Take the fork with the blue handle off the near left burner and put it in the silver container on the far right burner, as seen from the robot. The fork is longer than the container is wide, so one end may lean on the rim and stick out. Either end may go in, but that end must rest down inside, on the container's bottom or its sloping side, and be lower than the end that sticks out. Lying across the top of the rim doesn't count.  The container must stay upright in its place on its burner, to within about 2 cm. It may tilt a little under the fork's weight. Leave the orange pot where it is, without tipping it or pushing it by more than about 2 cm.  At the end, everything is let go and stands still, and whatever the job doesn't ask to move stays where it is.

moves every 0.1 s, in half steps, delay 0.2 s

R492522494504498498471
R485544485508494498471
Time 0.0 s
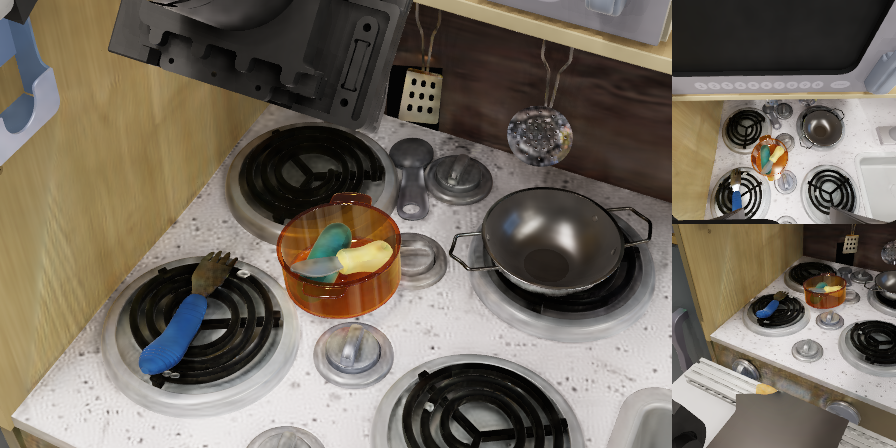C546 R497580351535567566589498455074

R471582474512490497484
R462610470514486497506
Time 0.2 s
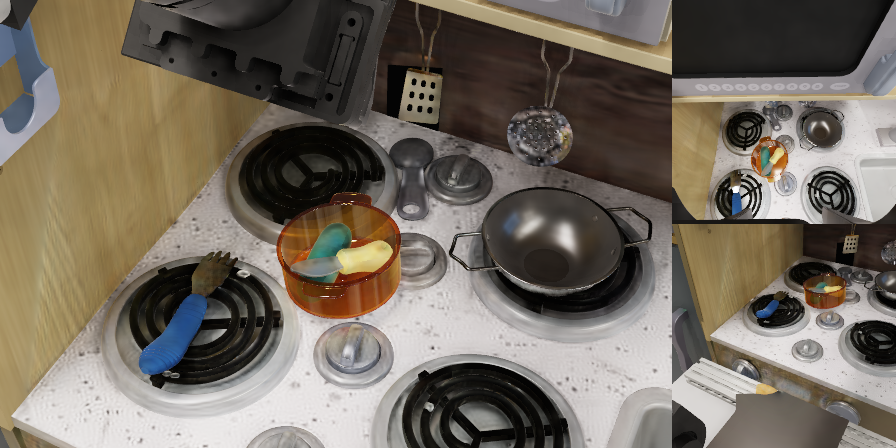C546 R497581351536565567589498455050

R453626477516482495500
R449626487522480493500
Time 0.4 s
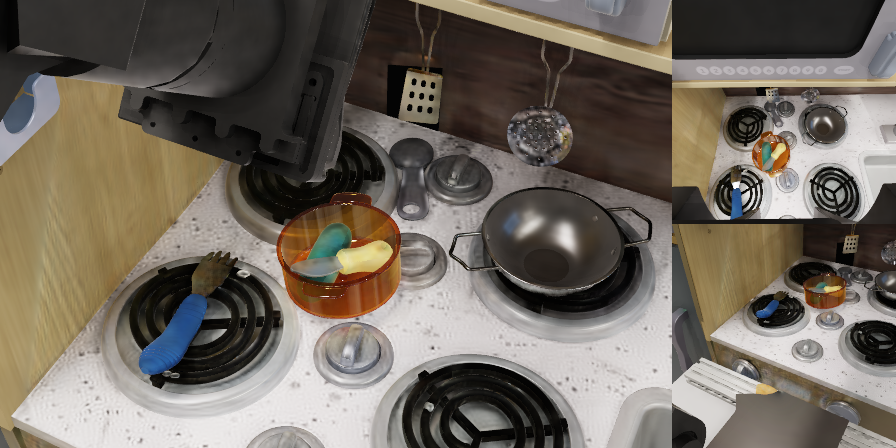C546 R494587347535563569590498456046

R442620501524482491500
R431614512526482491500
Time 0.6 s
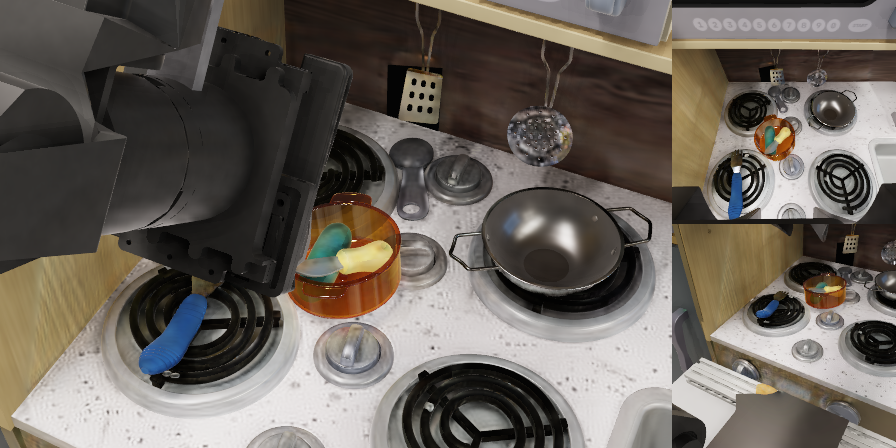C546 R490599342533561572591499458045

R435594525522486491500
R444578529520496493500
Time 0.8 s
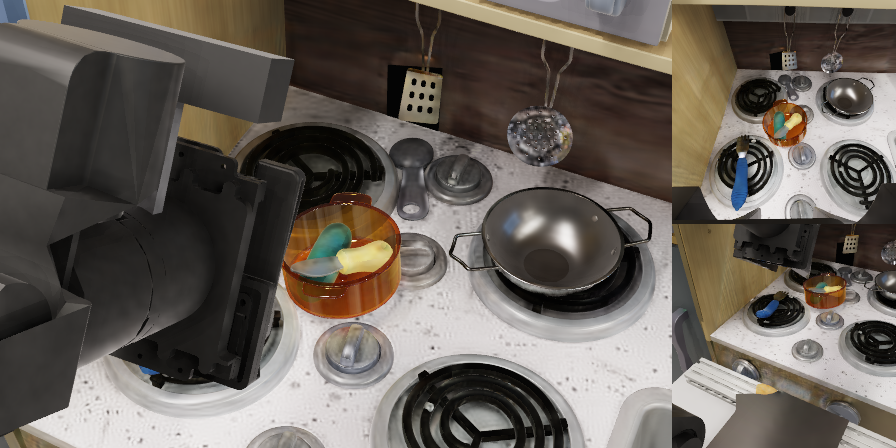C546 R485611341529558576593500464045

R462550530516504495500
R475534527514508497500
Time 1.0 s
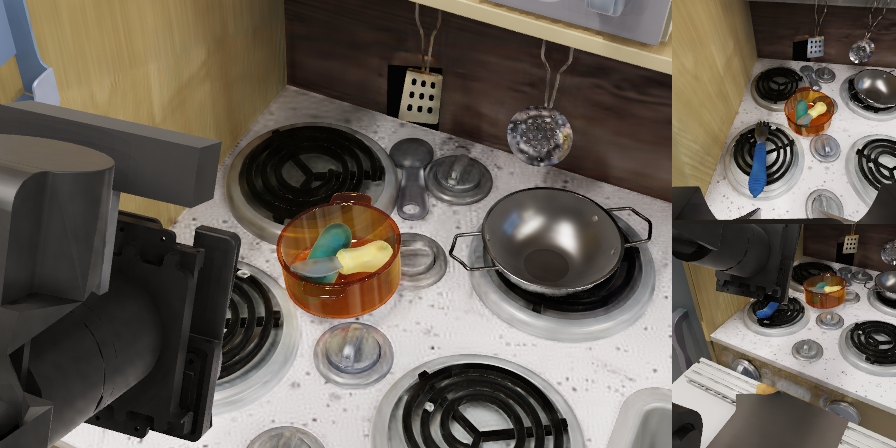C546 R477620341525555580596499471045

R495518518510510499500
R504512508506510500500
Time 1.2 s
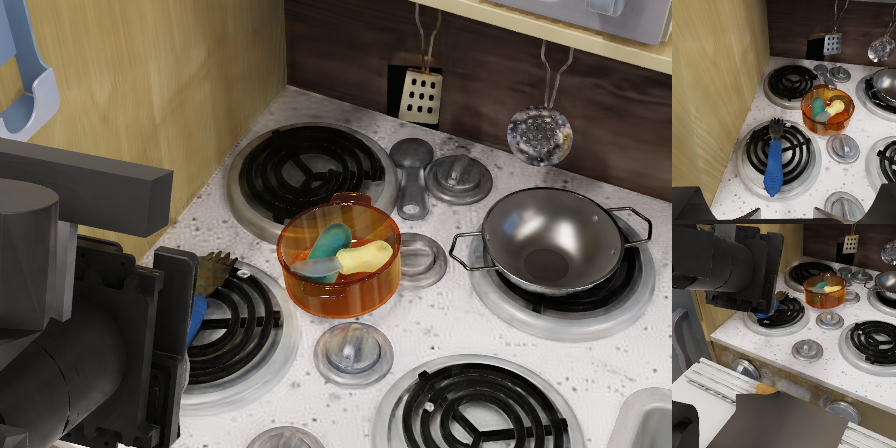C546 R473624344524552582596498473045

R506514498502508500500
R502520494498506502500
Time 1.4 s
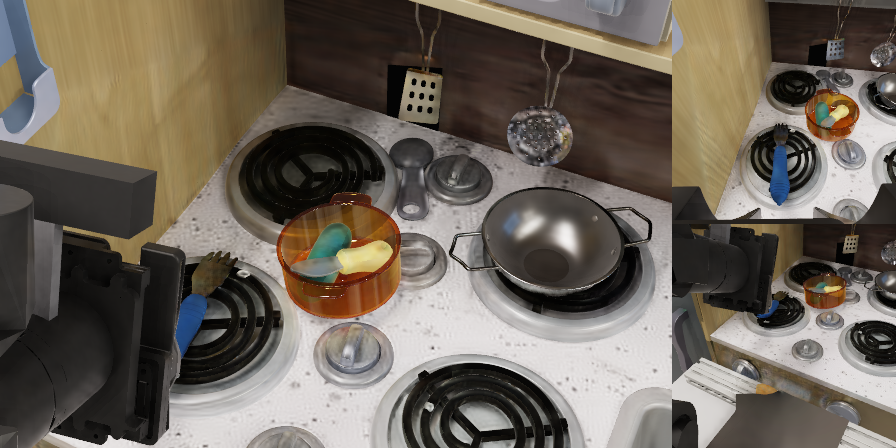C546 R472624346525549583596499472045

R501524490494504502500
R499528488494502502500
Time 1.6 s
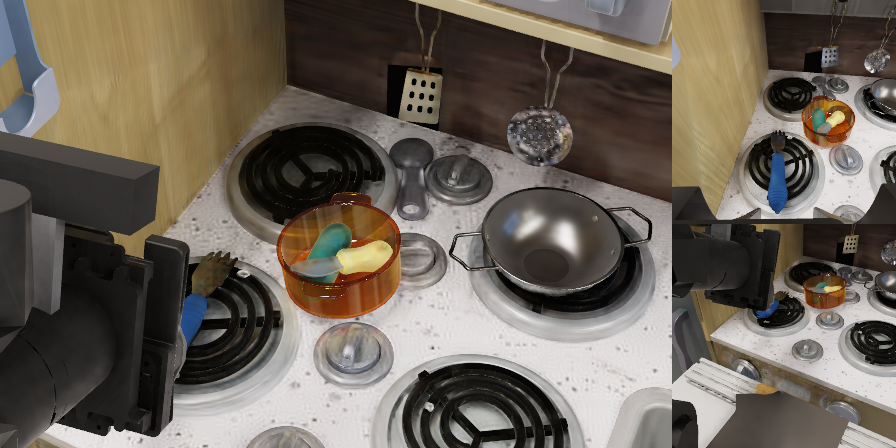C546 R473622347527547584595499470045

R499526488492502502500
R498520492494500502500
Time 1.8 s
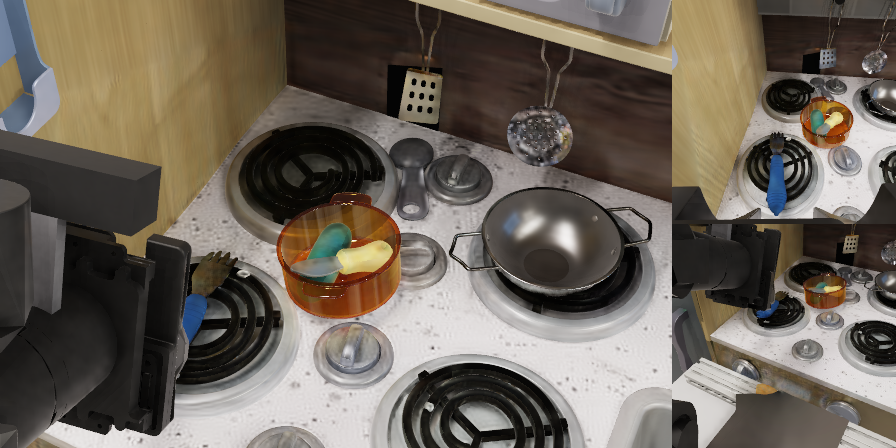C546 R473623347528546584595499469045

R498508496
hold
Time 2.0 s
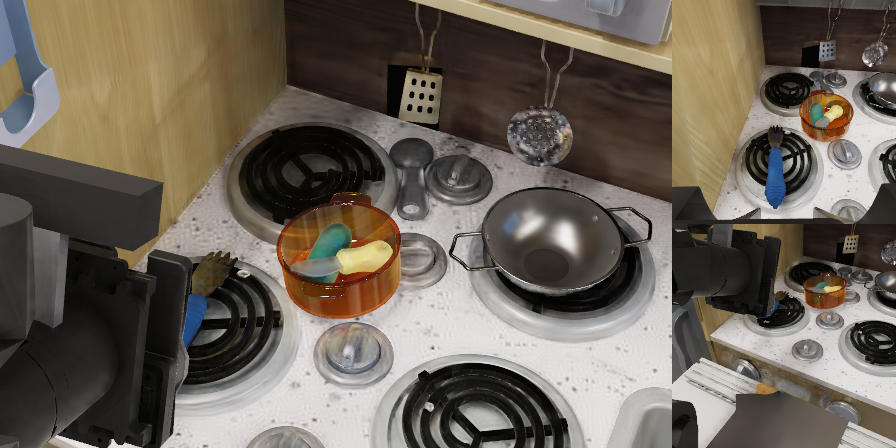C546 R473625346528549583595499468045

hold
hold
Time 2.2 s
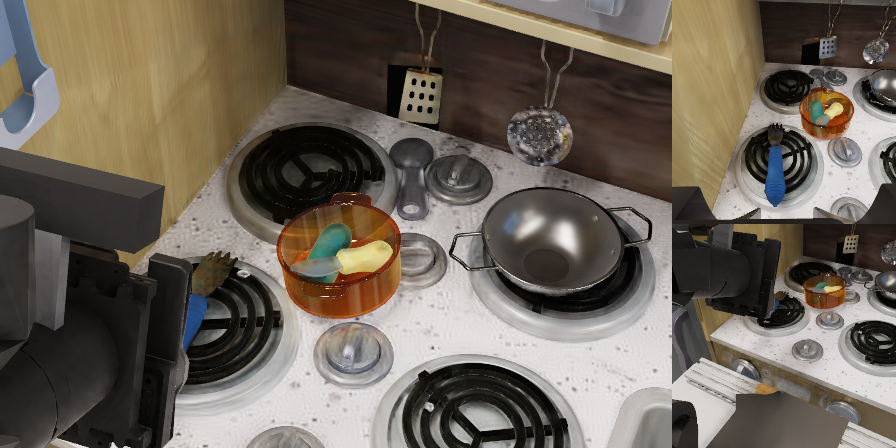C546 R473625346528549583595499468045

R499484520514500497500
R500466542528500495500
R499462552532500494500
R503462556534502494500
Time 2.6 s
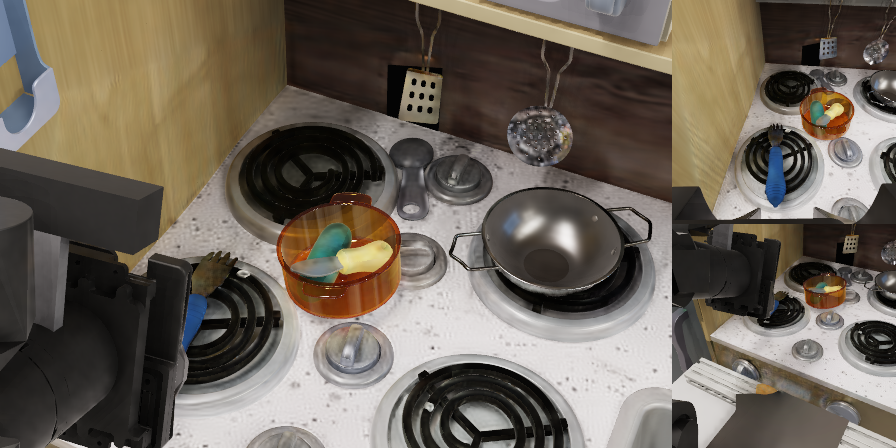C546 R473625347528546584595499469045

R503474548528502493500
R502488540524504495500
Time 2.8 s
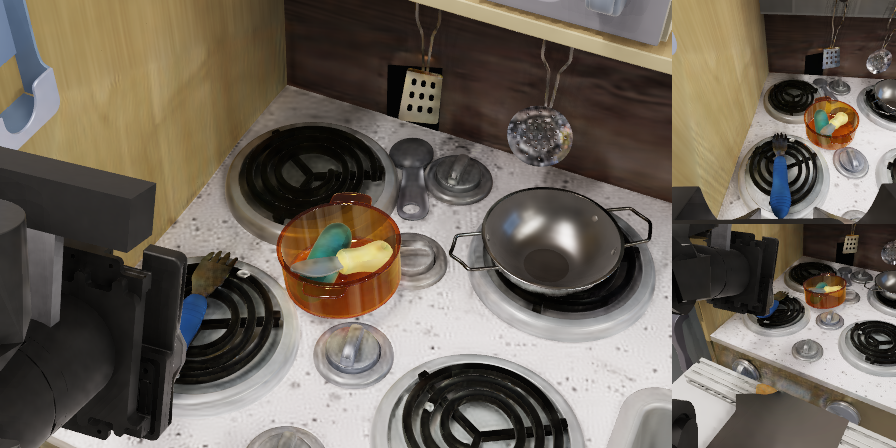C546 R473625349528542586595500469045

R502500530518502495500
R505506526516502497500
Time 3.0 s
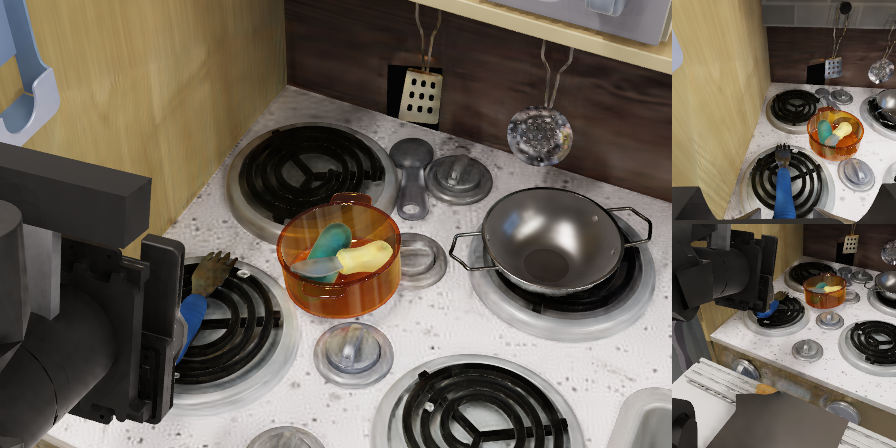C546 R473625352529538588595500469045

R507504524516502497500
R507502524516502497500
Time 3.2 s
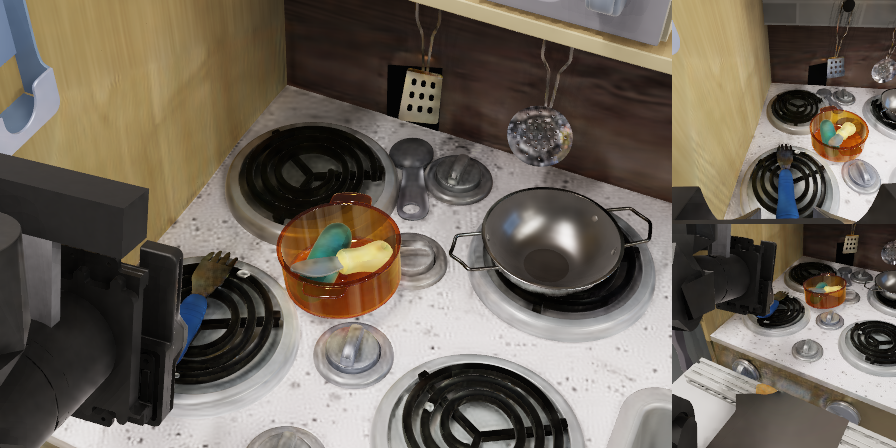C546 R472628353529537588595500469045

R507506520512502497500
R507510518510502497500
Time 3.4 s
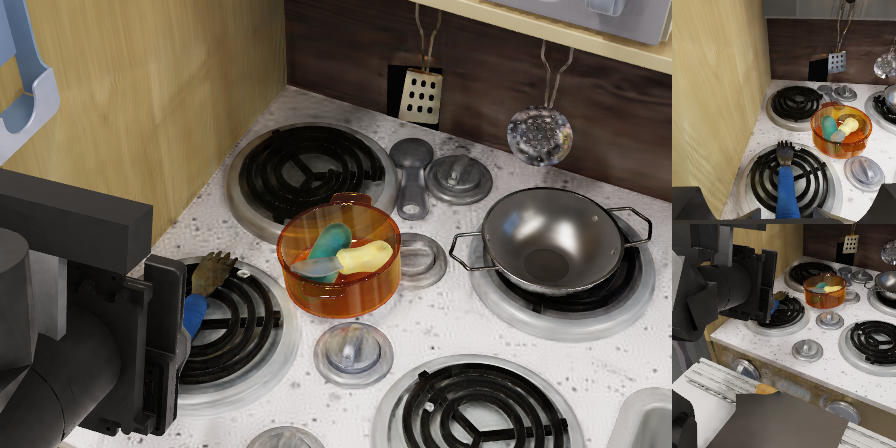C546 R472631354529537588595500469045

R505512514508502498500
R505512512506500498500
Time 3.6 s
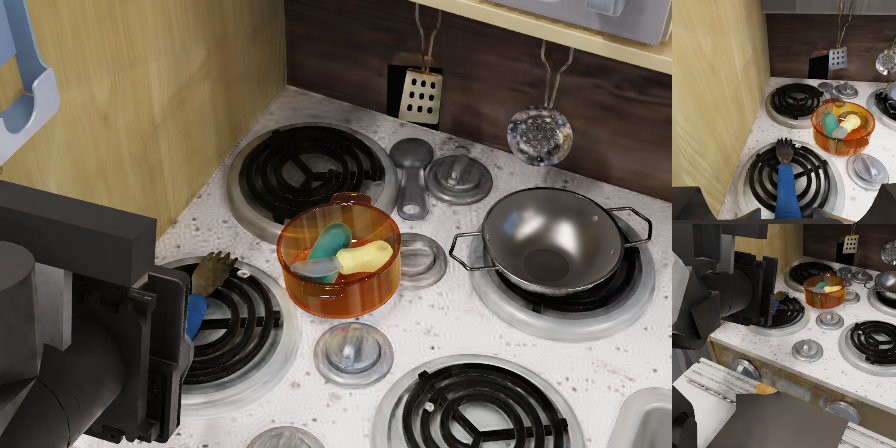C546 R473633354529537588595500468045

R505506512506500498500
R505502512506500498500
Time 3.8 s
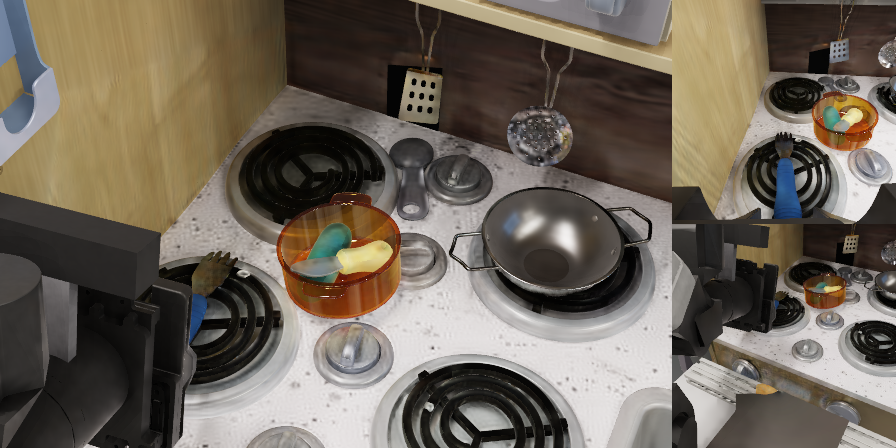C546 R473636354530538588595499468045

R503502510506500498500
R504502508
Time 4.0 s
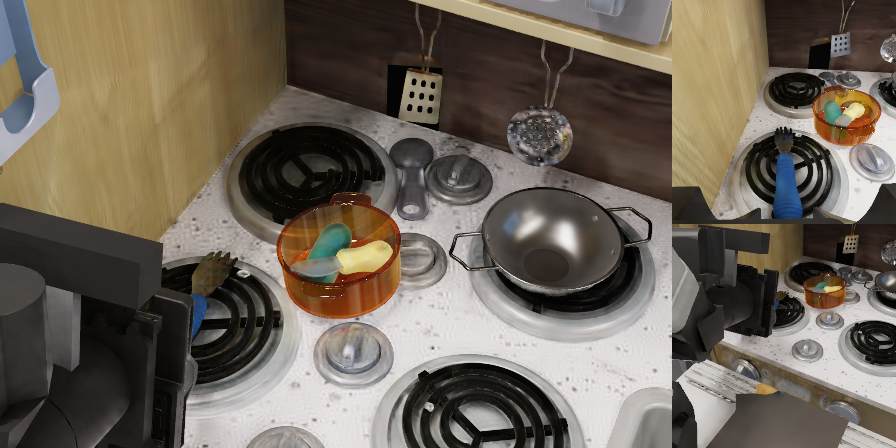C546 R473638355530538588595499468045

R504500508504500498500
R506496508
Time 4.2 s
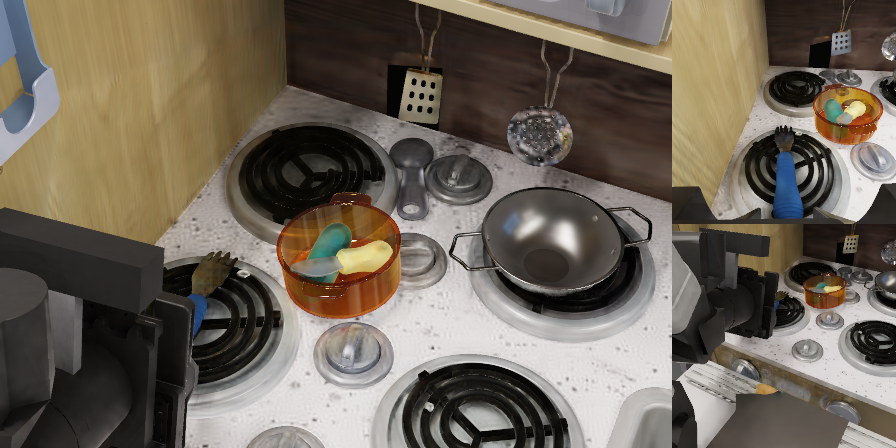C546 R473640354530538587595499468045

R505492510
R504494508
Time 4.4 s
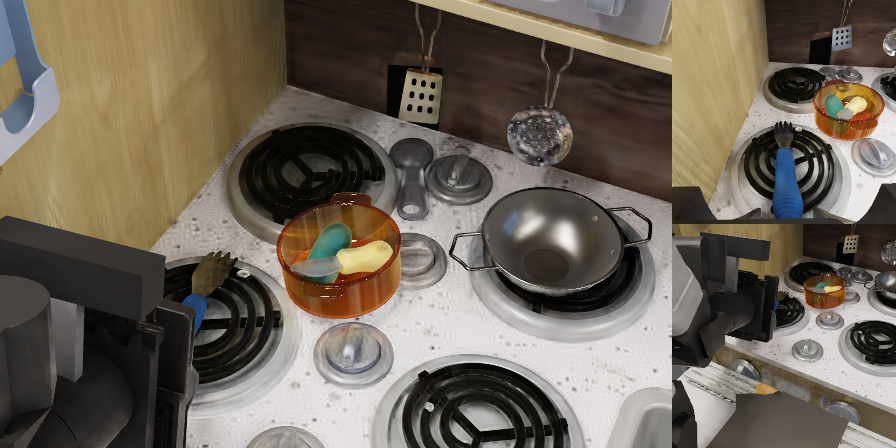C546 R473640354530539587595499468045

R502494508
R504494506
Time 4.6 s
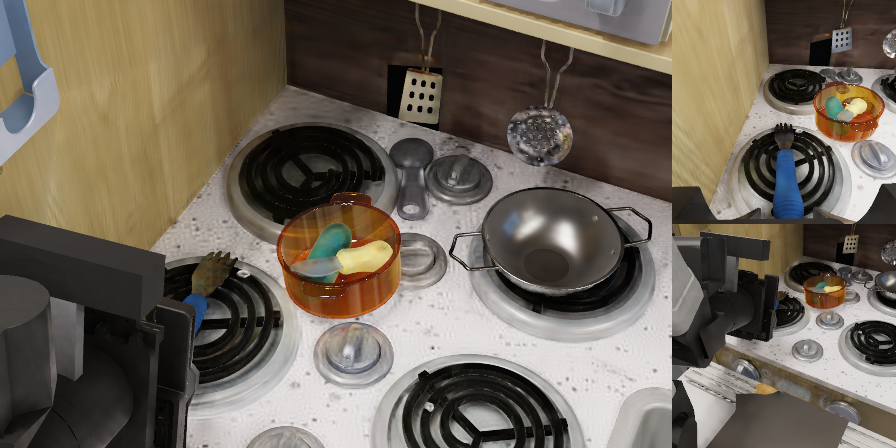C546 R473640355530538588595499468045

R506494506
R506494506
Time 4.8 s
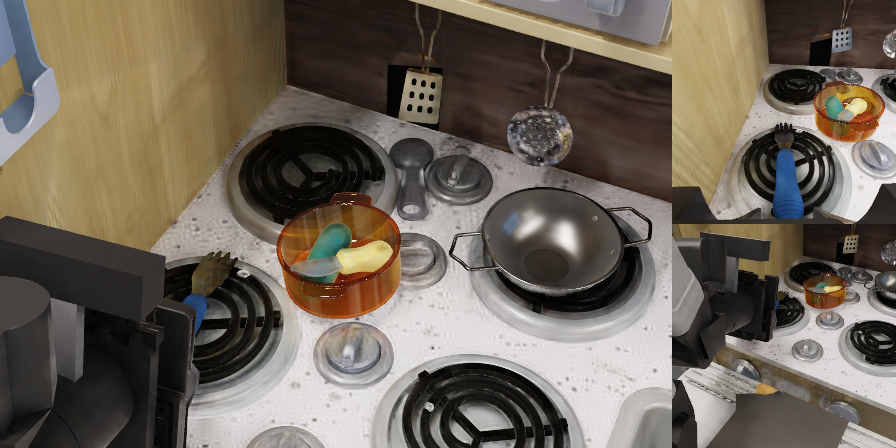C546 R473640355530538588595499468045

R502496506
R502496504
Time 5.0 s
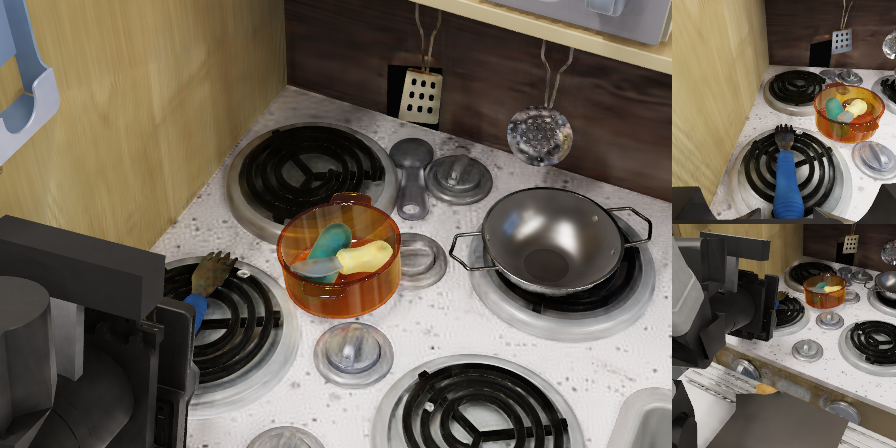C546 R473640355530537588595500468045

R502496504
R500496502
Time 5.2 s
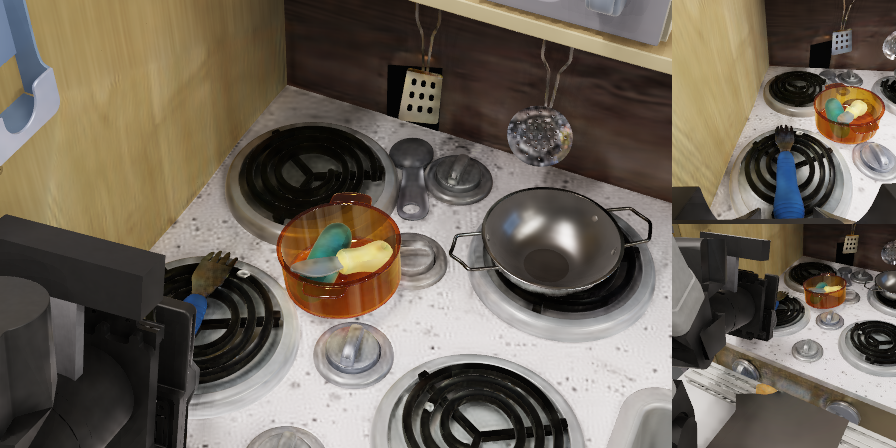C546 R473640355530537588595500468045

hold
hold
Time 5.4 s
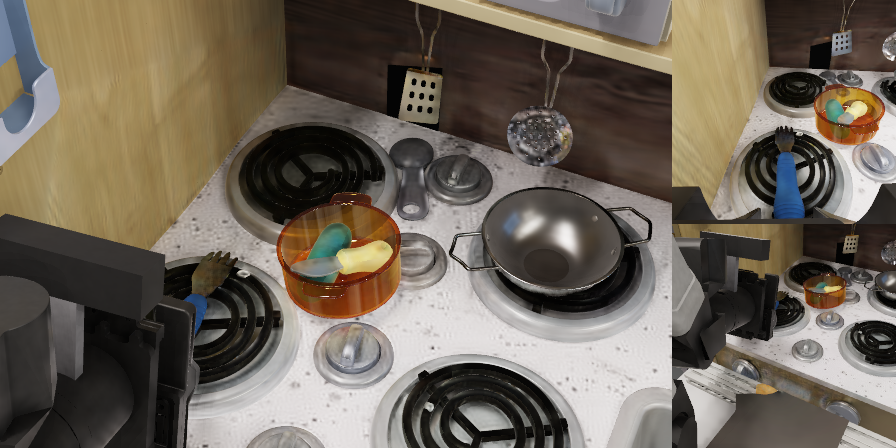C546 R473640355530537588595499468045

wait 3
R502498502498500500460
R500498502498500500460
R500498502498500500469
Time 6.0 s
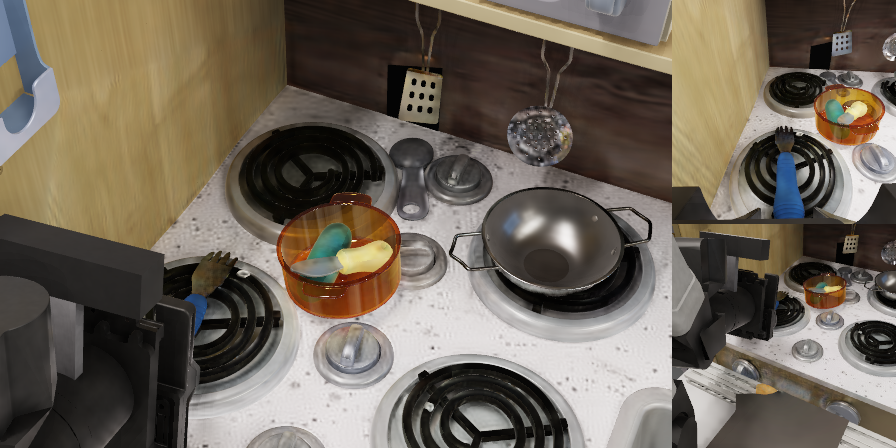C546 R473640355530536588595499468031

R498500500498500500479
R498502500498500500479
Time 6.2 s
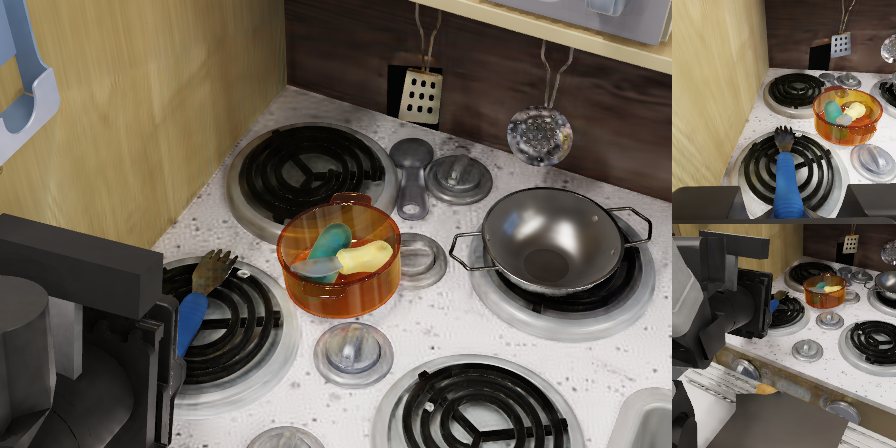C546 R473639355530536588595499468021

R498502498498500500479
R500482498
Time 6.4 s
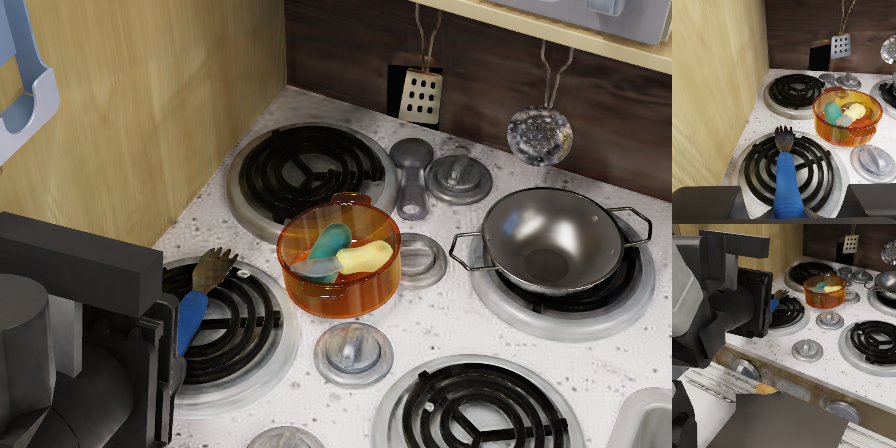C546 R473639355530536588595499468021

R500464498
R516434497496502502490
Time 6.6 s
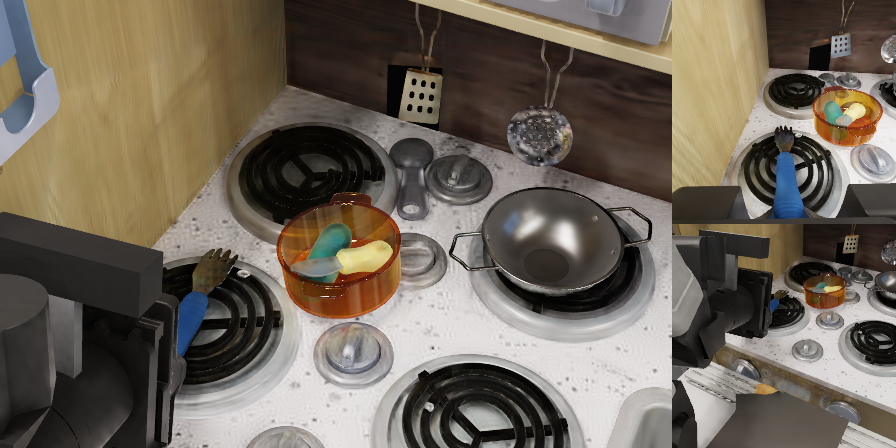C546 R473639355530537588595499468021

R530420494492504502490
R573430484480510505490
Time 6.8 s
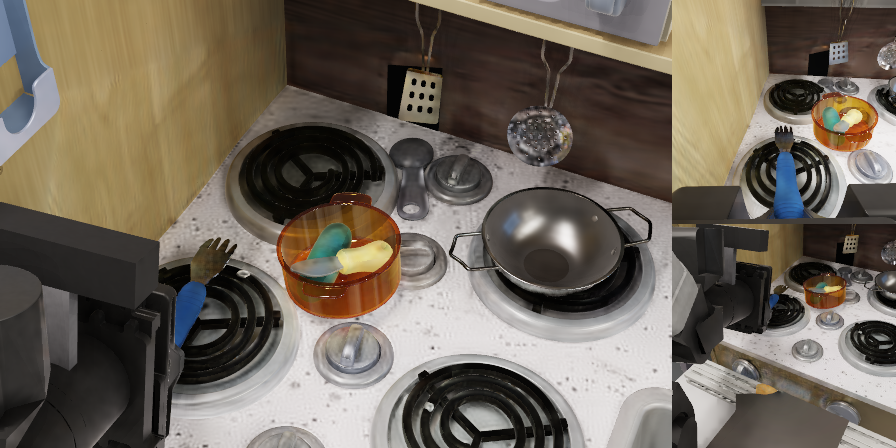C546 R473634355530534589595500468021

R600454473468512506490
R624498470457512510490
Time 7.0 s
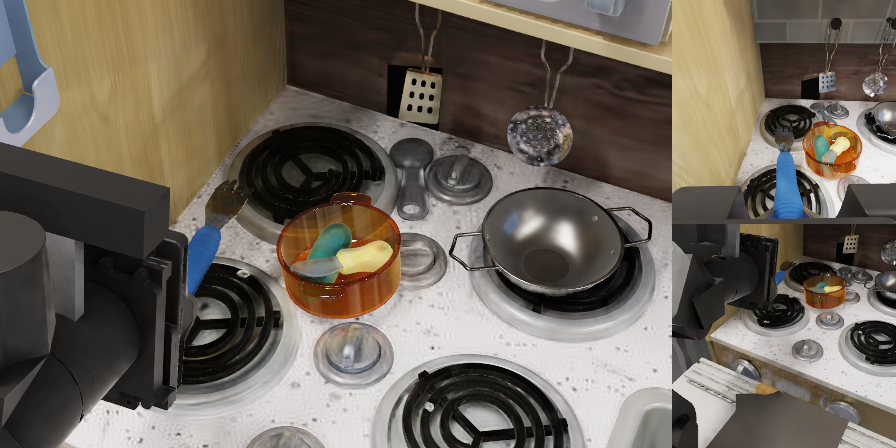C546 R478622357533528590594501465021

R626522475455508514490
R623542488459504516490
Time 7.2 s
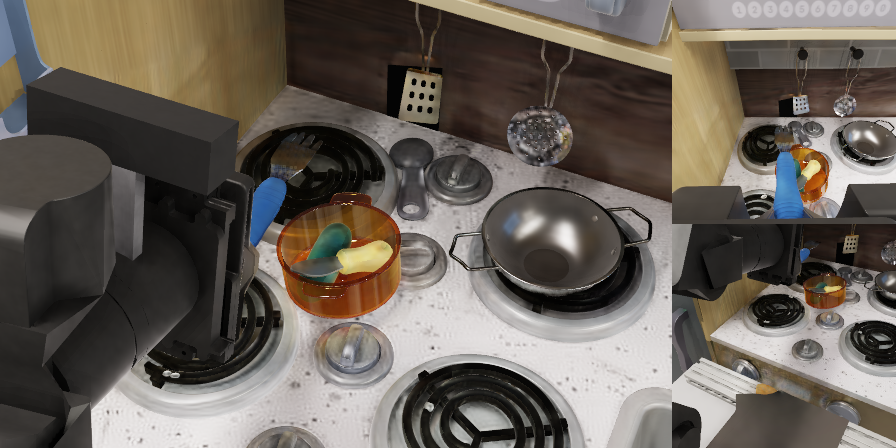C546 R489614357540530586591500458021

R624546501463502516490
R609542514473500513490
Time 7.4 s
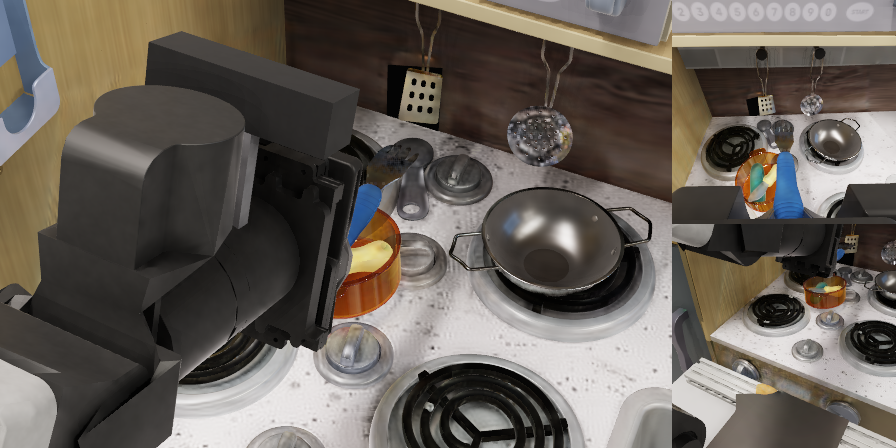C546 R503613355545539580588498452021

R599538523482500507490
R565534523486500505490
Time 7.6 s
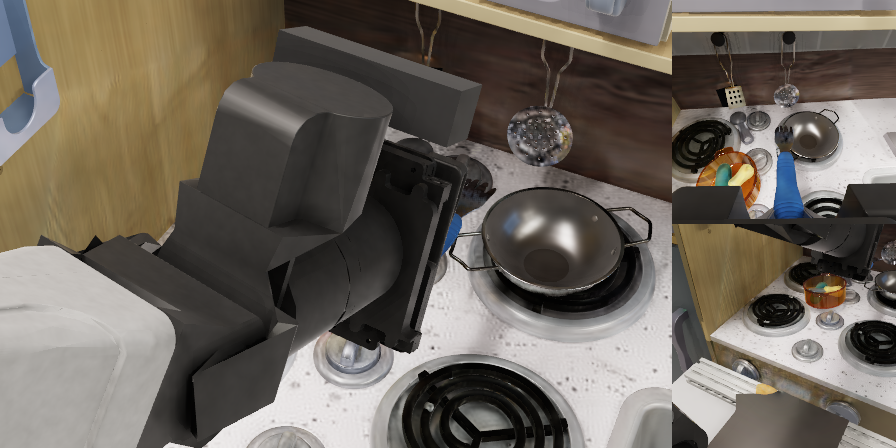C546 R517617355546549574585497448021

R543536520488500505490
R519526513492498504490
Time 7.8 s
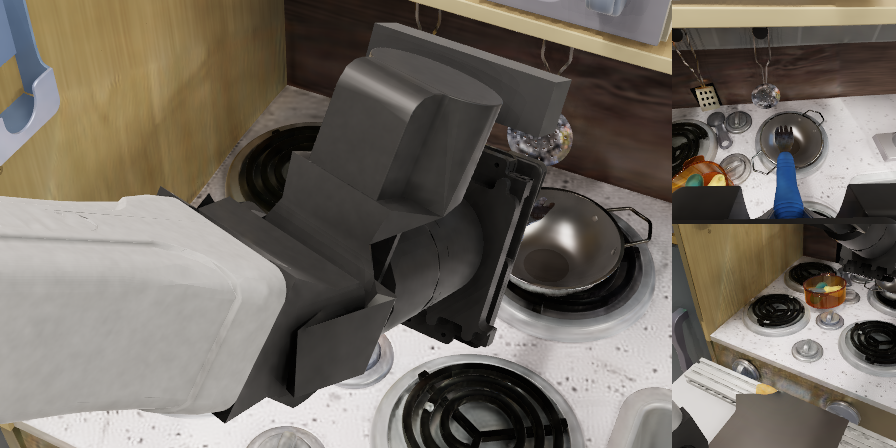C546 R523619356547552572585496447021

R508516506
R502510502
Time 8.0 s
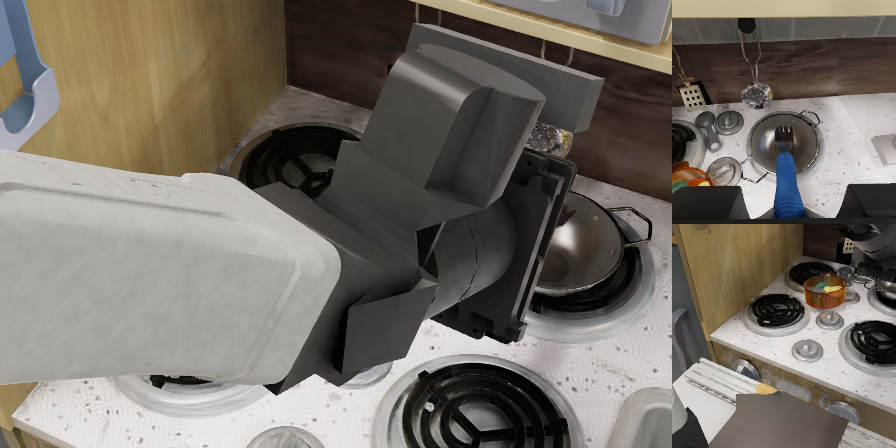C546 R526621358546554570585496448021

R502508502
R502508502
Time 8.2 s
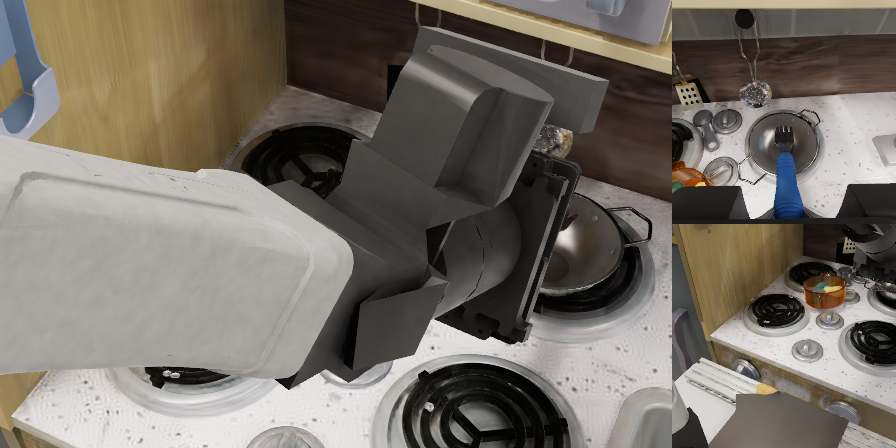C546 R526622358546554570585495448021

R502508502
R502508502
R500506502
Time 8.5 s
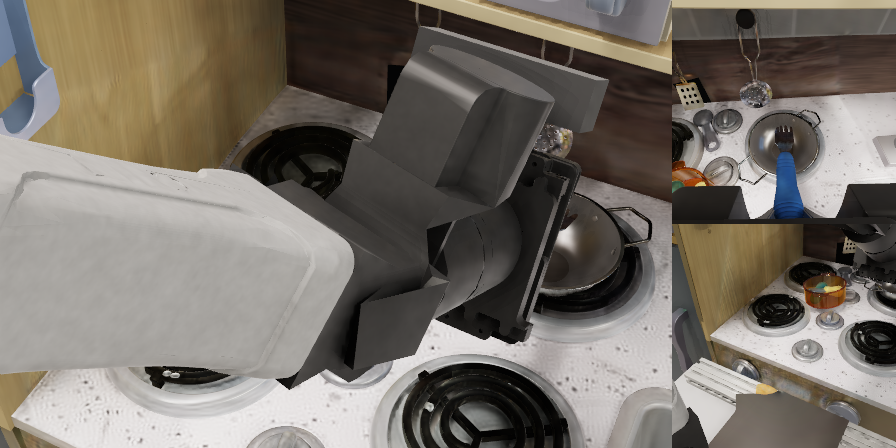C546 R527622358546555570585495448021

R498504500
hold
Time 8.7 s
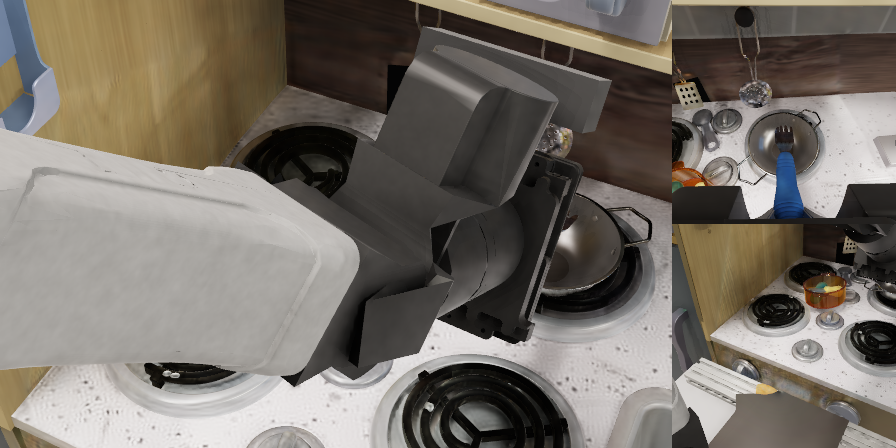C546 R527623358545555570585496448021

hold
hold
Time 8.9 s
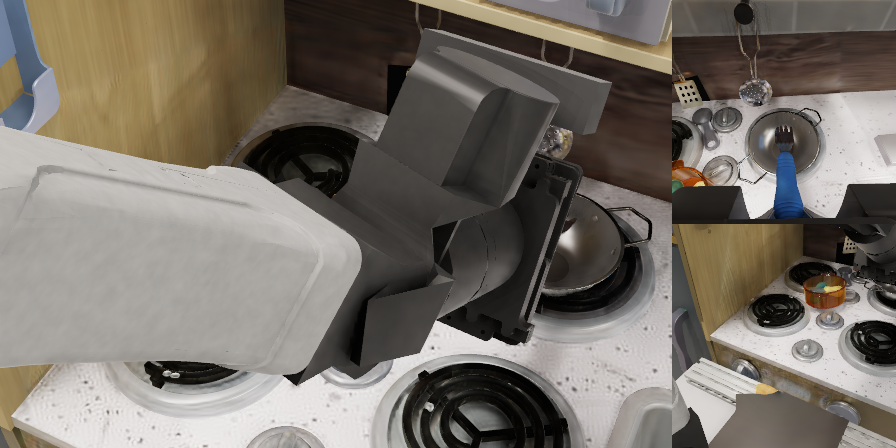C546 R527623358545556570586496448021

hold
R504510508494502504490
R507520514487504509490
R509528519487504509490
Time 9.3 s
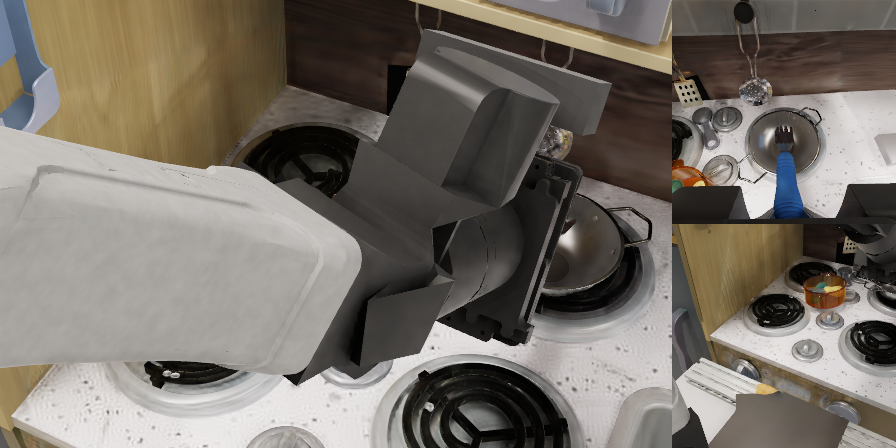C546 R527623358545556570586496448021

R507532512487506509490
R498534504490506507490
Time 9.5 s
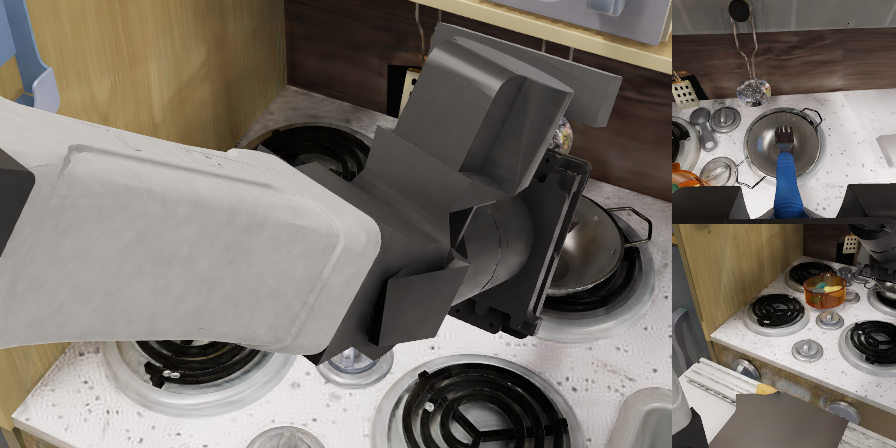C546 R529625360544559568585496448021

R494530500492504506490
R492518500496504504490
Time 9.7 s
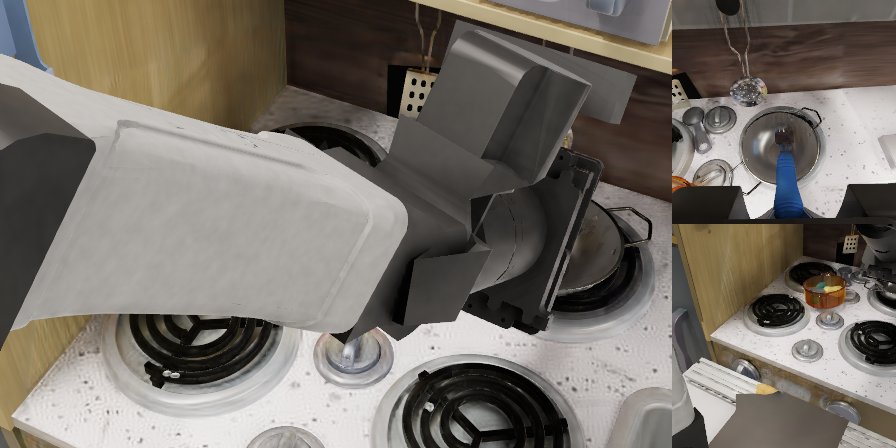C546 R530626361544561566585496448021

R494508502
R494504502
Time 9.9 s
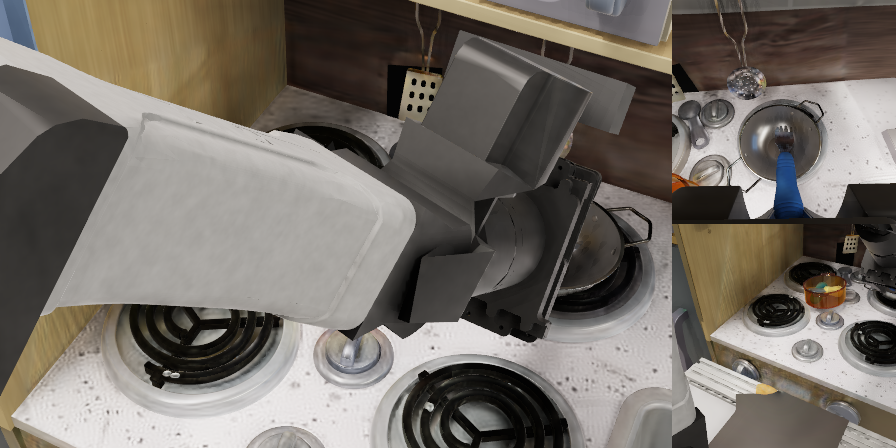C546 R529629361543563565585496448021

R494504502
R494504502
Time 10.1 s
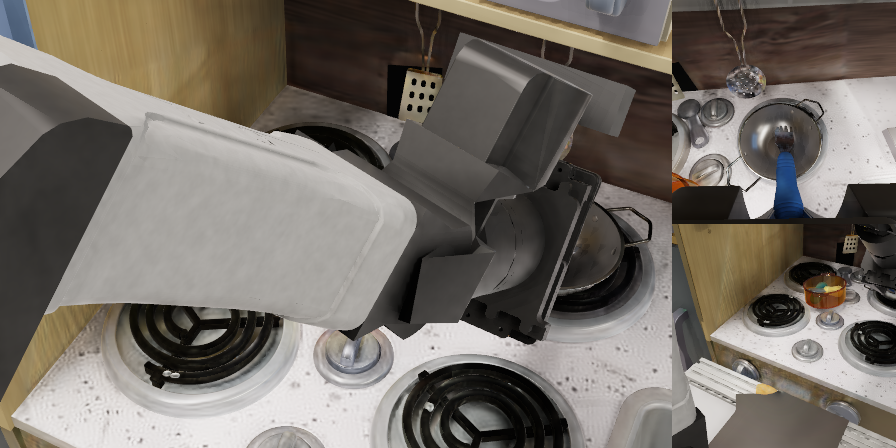C546 R529629361543563565585496447021

R496504502
R496504502
R496504500
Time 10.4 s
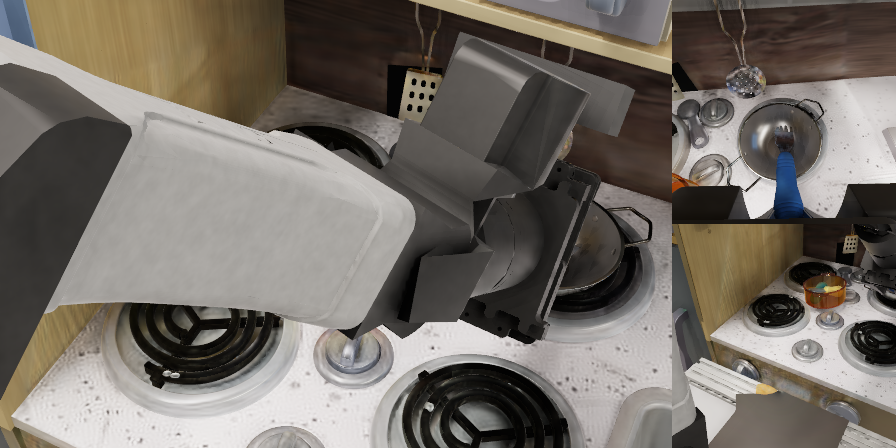C546 R529629361543563564585496447021

R496504500
R498504500
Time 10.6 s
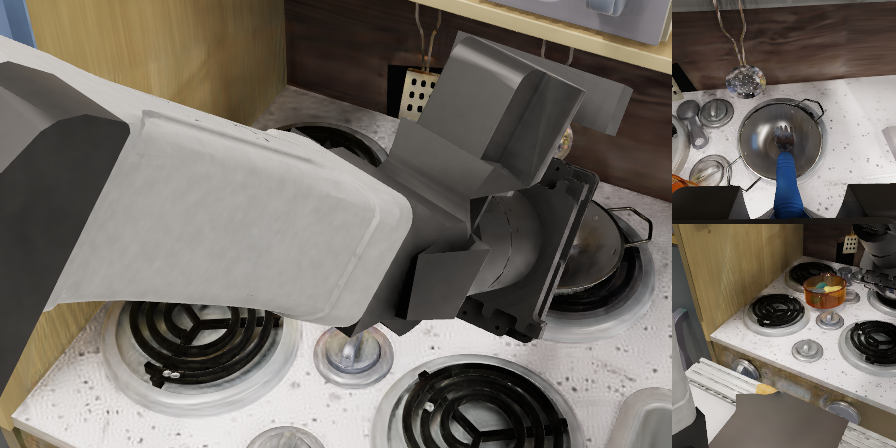C546 R529629361544563564584496446021

R498504500
R498504498
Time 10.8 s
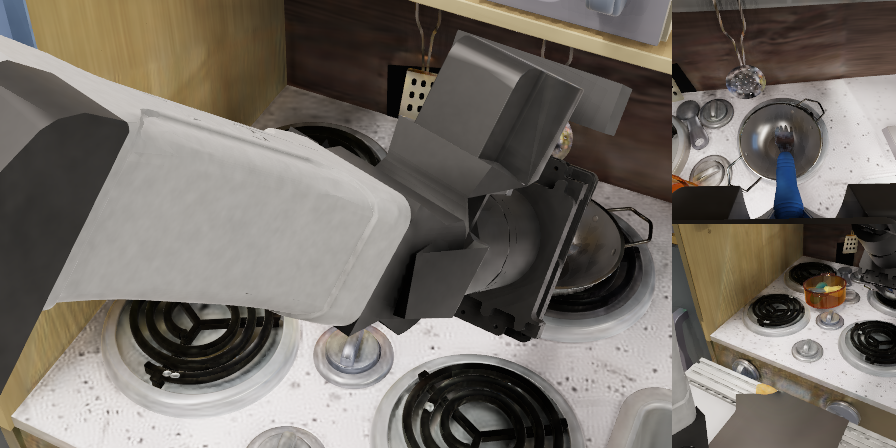C546 R529629361544563564584496446021

R500504498
hold
R500504498
R500504498
hold
R500504498498500500525
R500502498498500500525
R500502498498500500524
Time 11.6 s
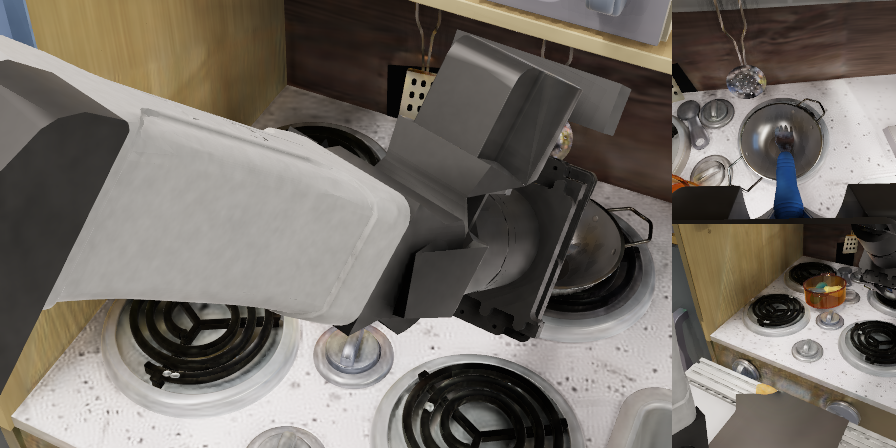C546 R529629361544563564584496446021

hold
hold
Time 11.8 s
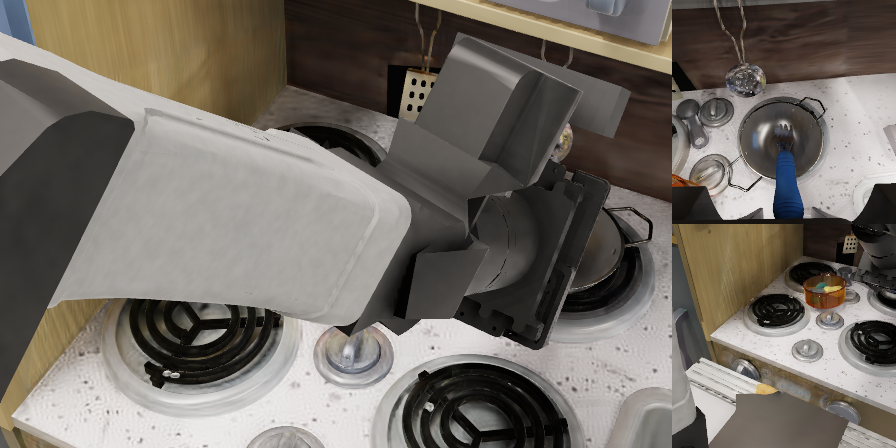C546 R529630361543564564584497446046

hold
hold
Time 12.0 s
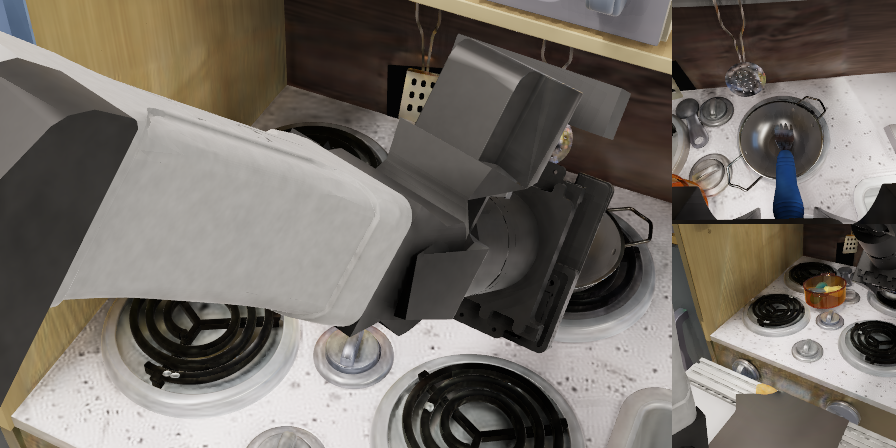C546 R529630361543564564584497446046

R491480487
R483462477
R467436450
R454414427
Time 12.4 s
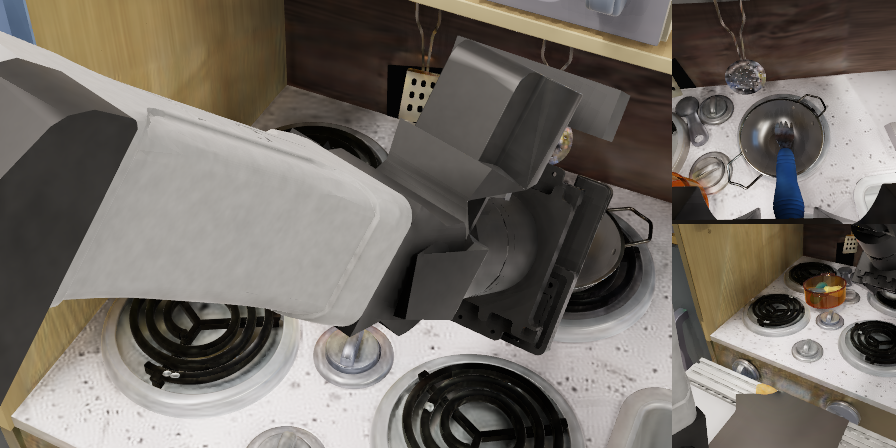C546 R528630360543565563584497446046

R450422421
R452444425
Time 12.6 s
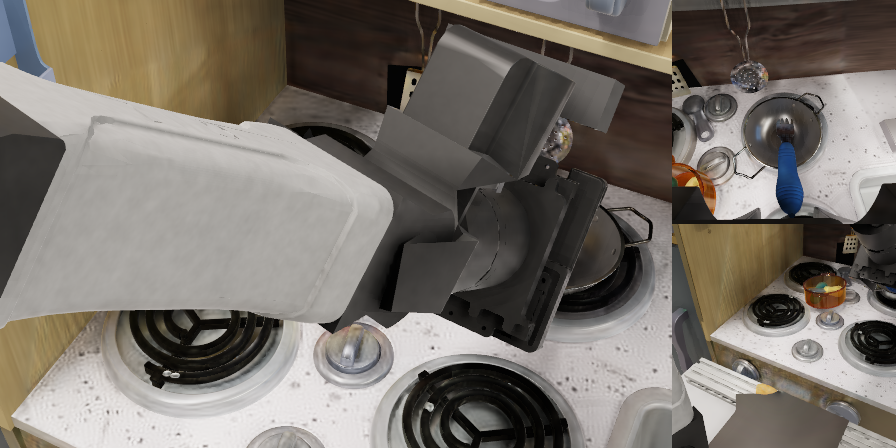C546 R526625357543564563584497446046

R469484448
R478512465494498508500
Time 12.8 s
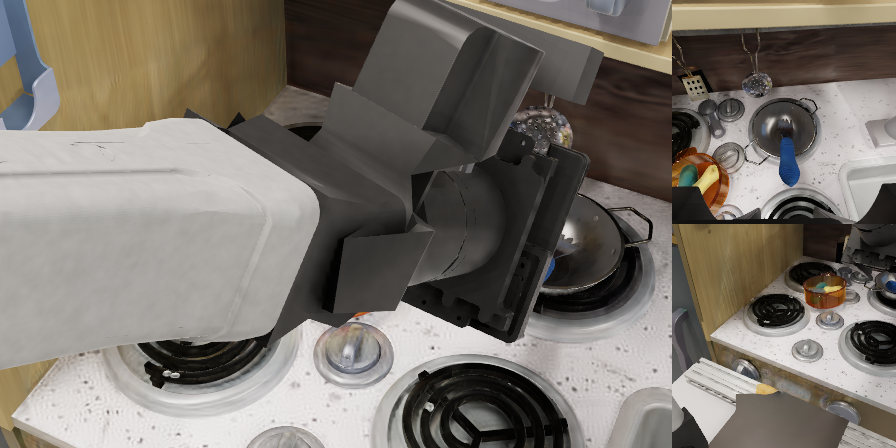C546 R522614352546560565584495446046

R485522479494498508500
R489516483496498506500
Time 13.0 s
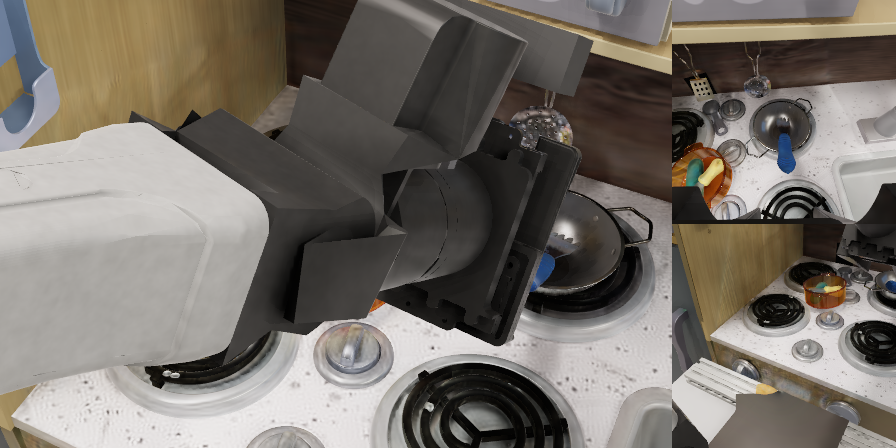C546 R520613349546561565584495446046

R493510488
R496506492
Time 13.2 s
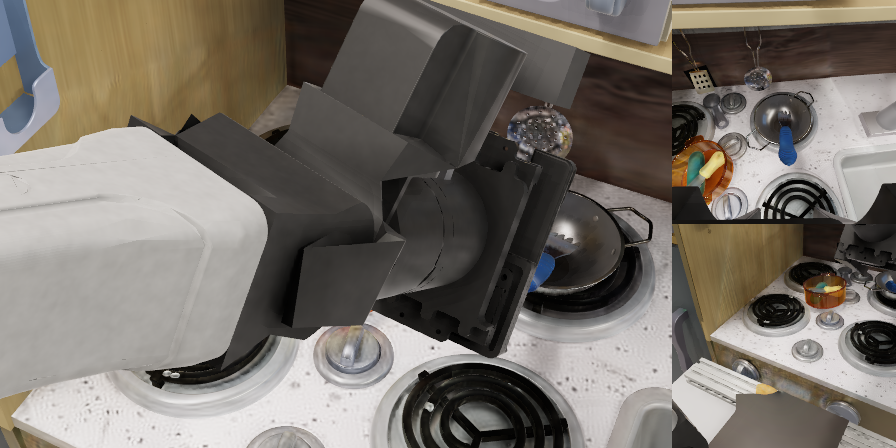C546 R519614348544563564584496446046

R496504494
R498498496
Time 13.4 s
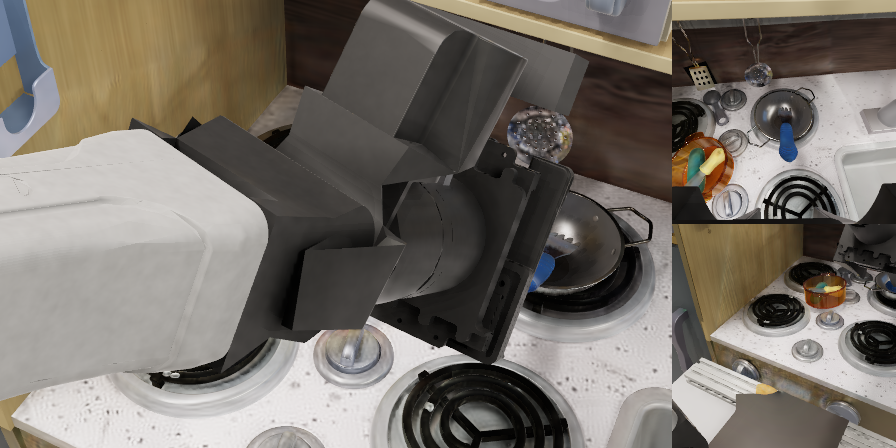C546 R519615347544564563584496446046

R498496498
R500494500
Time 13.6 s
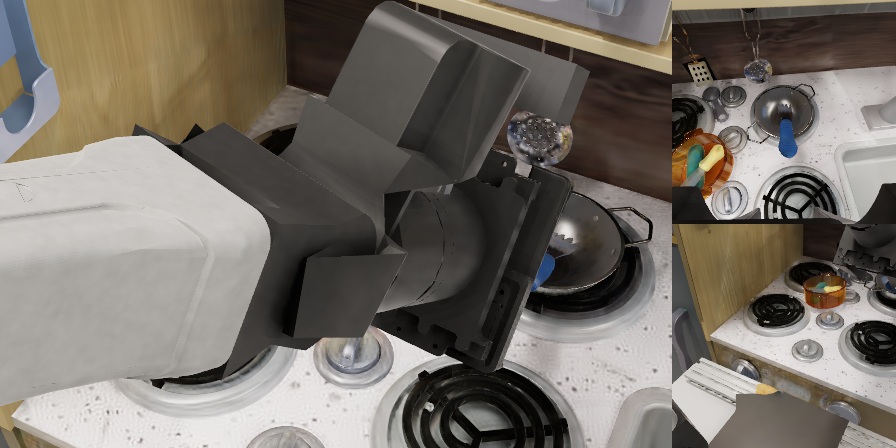C546 R519616347543564563584497446046

R502494500
hold
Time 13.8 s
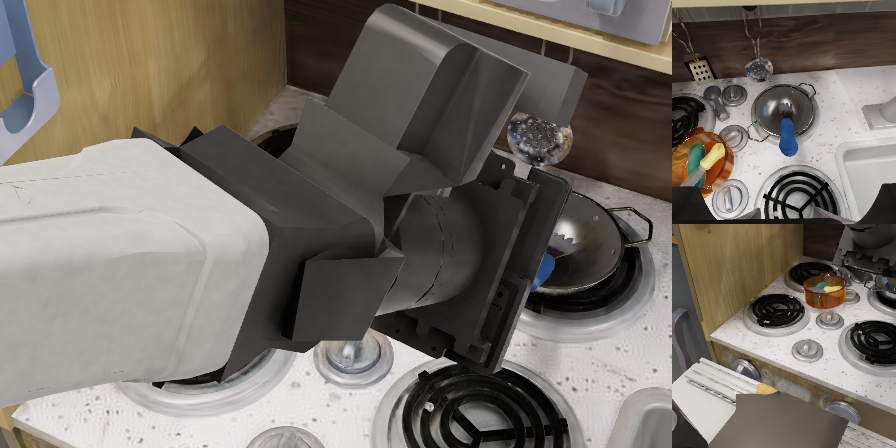C546 R518616347543564564584497447046

hold
hold
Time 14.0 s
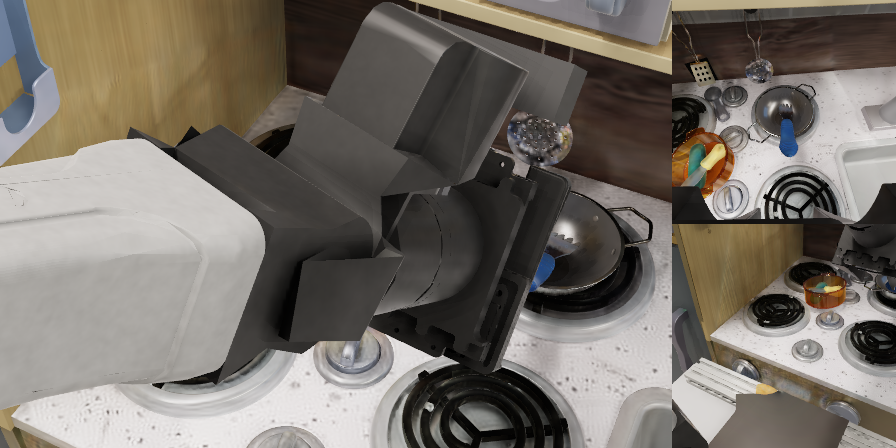C546 R518615347543564564584497447046

hold
hold
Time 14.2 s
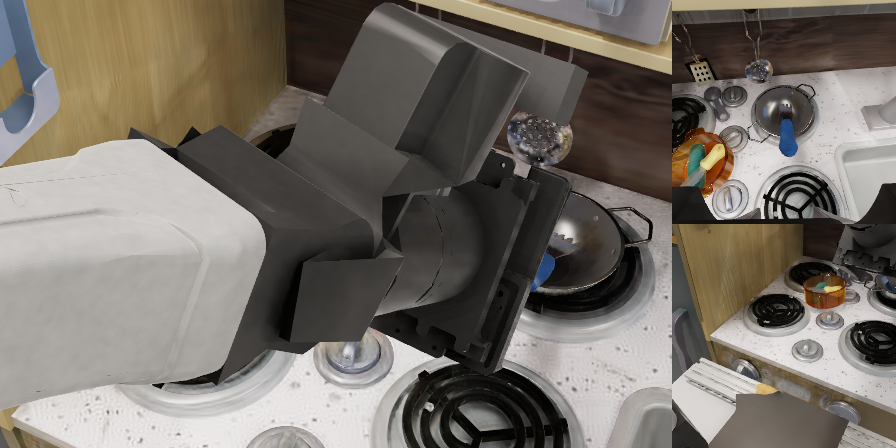C546 R519615347543564564584497447046

hold
hold
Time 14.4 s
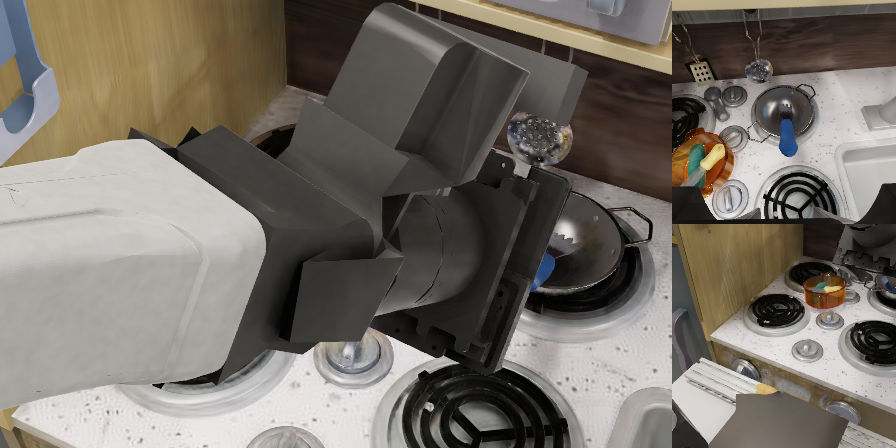C546 R519615347543564564584497447046

hold
hold
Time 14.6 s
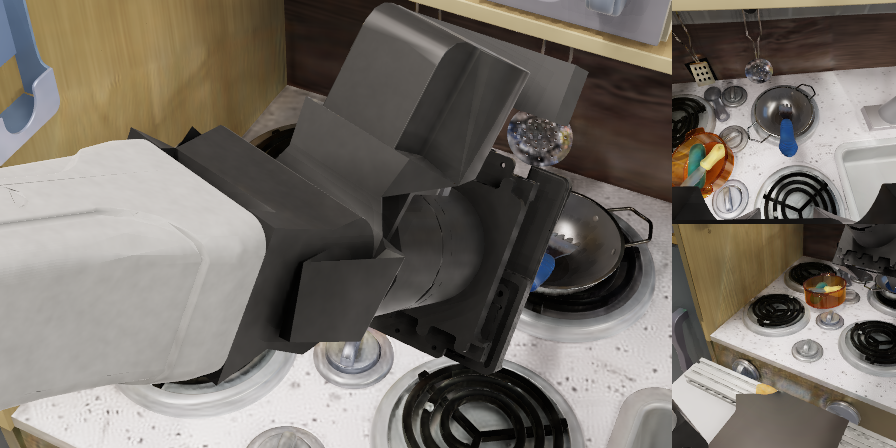C546 R519615347543564564584497447046

hold
hold
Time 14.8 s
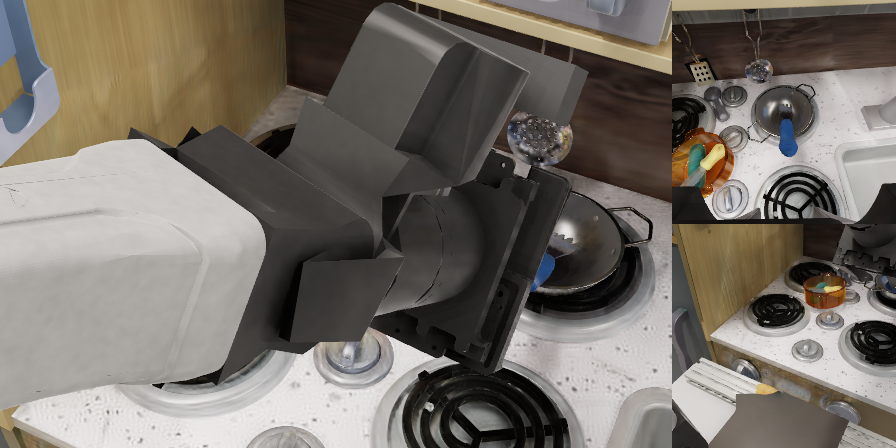C546 R519615347543564564584497447046

hold
hold
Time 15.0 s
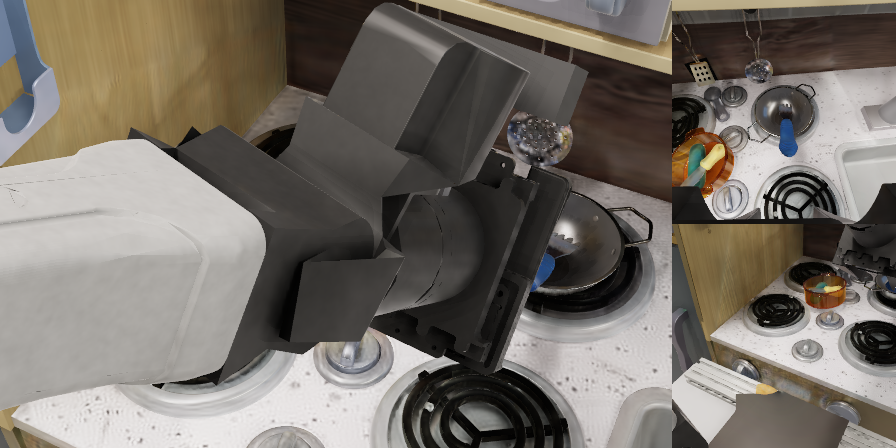C546 R519615347543564564584497447046

done
